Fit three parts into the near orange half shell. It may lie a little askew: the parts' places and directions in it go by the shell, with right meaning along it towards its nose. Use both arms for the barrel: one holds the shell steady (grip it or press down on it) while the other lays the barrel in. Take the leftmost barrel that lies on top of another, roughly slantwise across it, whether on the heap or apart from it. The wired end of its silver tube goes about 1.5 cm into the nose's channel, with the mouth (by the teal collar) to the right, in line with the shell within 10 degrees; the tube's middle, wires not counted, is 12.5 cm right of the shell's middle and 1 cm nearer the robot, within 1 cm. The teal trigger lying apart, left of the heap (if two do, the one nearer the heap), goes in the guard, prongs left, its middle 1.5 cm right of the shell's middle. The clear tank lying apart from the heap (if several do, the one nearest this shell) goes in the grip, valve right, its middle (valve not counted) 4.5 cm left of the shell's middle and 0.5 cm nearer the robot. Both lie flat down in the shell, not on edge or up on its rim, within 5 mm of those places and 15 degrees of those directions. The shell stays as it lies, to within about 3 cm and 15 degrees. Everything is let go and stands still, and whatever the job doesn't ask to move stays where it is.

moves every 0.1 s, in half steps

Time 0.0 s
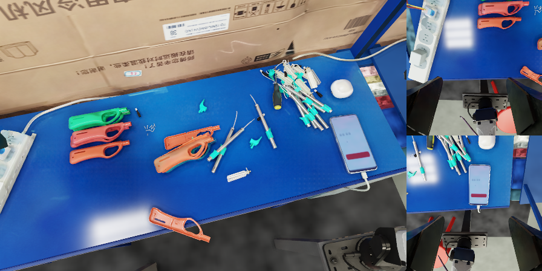C570 R593590312493588546599499517087 L418588279491588547598500518087

R476518500500510500460
R453536500498518500460
R434550497500528502460
R453530500504528501470
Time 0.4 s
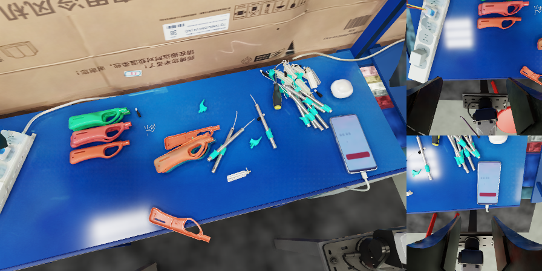C570 R584598311494591541599500515034 L418588279491588547598500518087

R459522503510536500477
R456522507512540500491
R443536503508542499500
R457526503508536501500
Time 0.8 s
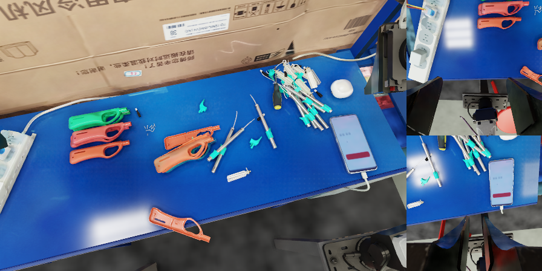C570 R575604311500591542600499503018 L418588279491588547598500518087

R460528508508540499500
R456536509508542499500
R444548507504542499500
R456542507502536498500
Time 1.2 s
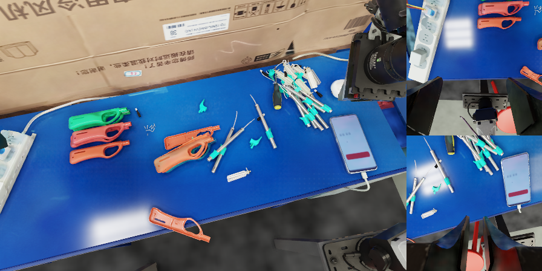C570 R566610310505590543599500489018 L418588279491588547598500518087

R458544511502538498500
R456546509504540499500
R442554505502540498500
R457546505503534496500
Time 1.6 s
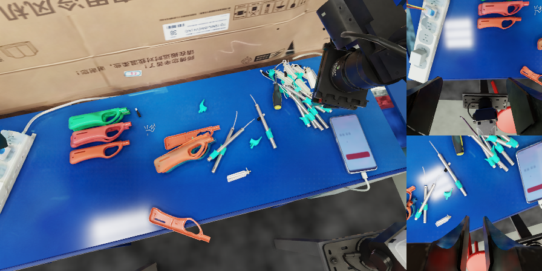C570 R556617311510591541597500476018 L418588279491588547598500518087

R459548505503538496500
R457548505503540496500
R447556503503540496500
R459544503503534496500
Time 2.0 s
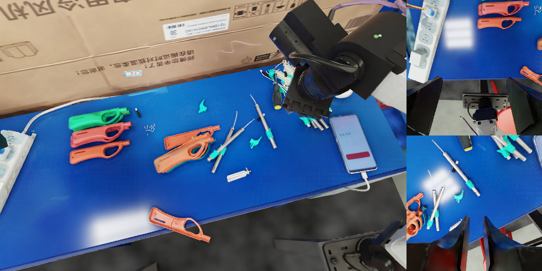C570 R547626310516591537593499462018 L418588279491588547598500518087

R458538507505536497500
R454536509507538497500
R440542508505538497500
R455534505505532497500
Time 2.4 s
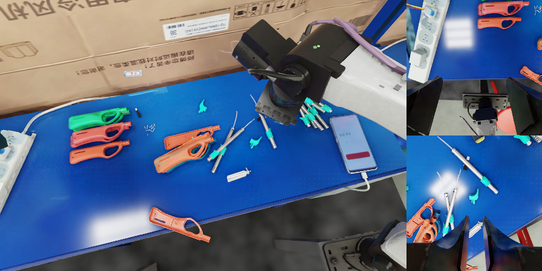C570 R537633311520592535587500450018 L418588279491588547598500518087

R457534503505532497500
R459532501505534495500
R453536502503534494500
R464538496500532490500
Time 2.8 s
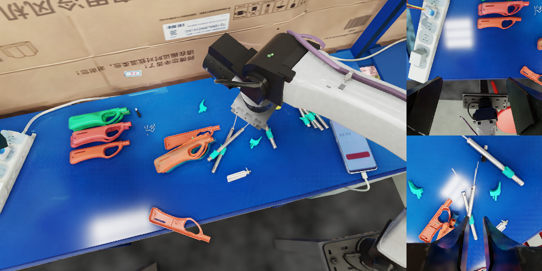C570 R526640312521592533579504439018 L418588279491588547598500518087

R485534491498528488500
R500528490498522488500
R506524489498518488500
R508522489498514488500
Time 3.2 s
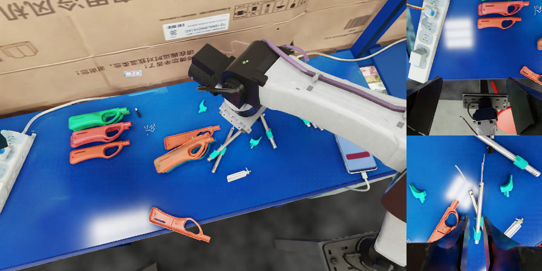C570 R522645312524592531573504432018 L418588279491588547598500518087

R508518489498510488500
R508516489496508487500
R508516491498508488500
R508516491498508488500
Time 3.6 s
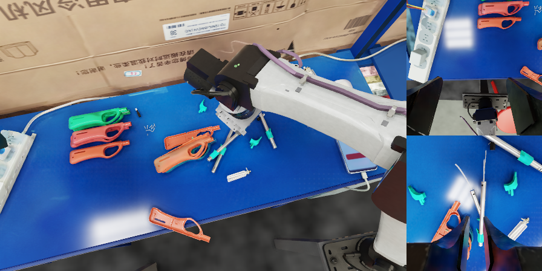C570 R520647312525592530571504430018 L418588279491588547598500518087

R508518489496508487500
R510512491498506488500
R513506492498504488500
R516502490498504488500
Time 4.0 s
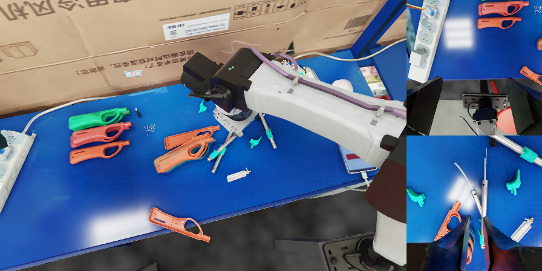C570 R519649312526592529569503428018 L418588279491588547598500518087

R518502491498502488500
R518502491498502488500
R518502491496502487500
R518502491496502487500
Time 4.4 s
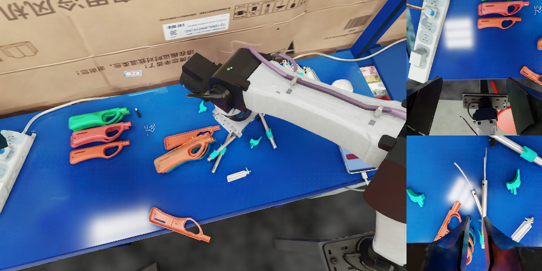C570 R519649312527592529569503427018 L418588279491588547598500518087

R518500491498502489500
R515500492497500491500
R511500494
R507500497
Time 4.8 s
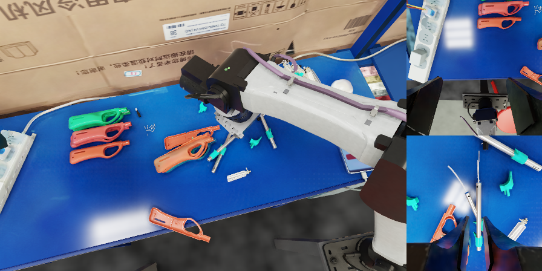C570 R521649311531591528569499427018 L418588279491588547598500518087

hold
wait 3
R491516490
R485528483502498502500
R482536477502496502500
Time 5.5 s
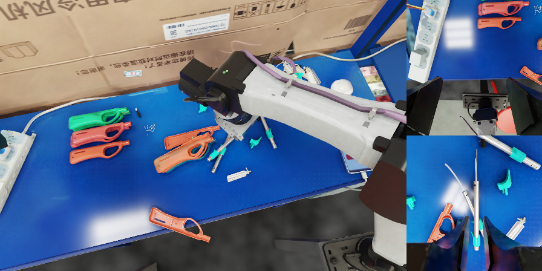C570 R521651309532591528569497428018 L418588279491588547598500518087

R479540478
R479530490503498507500
R481528503505502507500
R487530506503502507500
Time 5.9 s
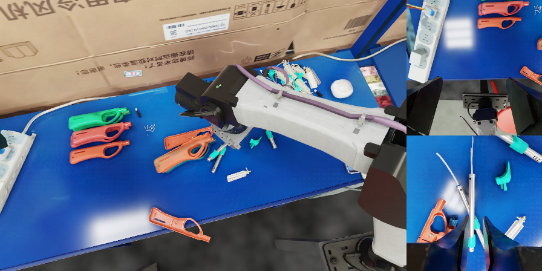C570 R520654306532590528571497429018 L418588279491588547598500518087

R487532504503502507500
R489534504
R489534504
R487532504
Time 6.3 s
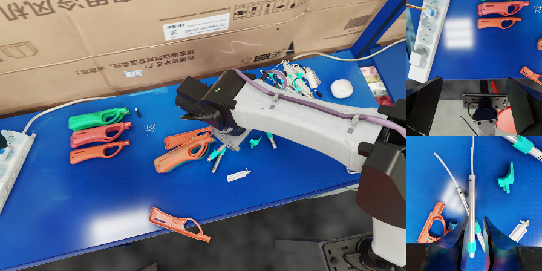C570 R520657306532591528571497429018 L418588279491588547598500518087

R489526504
R489520504
R489516502
R489514502
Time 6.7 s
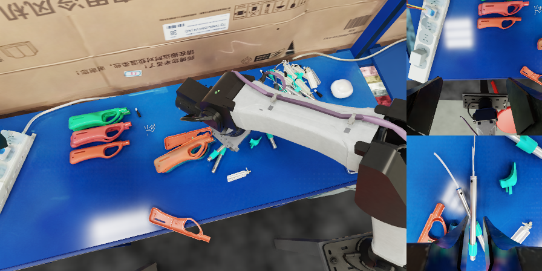C570 R519658306531591529571498429018 L418588279491588547598500518087

R491514503
R492514501
R494512501
R494508501
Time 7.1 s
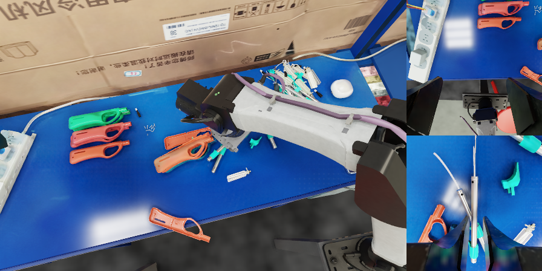C570 R519659307531591529570499429018 L418588279491588547598500518087

R494504501
R496502499
hold
hold
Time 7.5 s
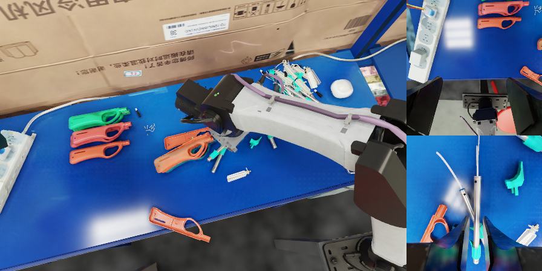C570 R518660307530591530570500429018 L418588279491588547598500518087

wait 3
R501502496
R501506496
R500504498
hold
hold
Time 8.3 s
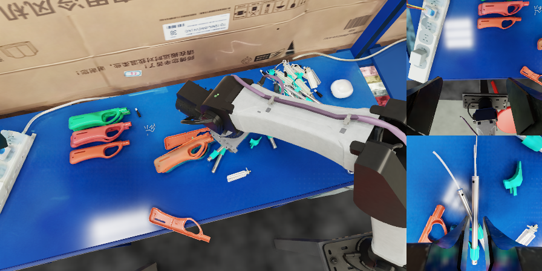C570 R519660306530591529570499429018 L418588279491588547598500518087

hold
R498500502500500500482
R498500502500500500482
R498500502500500500493
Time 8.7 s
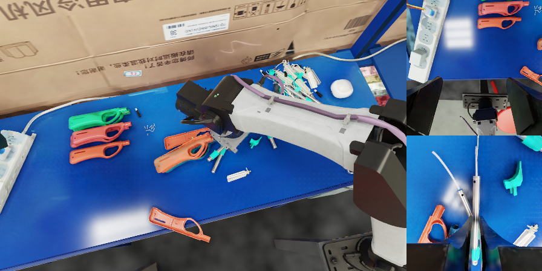C570 R519660306530591529570499429007 L418588279491588547598500518087

R498500502500500500493
R498500502500500500493
R498472502
R498444502
R499434494498490502493
R505432483494482501493
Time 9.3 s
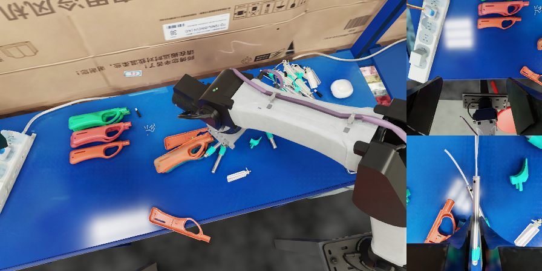C570 R516657308528591530571501429007 L418588279491588547598500518087

R511446467488466502493
R510444465487454506493
R508446463486446510493
R500452465486442512493
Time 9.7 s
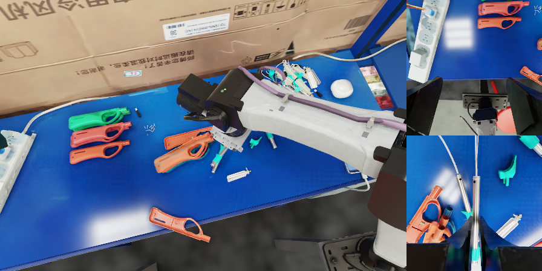C570 R518654303524594526582495443007 L418588279491588547598500518087

R493460468488440514493 L517516495502516498465
R491464470487440516493 L532530491505530495465
R491464470489440518493 L547540486507544493478
R487462471489440520493 L553532486513552492500
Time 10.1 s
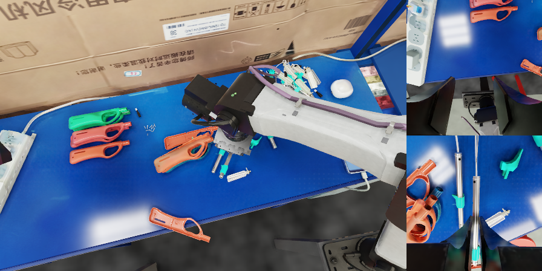C570 R518653298515596522593494463007 L421594277498589545599498510052

R487460471489440520493 L556528491517556493500
R486462473489438520493 L558530493517558493500
R488464472489438520493 L560532496517560493500
R490464472489438520493 L561534496517560493500
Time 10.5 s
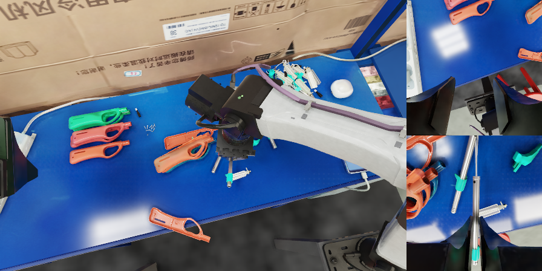C570 R517652293504599515600497492007 L429602274515587547598492483052

R491462470490440523493 L562532494518560491500
R490462472490440523493 L562532492518560491500
R491462470490440523493 L562532492518560489500
R490462472490440523493 L562534490518560489500
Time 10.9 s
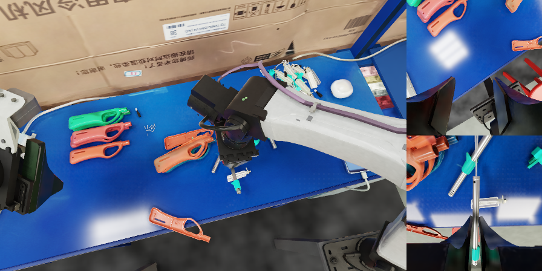C570 R517652288496600506598503518007 L437610272531584544590489458052

R490464472494440525493 L565534488518560489500
R491464470499440528493 L565534486518560489500
R491462470505440533493 L565532486518560489500
R487462471508440536493 L563532486518560487500
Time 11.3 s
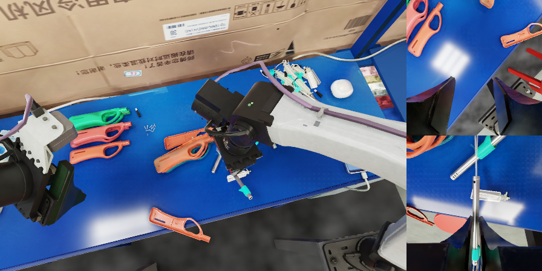C570 R518651283489599500591511541007 L445618270546581537575487435052

R482462475510440538493 L563534484518560487500
R480464476512440538493 L564534482516558487500
R477466478512440538493 L564534482516558487500
R478466476512440540493 L564534482515558484500
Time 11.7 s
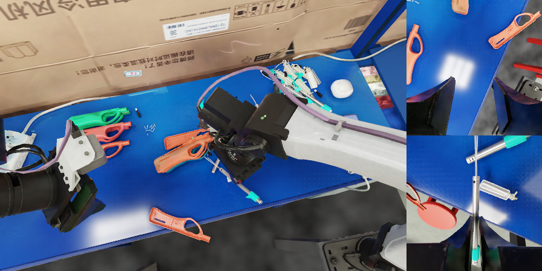C570 R518651279478598496576519562007 L453625267558577526554488416052

R475466478512440540493 L562536480513558484500
R478466476512440540493 L562540480511558484500
R476466476512440540493 L562542478511556484500
R476466474511440542493 L562542478511556484500
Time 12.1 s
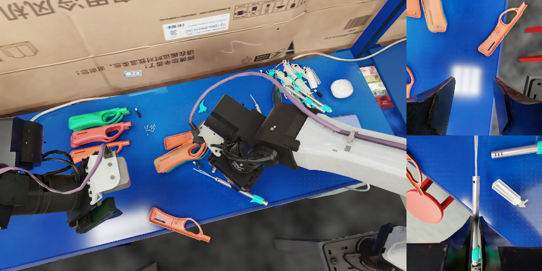C570 R517650274469595490555526579007 L461632265566574512528491404052

R476464474511440542493 L560540478509556483500
R476464474511440542493 L560540478509554483500
R476464474513440545493 L561540476509554483500
R476464474513438545493 L559540473507554483500
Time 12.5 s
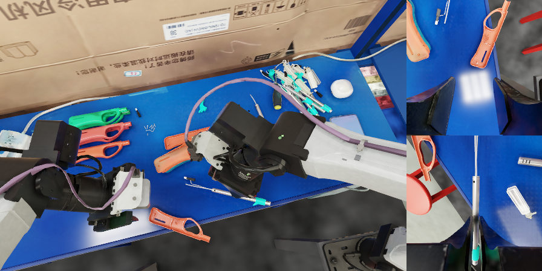C570 R517650270462591482530530590007 L469640263570571496501494400052

R478466474511442542493 L557538475507552483500
R475466478512446540493 L551534476505546483500
R479468482510454538494 L543526475505538485500
R480472485509462534494 L532520479502528486500
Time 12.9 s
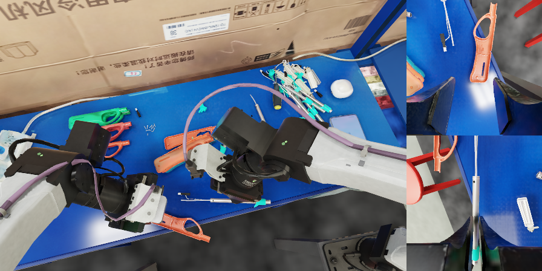C570 R516650267458587475507531595007 L476646261571569483478498402052

R482476489507470530493 L524518480500520488500
R481478491508476528494 L520518479496514489500
R481480493508480526493 L518516479493510491500
R481480493506482523494 L518514479493510491500
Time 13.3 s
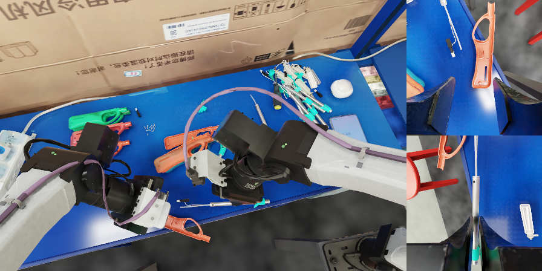C570 R516652266456585472498531595007 L477649261570568480472501404052

R481480493506484523494 L516514478493510491500
R481480493506484523494 L516514476491510490500
R483480493505486521493 L514510476491508492500
R483476495505488521494 L512502476491504492500
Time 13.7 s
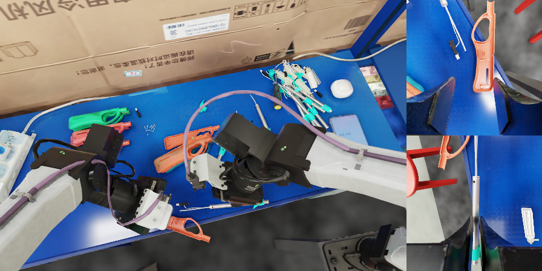C570 R516652265456585471494530595007 L478652261570568478469502405052

R482474497505490521494 L510498475491504492500
R484476497505492519493 L508496475491502492500
R484474497505492519493 L510496477491502492500
R486474498503494517494 L510496477489502492500
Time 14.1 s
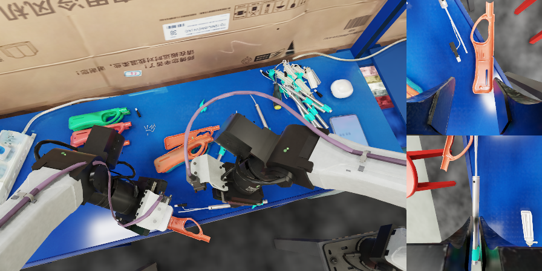C570 R515652265454583470492529595007 L478652261571567478469502405052

R488480500504496513494 L508494479491502494500
R494490499501498506493 L505496483492502497500
L501498484492502499500
L498498486492500501500
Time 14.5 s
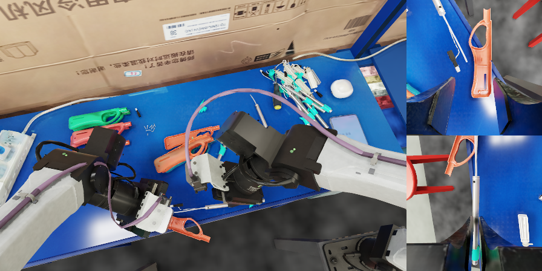C570 R514649265449581471488527595007 L480651259572565476468502405052

L498500489494500501500
L497500493
hold
hold
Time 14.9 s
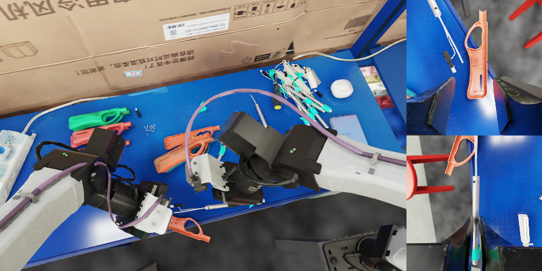C570 R514649265449581471488527595007 L479651258572564475467499405052

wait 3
L496518499
L494530497
L495538495
L497536506508500499500
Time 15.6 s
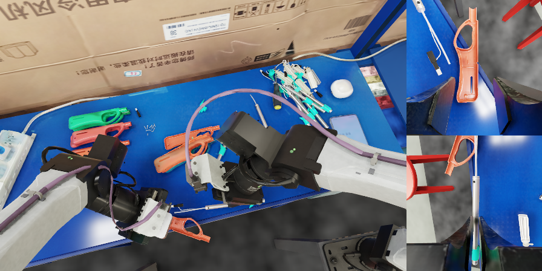C570 R514649265449581471488527595007 L479655255572564471467494406052

L499524516512500498500
L501522520514498498500
L500520522512498498500
L501522520512498498500
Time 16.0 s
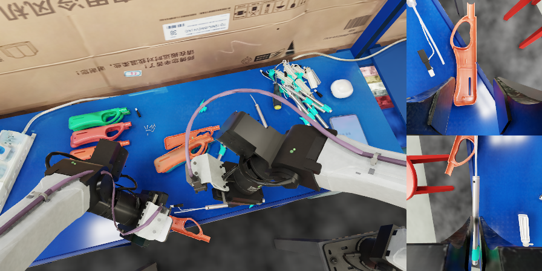C570 R514649265449581471488527595007 L479658254572564472467496406052

L501522520511498498500
L501522520511498498500
L501518520510498500500
L501512520510498500500
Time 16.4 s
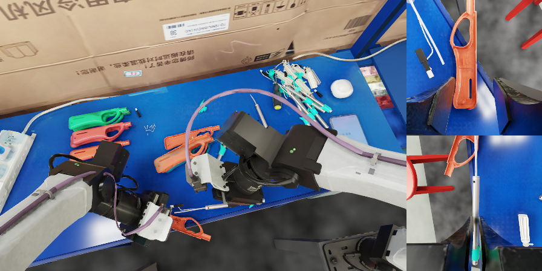C570 R514649265449581470488527595007 L479660254572563473467497406052

L497512518508498501500
L497510516508498501500
L497508516508498501500
L497506516508498501500
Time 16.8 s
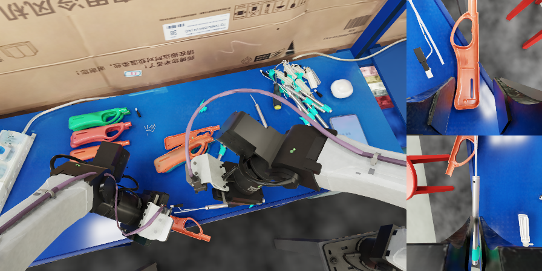C570 R514649265449581470488527595007 L479661255573563473467498406052

L497504516506498501500
L496502512
L497502508
L497502504
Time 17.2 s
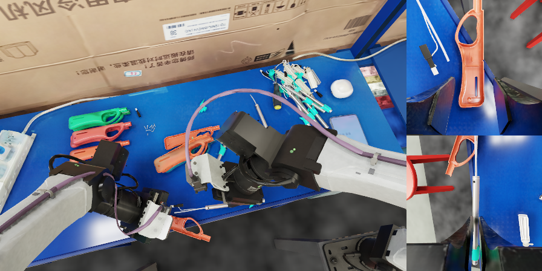C570 R514649265449581470488527595007 L479661256573564475467500405052

hold
hold
hold
hold
hold
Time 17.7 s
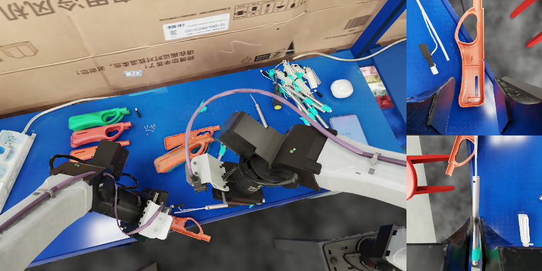C570 R514649265449581470488527595007 L479662256572564475467500405052

L500498500500500500460
L500498500500500500460
L500498500500500500464
L500498500500500500468
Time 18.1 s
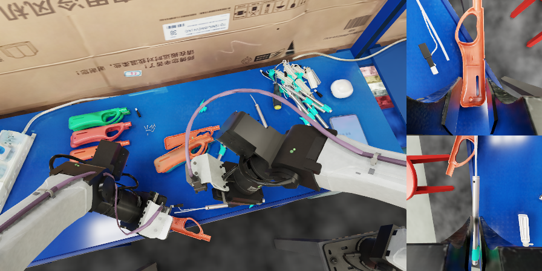C570 R514649265449581470488527595007 L479662256572564475467500405032

L500498500500500500468
L500498500500500500468
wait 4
L499498506500492500490
L496498512500484500490
L495498517500478500490
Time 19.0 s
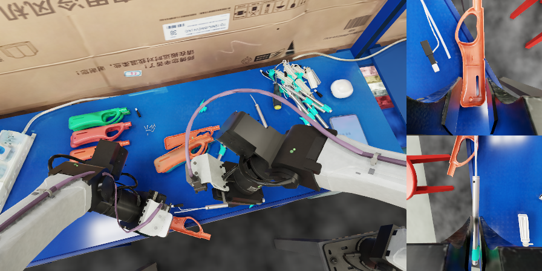C570 R514649265449581471488527596007 L478662257573564476470499405032

L494500521502474500490
L495500519502474498490
L496500522502472498490
L496500524504472499490
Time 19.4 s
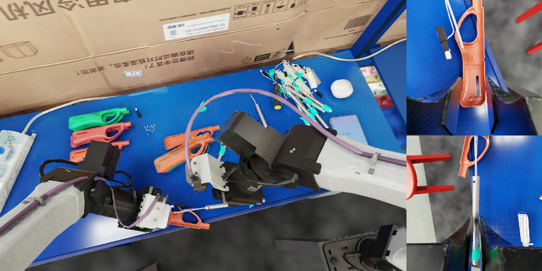C570 R514649265449581471488527595007 L477662259575565486484497401032

L496500526504472499490
L499500520504480499490
L499500516504486499490
L502500511506494499490
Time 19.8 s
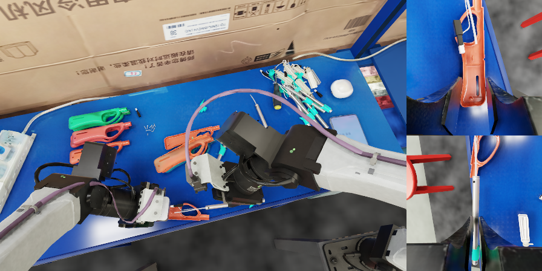C570 R514649265449581471488527595007 L476662261576565492493496400032

L501500506506496499490
L501500506506498499490
L501500506506498499490
L501500504506500499490
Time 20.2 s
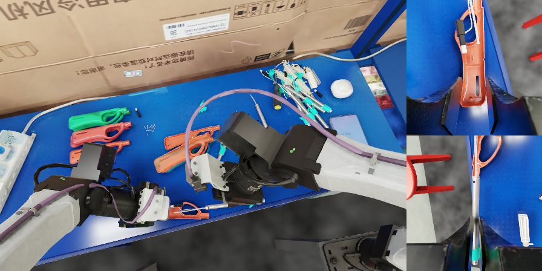C570 R514649265449581471488527595007 L477662262576565494495497400032

L501500504
hold
hold
hold
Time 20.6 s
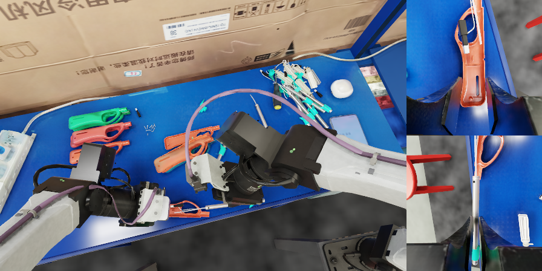C570 R514649265449581471488527595007 L477662263576565495495499400032

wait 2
R495512493
R492522487 L501500496500502500490
R491530480 L501500496502502498490
R487530484
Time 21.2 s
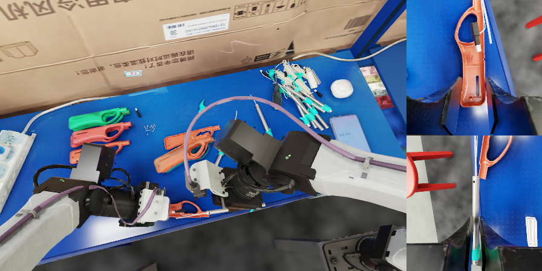C570 R514652262452582469487529595007 L477662262576565496495500400032

R483518493
R482514501503502507494
R483514503503502507494
R488518502
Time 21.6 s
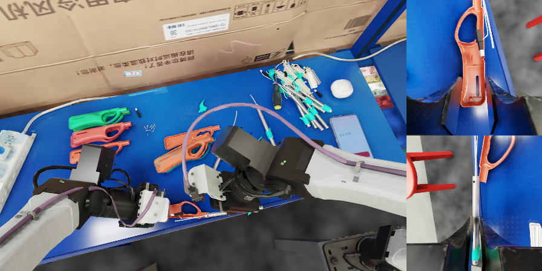C570 R513655261451582469487528595007 L477662262576565496494500400032

R488520500
R488518500
R488512502
R488506502
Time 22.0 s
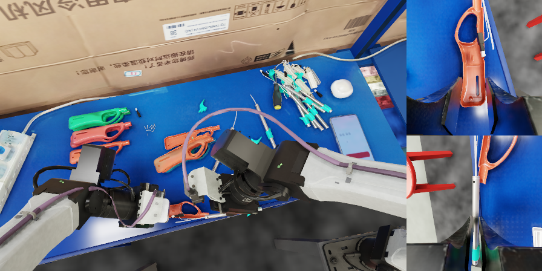C570 R513657261452582469487528595007 L477662262576565495494501400032

R487502504
R489502502
R491502503
R491502503
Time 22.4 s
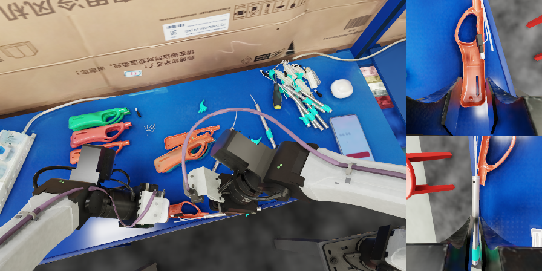C570 R513658261451582469487528595007 L477662262576564496494501400032

R494502501
R494500501
hold
hold
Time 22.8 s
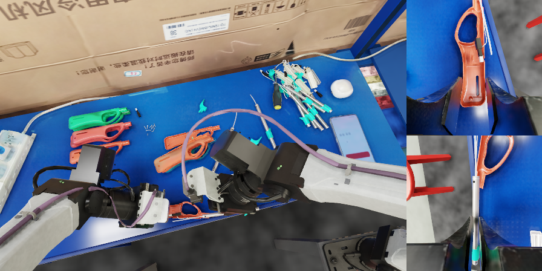C570 R512658261450581470487527595007 L477662262576564495494501400032

hold
hold
hold
R502502502499500506494
R501506506498502512494
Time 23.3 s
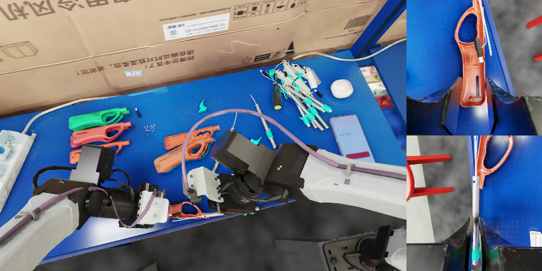C570 R512659261449581470487527595007 L477662262576564495494501400032

R503506509497502516494
R496500510498500522494
R492494511499500520494
R493494507499500516494
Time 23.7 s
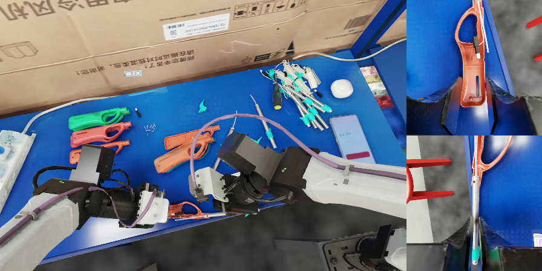C570 R513662261446578470488528595007 L477662262576564495494500400032

R491490505500498512494
R493490505500498510494
R493490505501498508494
R495490505501498508494
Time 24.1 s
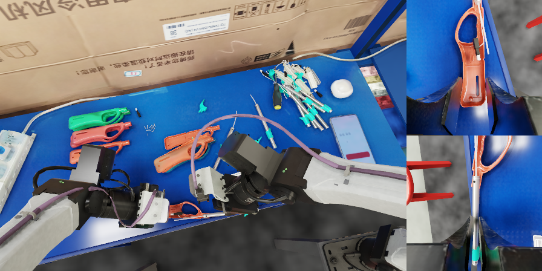C570 R513662261444577470487528595007 L477662262577564495494500400032

R495490505501498508494
R495490505501498508494
R495490505501498508494
R495490503501498506494
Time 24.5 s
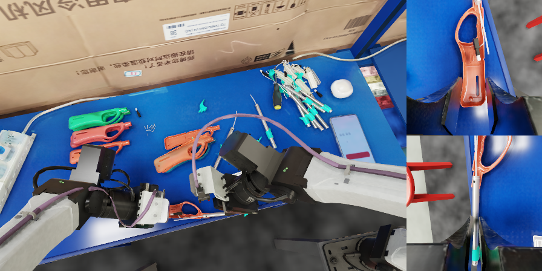C570 R513661261443576469487529595007 L477662262577564495494500400032

R495492503503498505494
R497492504
R497492504
R497494504
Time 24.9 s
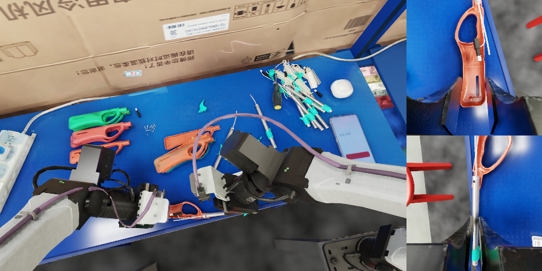C570 R512661261442576469486528595007 L477662262577564495494500400032

R497494504
R498496502
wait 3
R500500500500504502494
R500498498497506504494
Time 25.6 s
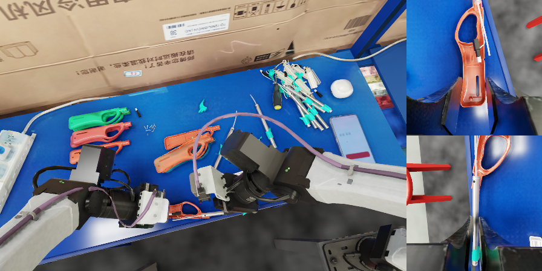C570 R512660262441575470485526595007 L477662262577564495494500400032

R502500498497508506494
R505502495495508503494
R505504497496508501494
R501502496496506501494
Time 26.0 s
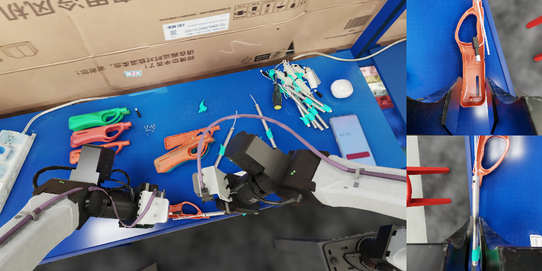C570 R512660261439574471486525596007 L477662262577564495494500400032

R500502498496506501494
R503504496494504499494
R503504496496504499494
hold
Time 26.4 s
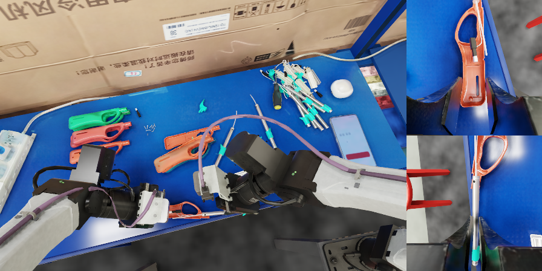C570 R512660262438573472488526596007 L477662262577564495494500400032

R501502496
hold
hold
hold
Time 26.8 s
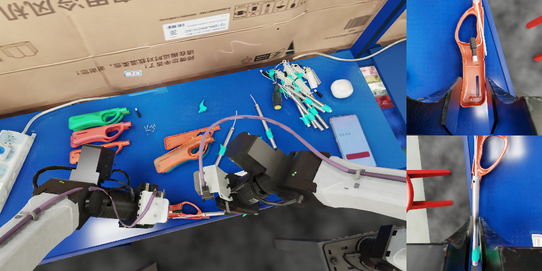C570 R512660261438573472488527596007 L477662262577564495494500400032

R500494498499498492494
R500490498500498486494
R500490502500494486494
R501492506502490486494 L500500500500496500490
R509504506502484486494 L500500500500494500490
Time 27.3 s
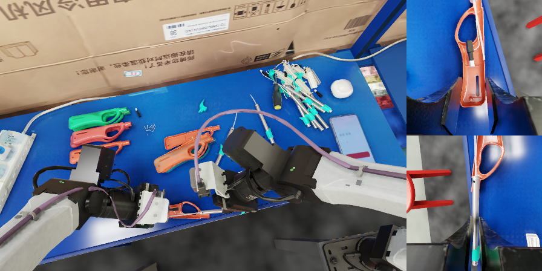C570 R511657262439574472488527596007 L477662262577564496494501400032

R513516504503480484494 L500500498500492500490
R514520500500482486494 L499500496500492502490
R514518500500488488494
R512512498500492490494
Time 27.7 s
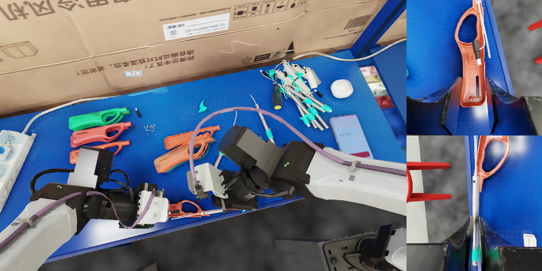C570 R511658263443576469483526595007 L477661262577564499497501400032

R508510499499494492494 L498504498
R508510499499494492494 L499506496
R506510501499494492494 L498504498
R506508501499496494494 L498502500
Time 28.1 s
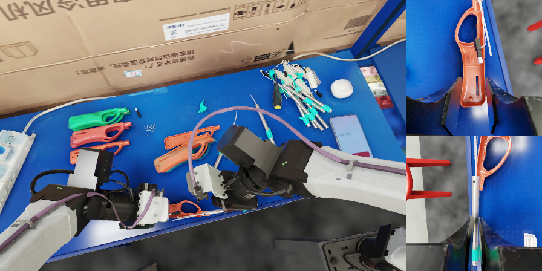C570 R512658263444577468482526595007 L477662262577564499499500400032

R504506501
R504504501
hold
hold
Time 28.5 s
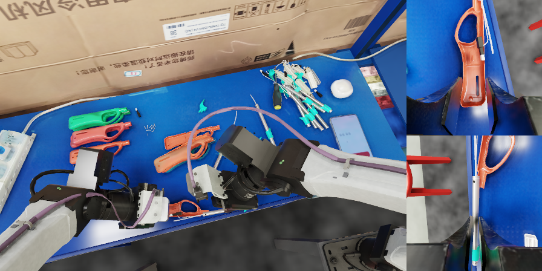C570 R512659263446578467481527595007 L476662262576565500499501400032

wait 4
R498502500 L500500500502502498490
hold
R498504498
R498506498500502500494
R498508498500504502494
R496508497
R496508497
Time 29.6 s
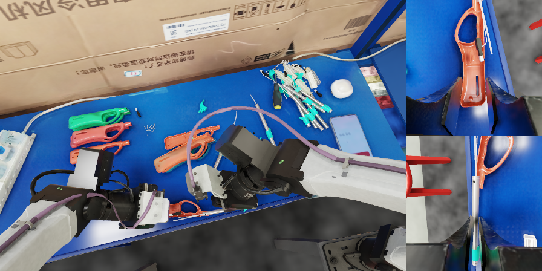C570 R512659263446578467481527595007 L476662262576565499498501400032

R499508496
R501508496
R501510496
R503508494
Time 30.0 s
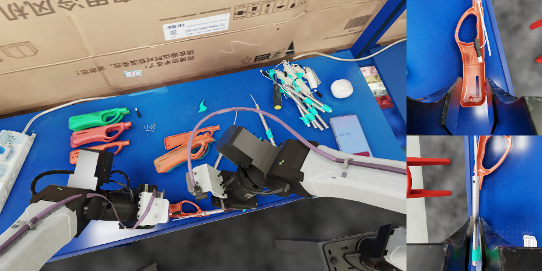C570 R512660263445577468482527595007 L476662262576565499498502400032

R501506496
hold
hold
hold
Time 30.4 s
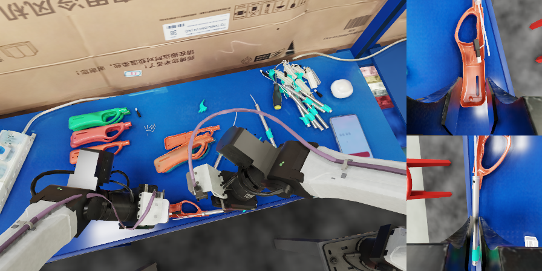C570 R512660263445577468483527595007 L476662262576565499498502400032

hold
hold
hold
R502502500
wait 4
R500500500498498500514
R500500500498498500507
hold
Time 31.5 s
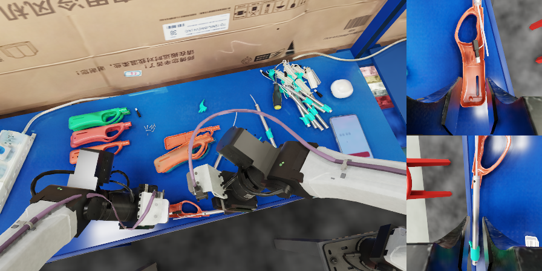C570 R512661263445577468483527595015 L477662262577564499498502400032

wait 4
R498496498
R498496498
R498496498
R496496499
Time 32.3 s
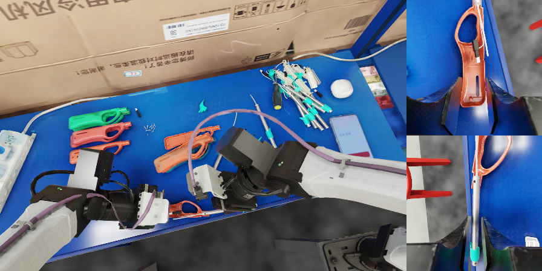C570 R512661263445577468483527595014 L477662262577564499498502400032

hold
hold
hold
hold
hold
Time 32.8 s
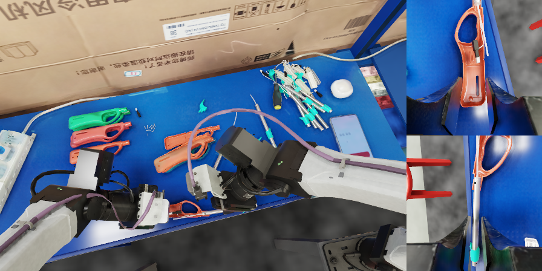C570 R512661263445577467482527595014 L477662262577564499498502400032

R502500500500500500510 L500500500500502500529
R500500500502500500510 L500500500500502500529
R500500500502500500507 L500500500500502500526
hold
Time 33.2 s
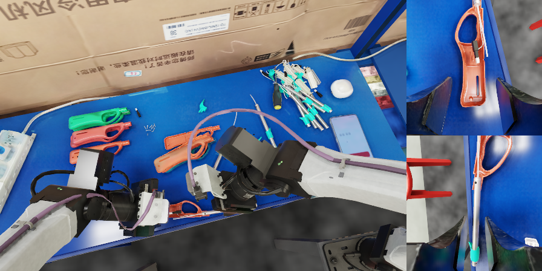C570 R512661263445577467482527594023 L477662262577564499497502400060

hold
hold
hold
R501474508 L500478502
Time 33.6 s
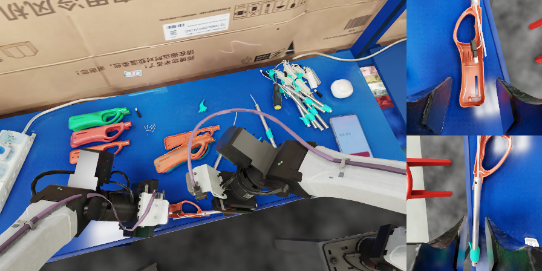C570 R512661263445577467482528594023 L477662262577564498497501400060

R501448516 L499454504
R503432531509498495500 L499434504
R509426544517494493500 L500422502
R522440552527488486500 L482422501500490502500
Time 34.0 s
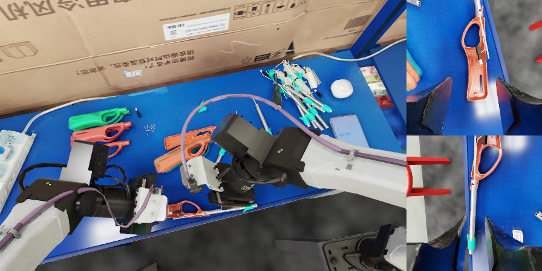C570 R510652266447579468480525595023 L477653263577564499496503400060

R537458557534486477500 L463424502493480503500
R541476545530488479500 L459442501493478505500
R545488546530488477500 L451444502491474505500
R544494550531486475500 L445444501489470506500
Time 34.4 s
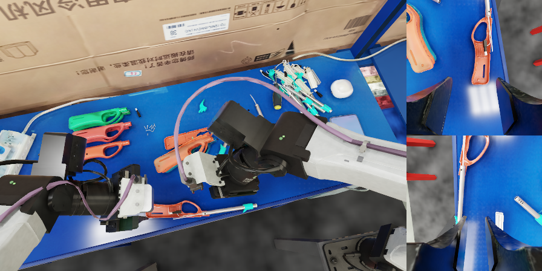C570 R513648272456586476474514596023 L471643265576564507508501400060

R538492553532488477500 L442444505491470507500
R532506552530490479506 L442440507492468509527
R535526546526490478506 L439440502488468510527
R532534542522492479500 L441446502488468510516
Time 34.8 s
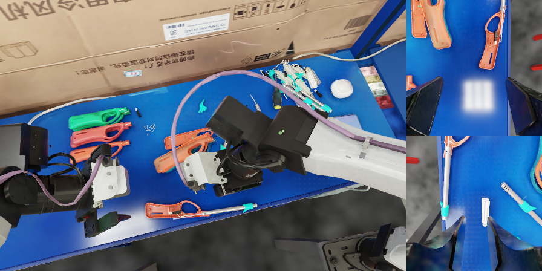C570 R516648278463592484468504595029 L462633269574565517523499403086

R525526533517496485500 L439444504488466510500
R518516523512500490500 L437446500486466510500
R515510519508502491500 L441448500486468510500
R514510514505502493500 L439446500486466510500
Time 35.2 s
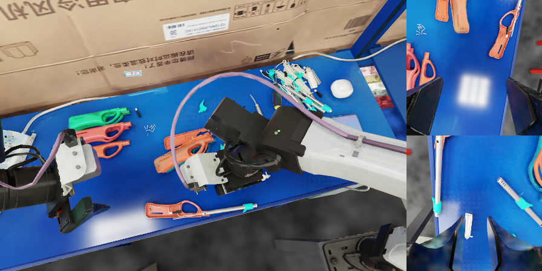C570 R517649279466593487466501594029 L453623272568567528539499408086

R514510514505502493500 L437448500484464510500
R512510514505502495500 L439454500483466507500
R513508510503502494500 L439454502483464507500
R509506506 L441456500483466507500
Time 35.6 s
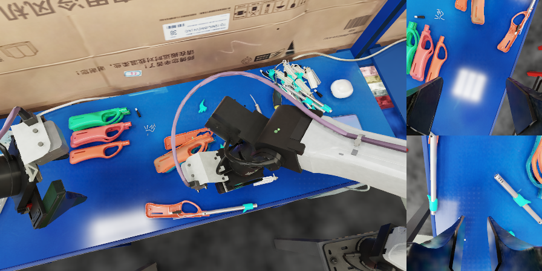C570 R518650281467594489467499594029 L445615274563569535551497414086

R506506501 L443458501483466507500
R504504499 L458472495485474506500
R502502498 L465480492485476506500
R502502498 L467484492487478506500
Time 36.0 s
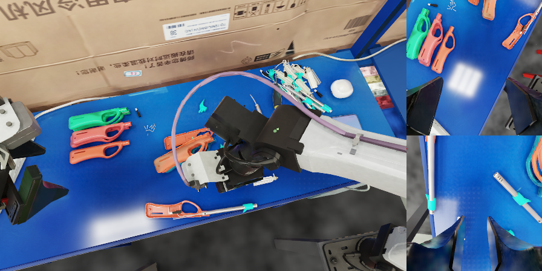C570 R518650281468594490467499594029 L438608275557572540562494422086

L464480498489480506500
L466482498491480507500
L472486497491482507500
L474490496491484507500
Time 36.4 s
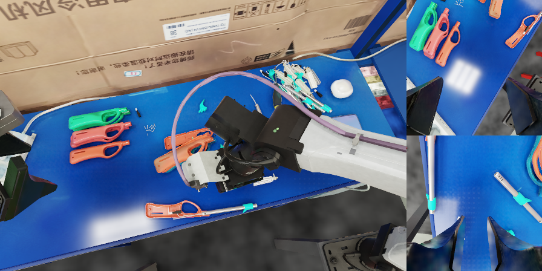C570 R518651281469594490467499594029 L435605276554573543567494426086

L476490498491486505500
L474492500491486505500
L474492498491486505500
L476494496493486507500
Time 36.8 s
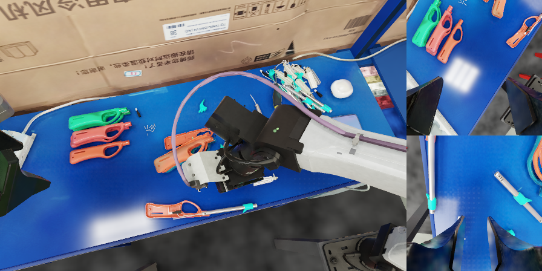C570 R518651281469594490467500594029 L433603277552574543569492428086

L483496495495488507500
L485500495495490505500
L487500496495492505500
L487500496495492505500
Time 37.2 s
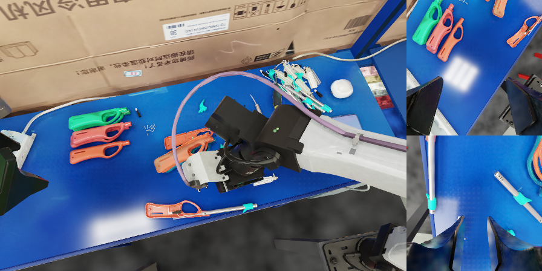C570 R518651281469594490467500594029 L432602277551574543571492430086

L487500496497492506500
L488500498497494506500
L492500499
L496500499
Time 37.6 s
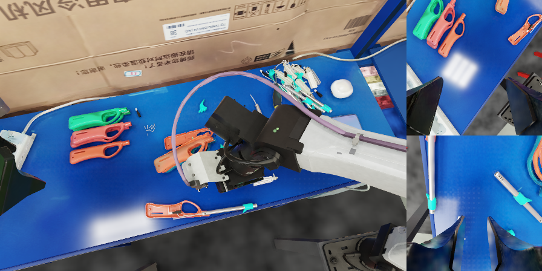C570 R518651281469594490467500594029 L431603276549576543573492432086

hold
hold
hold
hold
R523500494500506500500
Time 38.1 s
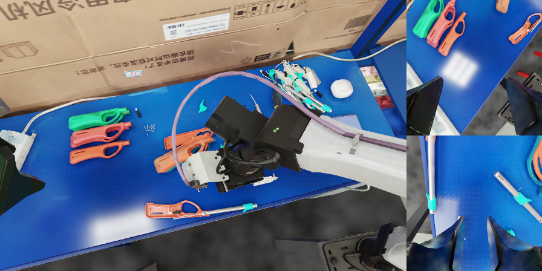C570 R518651281469594490467500594029 L431603276548576543573492433086

R542500489500510500500
R553496488502512502500
R525476498507510509500
R511468506508510513500
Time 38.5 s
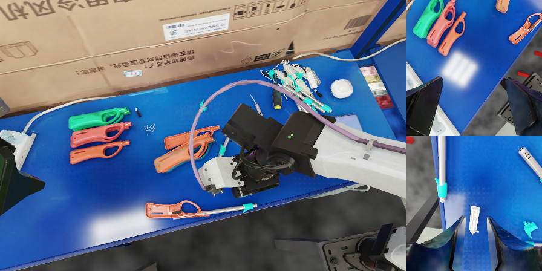C570 R528654278473596487470504595029 L431603276548576543573492433086

R507474505508510512500
R513480504507512509500
R510478504507512509500
R505476507508512512500
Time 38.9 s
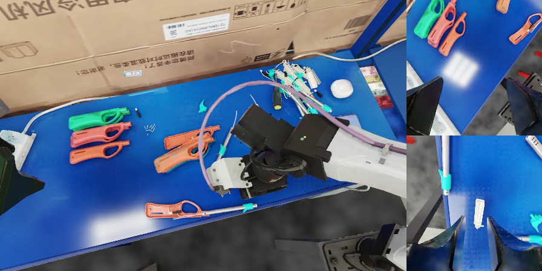C570 R532653277473595488473504596029 L431603276548576544573493433086

R503478507508510512500
R503480507509510510500
R503480509509510510500
R498480510509510510500
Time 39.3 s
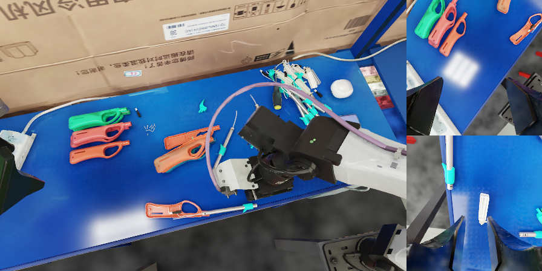C570 R535653276472595488474504597029 L431602276548576544573493433086

R494480511509510510500
R490480513509508510500
R488480512509508510500
R488480512509506510500
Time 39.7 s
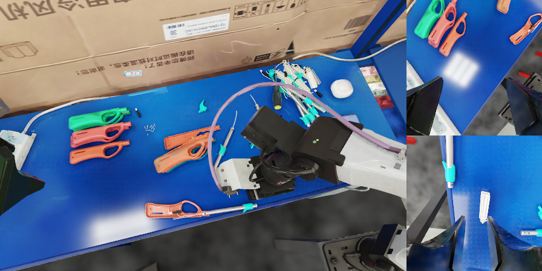C570 R535653276472595489475504597029 L431603276548576544573493433086

R488480512509506510500
R490484513507506509500
R492490509505504505500
R495496507
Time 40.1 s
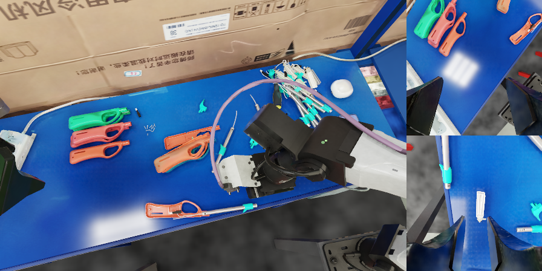C570 R534651277468595492478501597029 L431603276548576544573493433086

R497500504
hold
hold
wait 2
R501518504
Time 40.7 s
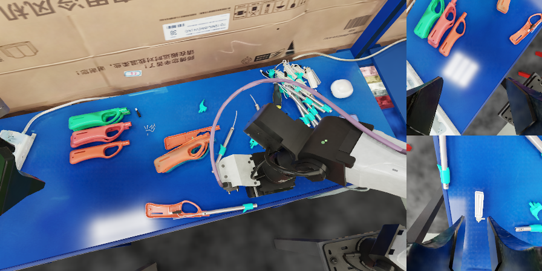C570 R534651278468595493478500598029 L431603276548576544573493433086

R505534507
R507544509
R509546510
R502538511
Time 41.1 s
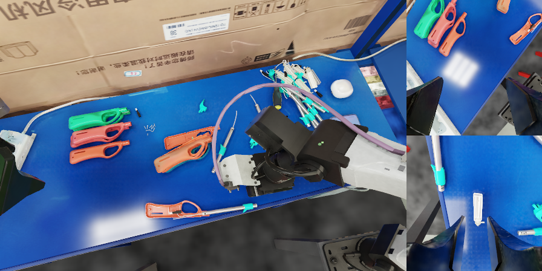C570 R535654279468594494480500598029 L431603276548576544573493433086

R501534506
R501532504
R502532502500494500500
R502534500500494500500
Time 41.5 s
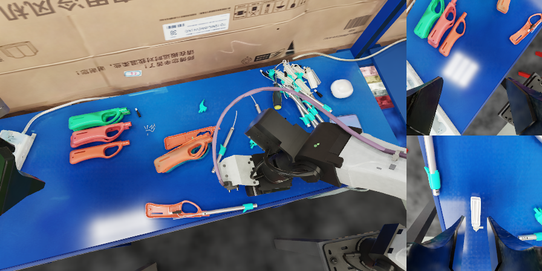C570 R535658279467594494480499598029 L431603276548576544573493433086

R502532500500494500500
R502530502498494498500
R502524502498494498500
R502520500498494498500
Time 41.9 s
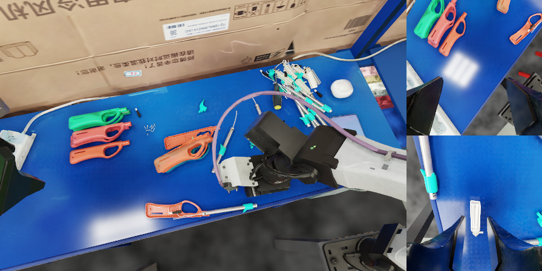C570 R535660280467594495480499598029 L431603276548576544573493433086

R504516501
R504516499498494498500
R507516497496494497500
R507516497496496497500
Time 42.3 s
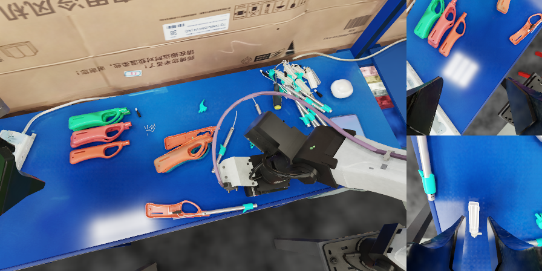C570 R534661280467594495479498598029 L431603276548576544573493433086

R507512497496496497500
R503508496
hold
hold
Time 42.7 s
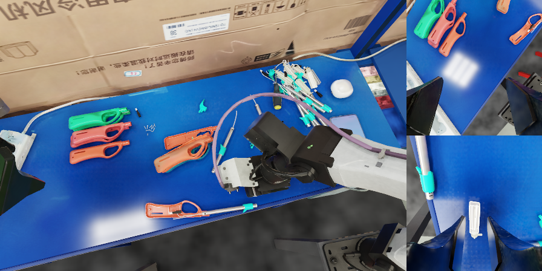C570 R535662280468595494478499598029 L431603276548576544573493433086

R499500496
R499500496
hold
hold
hold
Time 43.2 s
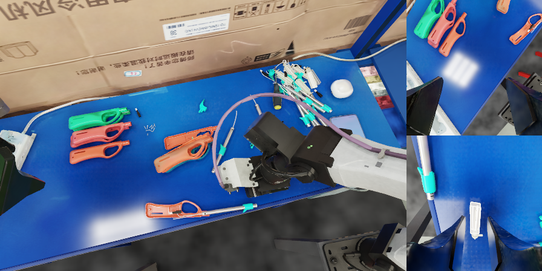C570 R535662280468594493478499597029 L431603276548576544573493433086

hold
R500500500500500500471
R500500500500500500471
R500500500500500500486
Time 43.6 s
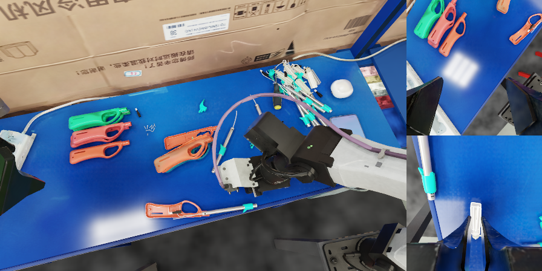C570 R535662280467594493478499597012 L431603276548576544573493433086

R500500500500500500488
R500500500500500500488
R500500500500500500488
R500474500
R500450500
R476432496500502500490
R453416492502504500490
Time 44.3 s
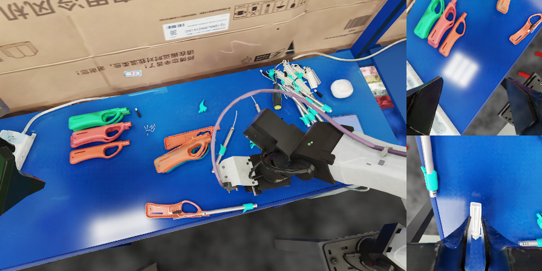C570 R535660280468595492478501597012 L431603276548576544573493433086

R430426482504506503490
R424446469500510498490
R432470468499514494490
R431480474498518489490
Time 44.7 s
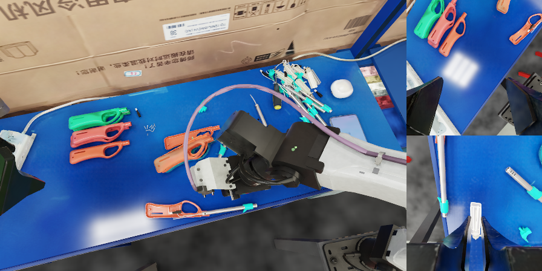C570 R520651276464593493478499597012 L431603276548576544573493433086

R429480478501518492490
R426476482503518492490
R424474481503518494490
R422476481503518494490
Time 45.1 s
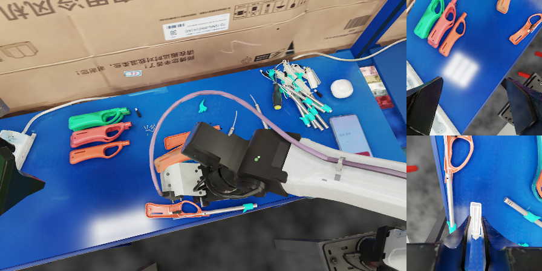C570 R506650272464593493482501598012 L431603276548576544573493433086

R424478479503518494490
R425480477503518492490
R425482477503518492490
R427482478503518492490
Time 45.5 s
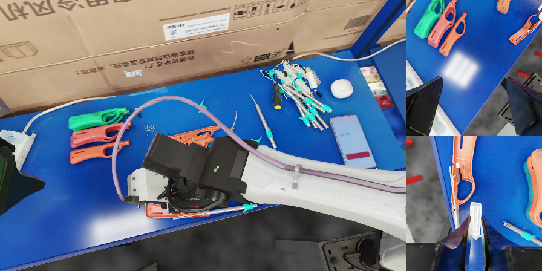C570 R492648269464593494486501599012 L431603276548576544573493433086

R431484478503518492490
R437484479505516493490
R444486481505516493490
R456488483505514493490
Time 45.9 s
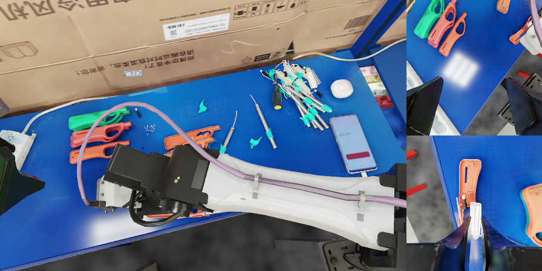C570 R480647266464593495490501600012 L431603276548576544573493433086

R478490488503512492490
R485498491505510493490
R487504494505510493490
R481506493505508495490
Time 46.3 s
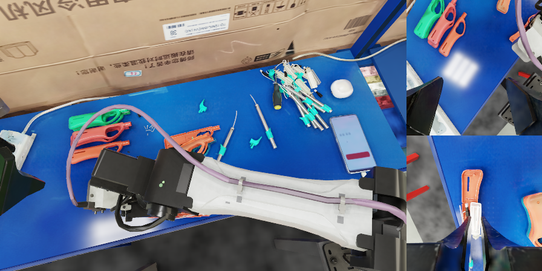C570 R476648265465594496493502600012 L431603276548576544573493433086

R481504491505508495490
R483500491507506497490
R483498493507506497490
R483498493507506497490
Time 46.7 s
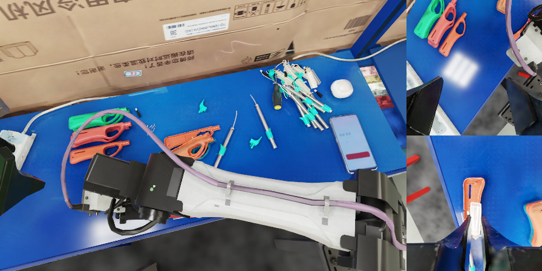C570 R474649264466594496494502600012 L431603276548576544573493433086

R483500493507506497490
R491498494507506497490
R495496495507506497490
R496492497507506497490
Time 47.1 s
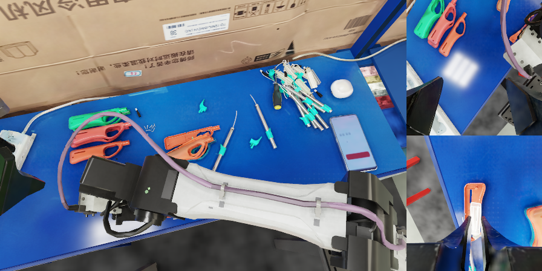C570 R472650263466594496495502600012 L431603276548576544573493433086

R496492497507504497490
R496494497507504497490
R498494498507504497490
R501496496505504497490
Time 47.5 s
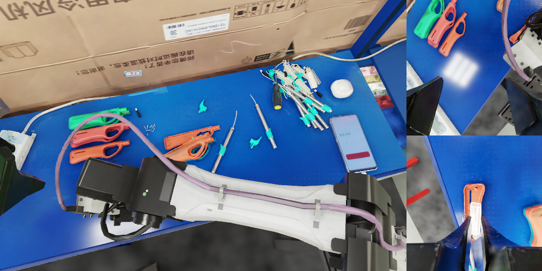C570 R472649263466594498496501600012 L431603276548576544573493433086

hold
hold
hold
hold
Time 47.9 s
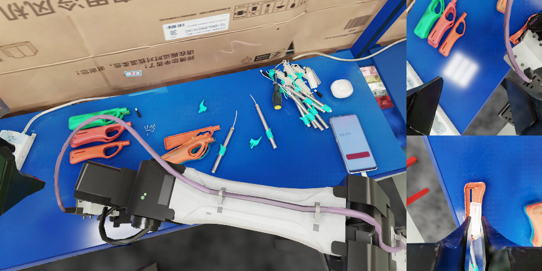C570 R472649263467594499497500600012 L431603276548576544573493433086

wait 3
R496514497
R494526497
R495536495
R495540493
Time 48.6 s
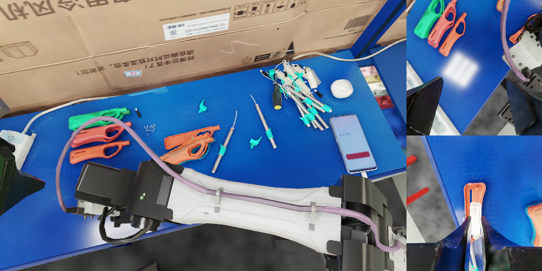C570 R472651263468595499497500600012 L431603276548576544573493433086

R495538493
R493534493
R490530496
R492530497
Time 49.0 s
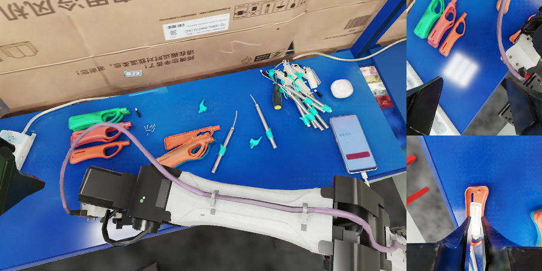C570 R472655262469595499497500600012 L431603276548576544573493433086

R494532497
R494532497
R494526497
R494520499
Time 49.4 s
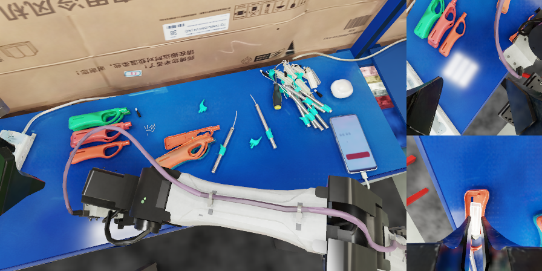C570 R472657262469595499497500600012 L431603276548576544573493433086

R494516497
R494514497
R496514497
R496514497
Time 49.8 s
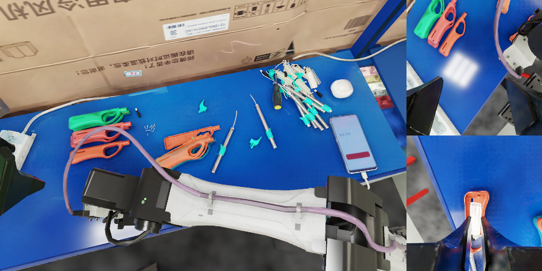C570 R472658262468595499497500600012 L431603276548576544573493433086

R498512498
R496506499
hold
hold
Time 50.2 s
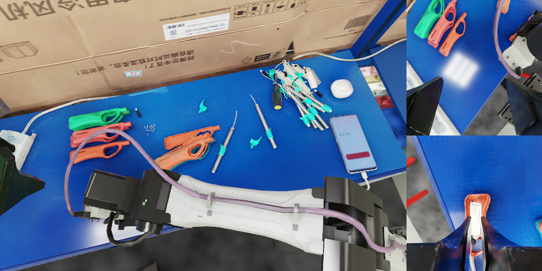C570 R472659262467594499497500600012 L431603276548576544573493433086

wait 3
R502504500
R502508500
R504512503
R504516503
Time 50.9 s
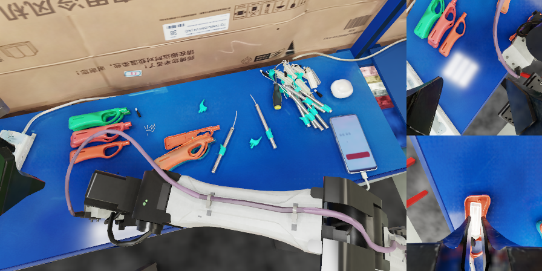C570 R472660262467594499497500600012 L431603276548576544573493433086

R502512502
R500506502
hold
hold
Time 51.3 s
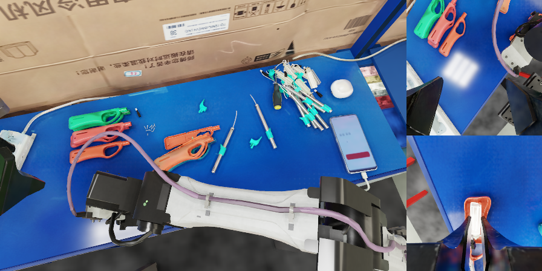C570 R472661262467595499497500600012 L431603276548576544573493433086

hold
hold
R502500502500502500514
R502500502500502500506
hold
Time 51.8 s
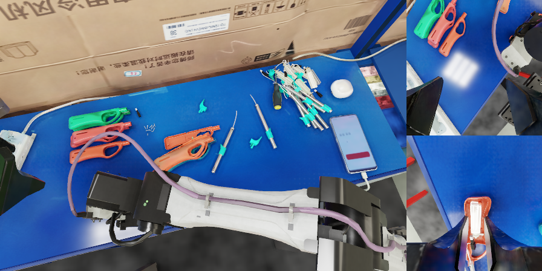C570 R472661262468595499497500600019 L431603276548576544573493433086

hold
R500496502
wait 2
R500470502
R500444502
R524434516500488502500
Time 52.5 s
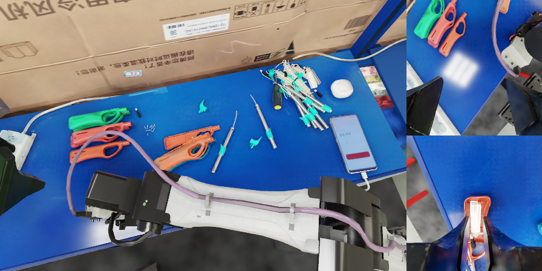C570 R471660262467594499498500600018 L431603276548576544573493433086

R545428532500476502500
R550440529500474500500
R564442539500468502500
R569448538497460504500
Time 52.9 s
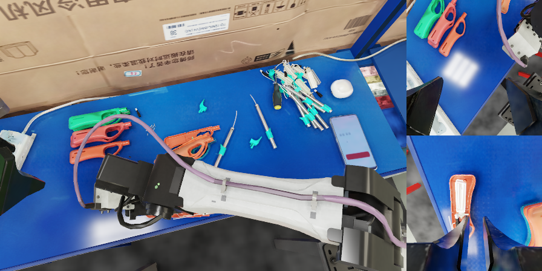C570 R477656267469595499492498600018 L431603276548576544573493433086

R572456532495458503500
R569454538497454506500
R569454538497450508500
R566454531495452505500
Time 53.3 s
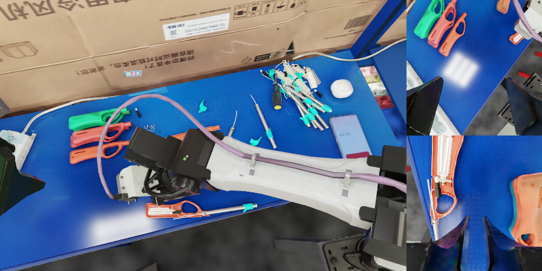C570 R488655275470595494476498597018 L431603276548576544573493433086

R570456532495450505517
R576458533495448505517
R577464525493450503511
R579462525493450503500
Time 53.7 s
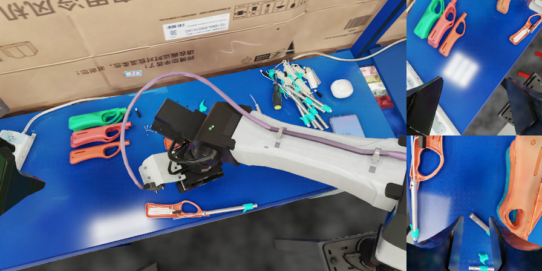C570 R499653285472595488457498590034 L431603276548576544573493433086

R577464525493448505500
R576466519493450505500
R578466521493450505500
R580466521493448505500
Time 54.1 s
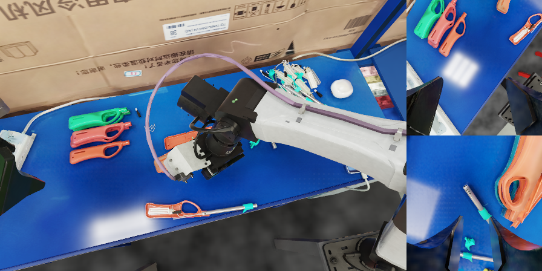C570 R510652293475596484440499580034 L431603276548576544573493433086

R574468516491452505500
R577470515491452503500
R571470510491454503500
R566470505491456505500
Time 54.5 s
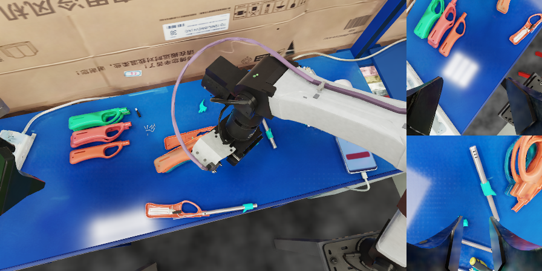C570 R520652300480596480427499568034 L431603276548576544573493433086

R557468499489462504500
R540468488489470504500
R531474483489476504500
R525480482491478505500
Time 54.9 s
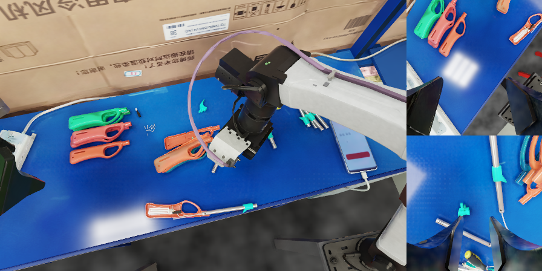C570 R525652303482596477420499559034 L431603276548576544573493433086

R525482486491482505500
R529486485489484502500
R529488485489486502500
R530492481488486500500
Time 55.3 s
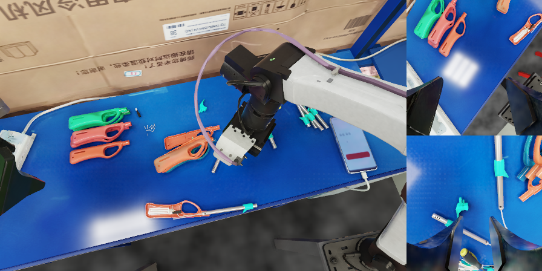C570 R527652305482596477417498555034 L431603276548576544573493433086

R530494481488488500500
R526492480488488500500
R524492478488490500500
R520490475488492498500
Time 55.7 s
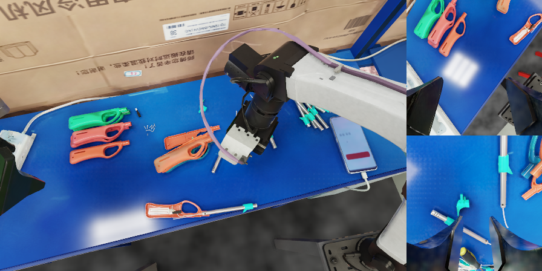C570 R528653306482596477415497552034 L431603276548576544573493433086

R519490473488494498500
R517488472488496498500
R517488472488496498500
R516488476488496498500
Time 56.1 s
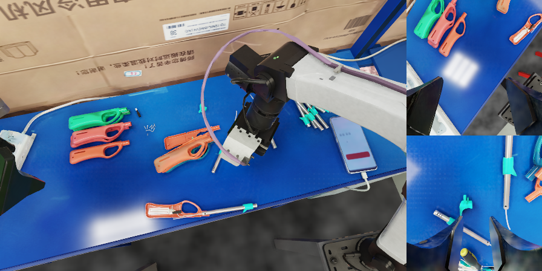C570 R529653305484595475414499551034 L431603276548576544573493433086

R511488480490498500500
R507488485494500501500
R501490492
R499490496
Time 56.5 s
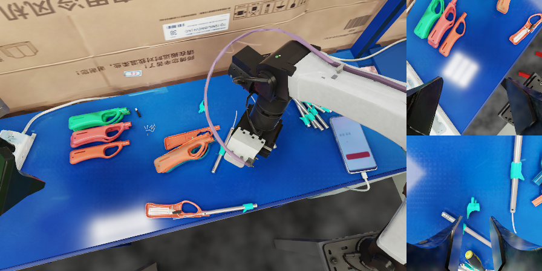C570 R531653303484594471414501550034 L431603276548576544573493433086

R498492500
hold
hold
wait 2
R505520505
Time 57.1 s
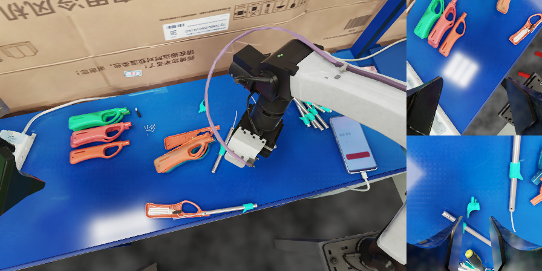C570 R531652302484594471414501551034 L431603276548576544573493433086

R511534508
R512542512
R505538521505500505500
R496532526509498508500
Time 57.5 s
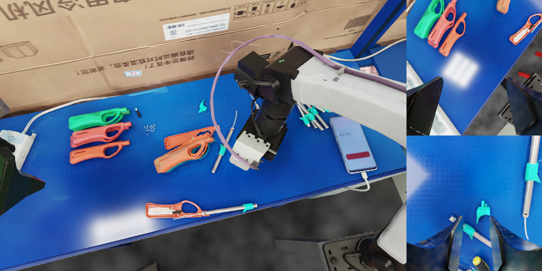C570 R534656301485594468414504551034 L431603276548576544573493433086

R492532523507498505500
R489530520507498505500
R489530520507498505500
R489534518506500503500
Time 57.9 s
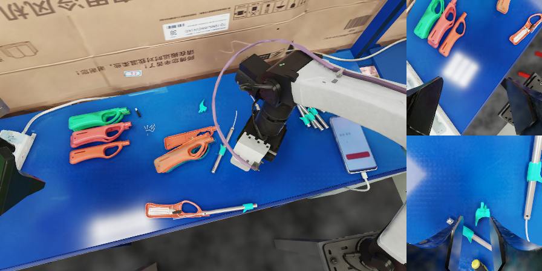C570 R534658302484594470414502551034 L431603276548576544573493433086

R491536517
R491536519
R491534515
R491530515
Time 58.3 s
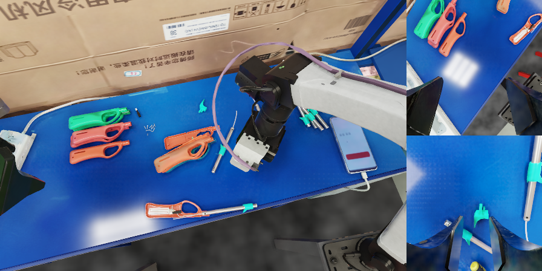C570 R534659302483594471414501551034 L431603276548576544573493433086

R493528515
R494528513
R496528512
R496528512
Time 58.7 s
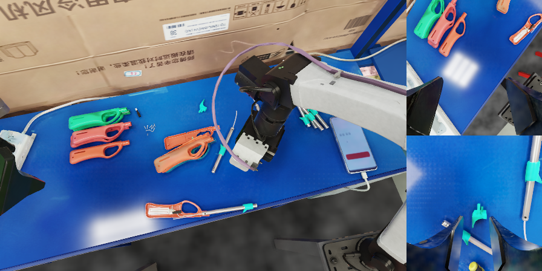C570 R534660302483594471414500551034 L431603276548576544573493433086

R496524510
R499518508
R499508506
R501502504
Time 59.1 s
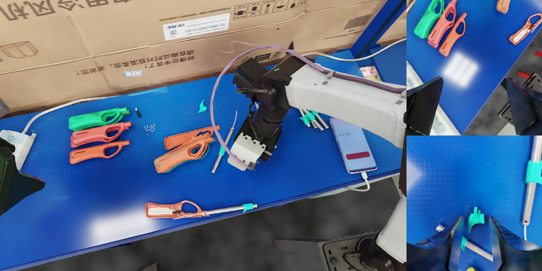C570 R533663304483594471414500551034 L431603276548576544573493433086

hold
hold
hold
R502500498500498500465
R502500498500498500465
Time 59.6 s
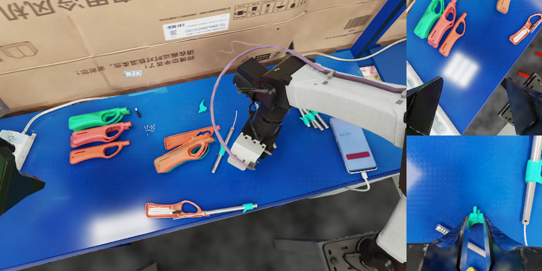C570 R533663304483594472414499551019 L431603276548576544573493433086

R502500498500498500482
R502500500500500500482
R502500498500500500482
R502472498
R502444498
R486430486500510500490
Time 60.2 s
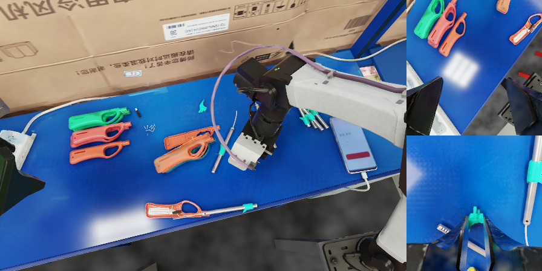C570 R533662304483594471414500551019 L431603276548576544573493433086

R468416474500520500490
R446422457502532500490
R429430440502542502490
R436444445500540502490
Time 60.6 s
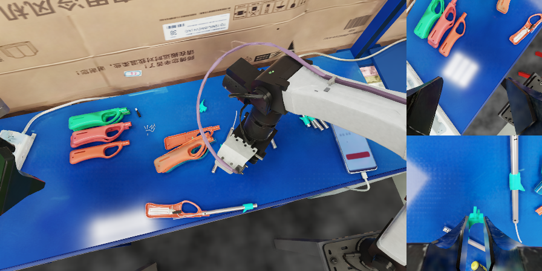C570 R527656298482595473420502560019 L431603276548576544573493433086

R433450450501546504490
R427456453503552507490
R431456462505546509490
R422454455506546511490
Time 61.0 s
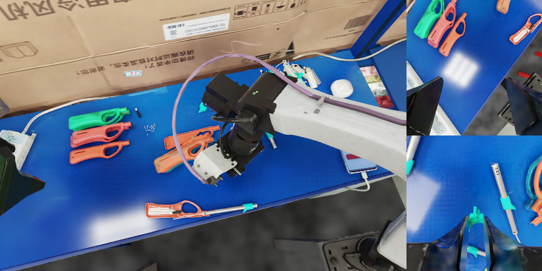C570 R520654291481595475431505572019 L431603276548576544573493433086

R420454454506550511490
R429456464506544511490
R425456461506548511490
R419454462508552512490
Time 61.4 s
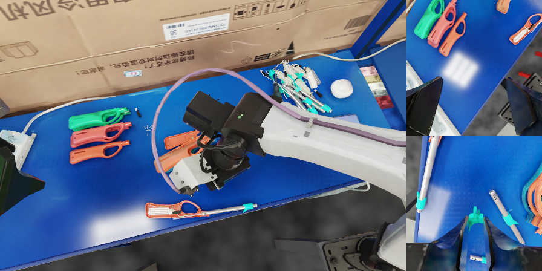C570 R512653282477595479447506585019 L431603276548576544573493433086

R424454471508546512490
R413452465510546514490
R409452465510552514490
R417460472508546513490
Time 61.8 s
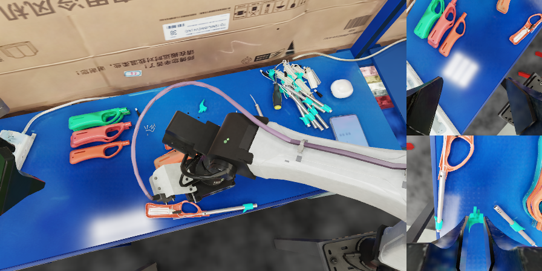C570 R504650275474596486464504593019 L431603276548576544573493433086

R418466468506544511490
R425474473506542511490
R429478476507540509490
R433478475505536509490
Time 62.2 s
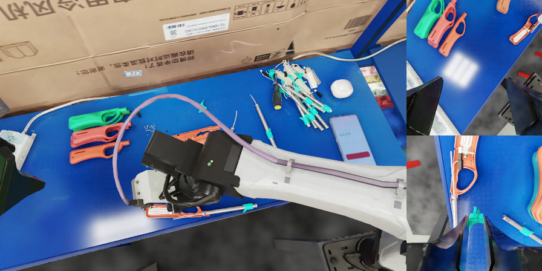C570 R497649269473596491480503598019 L431603276548576544573493433086

R438482482504530511490
R445488487504526511490
R453492490506522511490
R451492490506518511490
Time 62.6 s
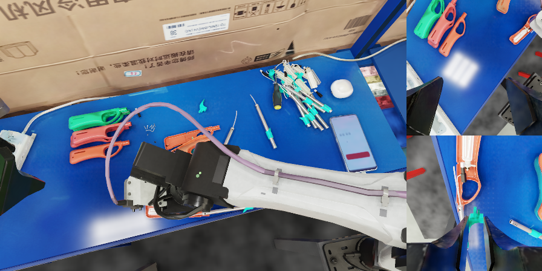C570 R494650267473596494490503599019 L431603276548576544573493433086

R451490492506516513490
R449490491506514513490
R449490491506514515490
R450486494506510515490
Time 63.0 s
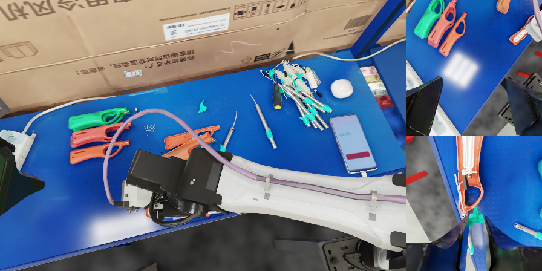C570 R492652265473596496495503600019 L431603276548576544573493433086

R454482496506508515490
R460480499506506513490
R460480499506506513490
R460480499506506513490
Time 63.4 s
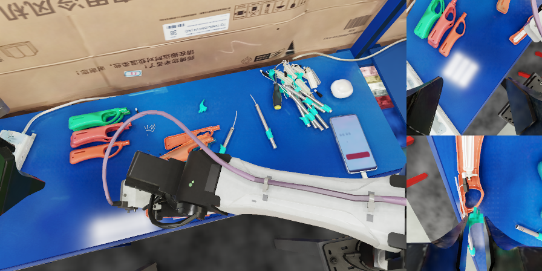C570 R491652265473596496496502600019 L431603276548576544573493433086

R462480498506504513490
R468482499504504513490
R480488499503502509490
R489494502
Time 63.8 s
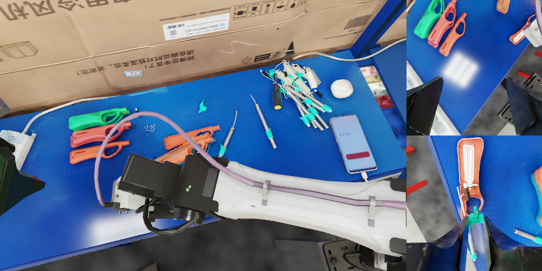C570 R487650265468595499498500600019 L431603276548576544573493433086

R493494503
R498496502
hold
hold
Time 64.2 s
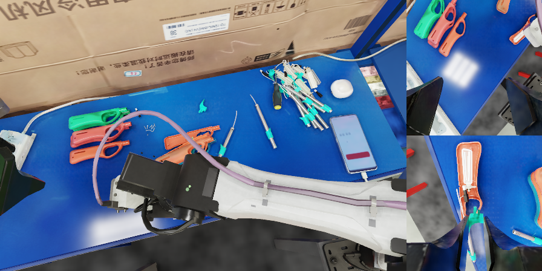C570 R486650265467594499498500600019 L431603276548576544573493433086

hold
R501514494
R499526492
R498536489
R504544488
R508542489
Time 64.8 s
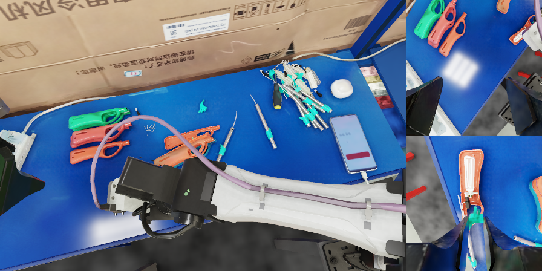C570 R484651264465594500497499600019 L431603276548576544573493433086

R511542494499502494490
R511538496
R511540496
R513542494499500494490
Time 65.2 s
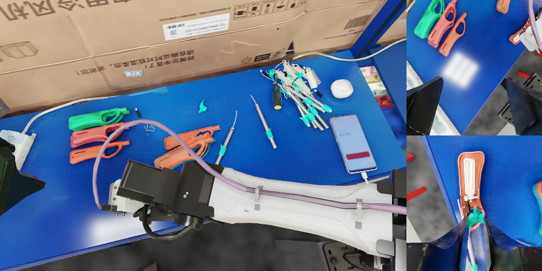C570 R484654264465594500498499600019 L431603276548576544573493433086

R513540494499500494490
R513534494499500494490
R513526496
R513524496499500494490
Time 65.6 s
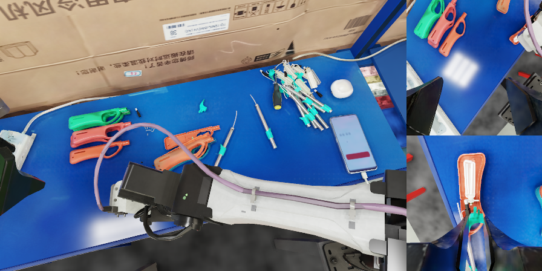C570 R484656264464593500498499600019 L431603276548576544573493433086

R515524494497500493490
R517524495497500493490
R515520494497500493490
R509512495
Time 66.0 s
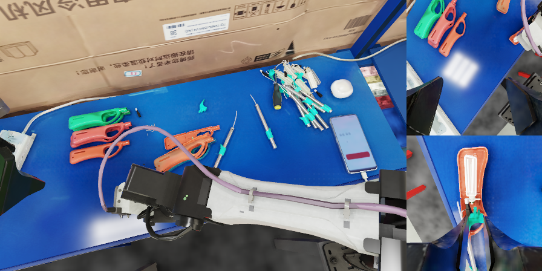C570 R486659264467594500498499600019 L431603276548576544573493433086

R502504498
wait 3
R502504500
R502508500
R502512500
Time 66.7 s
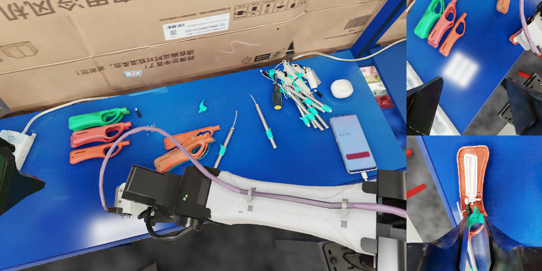C570 R486660264467595500498500600019 L431603276548576544573493433086

R502514502
R499510504
R499506504
R497502504
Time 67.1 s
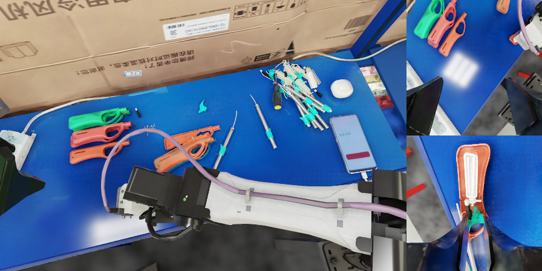C570 R486661264468595500498500600019 L431603276548576544573493433086

R497502504
R497500504
R499500504
R499502504
hold
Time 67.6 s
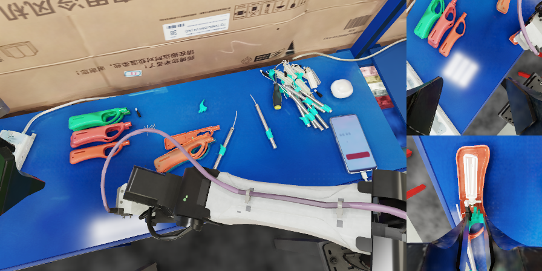C570 R486661264467594500498500600019 L431603276548576544573493433086

hold
hold
hold
R500500500502500500514
R500500500502500500506
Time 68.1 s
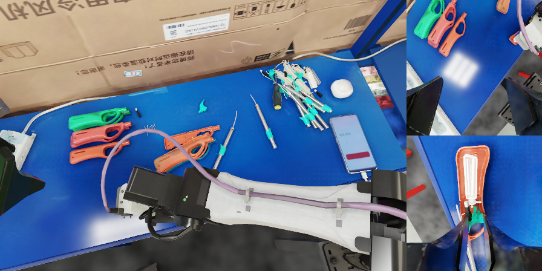C570 R486661264467594500498500600024 L431603276548576544573493433086

R500500500500500500505
hold
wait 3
R500472502
R500448502
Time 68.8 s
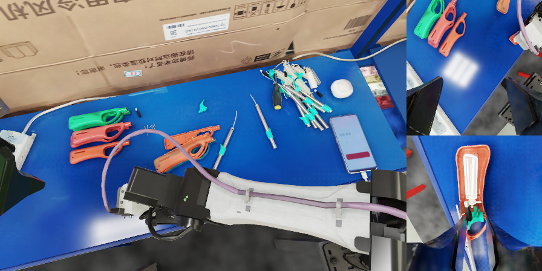C570 R486661264467595500498500600025 L431603276548576544573493433086

R498424500
R496404499
R499394496
R503390494
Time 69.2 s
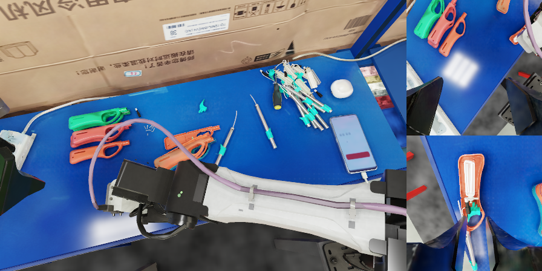C570 R483652264466594500498499600025 L431603276548576544573493433086

R509412493500500498540
R515438492500500498540
R524460492499500496529
R520464491500500498506
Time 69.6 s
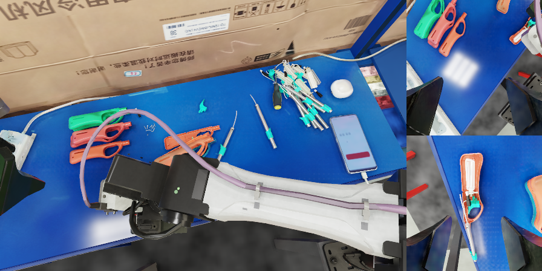C570 R483647264467594500498500600068 L431603276548576544573493433086

R513464492
R509462493
R507464495
R503468496
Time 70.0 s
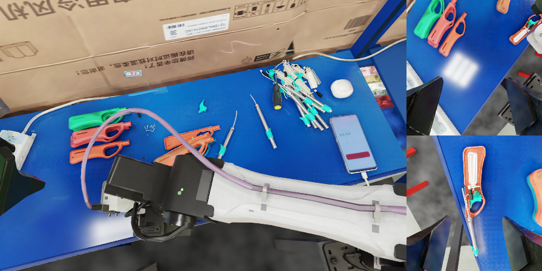C570 R485644263468595499498500600069 L431603276548576544573493433086

R498480500
R496492501
hold
R500504502
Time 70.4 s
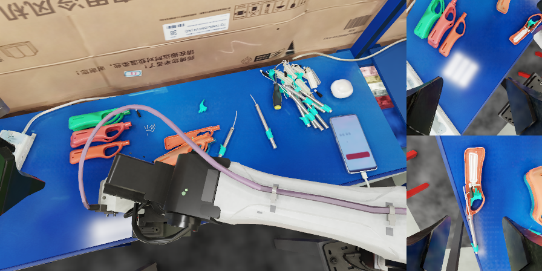C570 R484642263466594500498499600069 L431603276548576544573493433086

R500506502
R500506502
R500506502
R500506500
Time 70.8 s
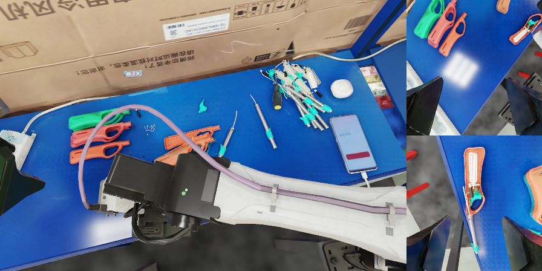C570 R484642263466594500498499600069 L431603276548576544573493433086

R500506500
R502506500
R502506500
R500504500
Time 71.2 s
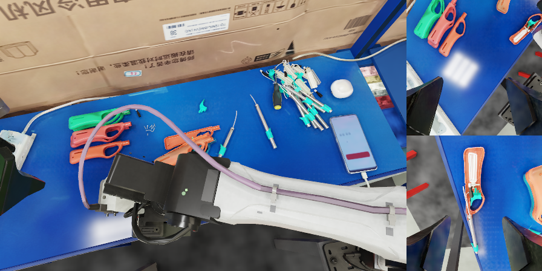C570 R484642263466594500498499600069 L431603276548576544573493433086

R500504500
R500504500
R500504500
R502504500
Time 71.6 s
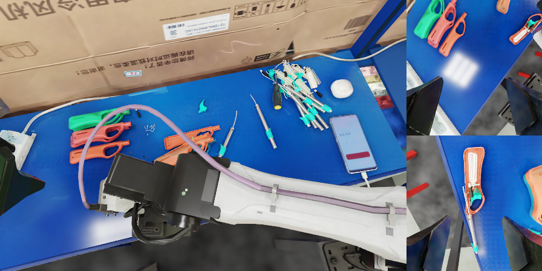C570 R484642263466594500498499600069 L431603276548576544573493433086

R500504500
R500504500
R500504498
R500504500
R500504500
R500504500
done
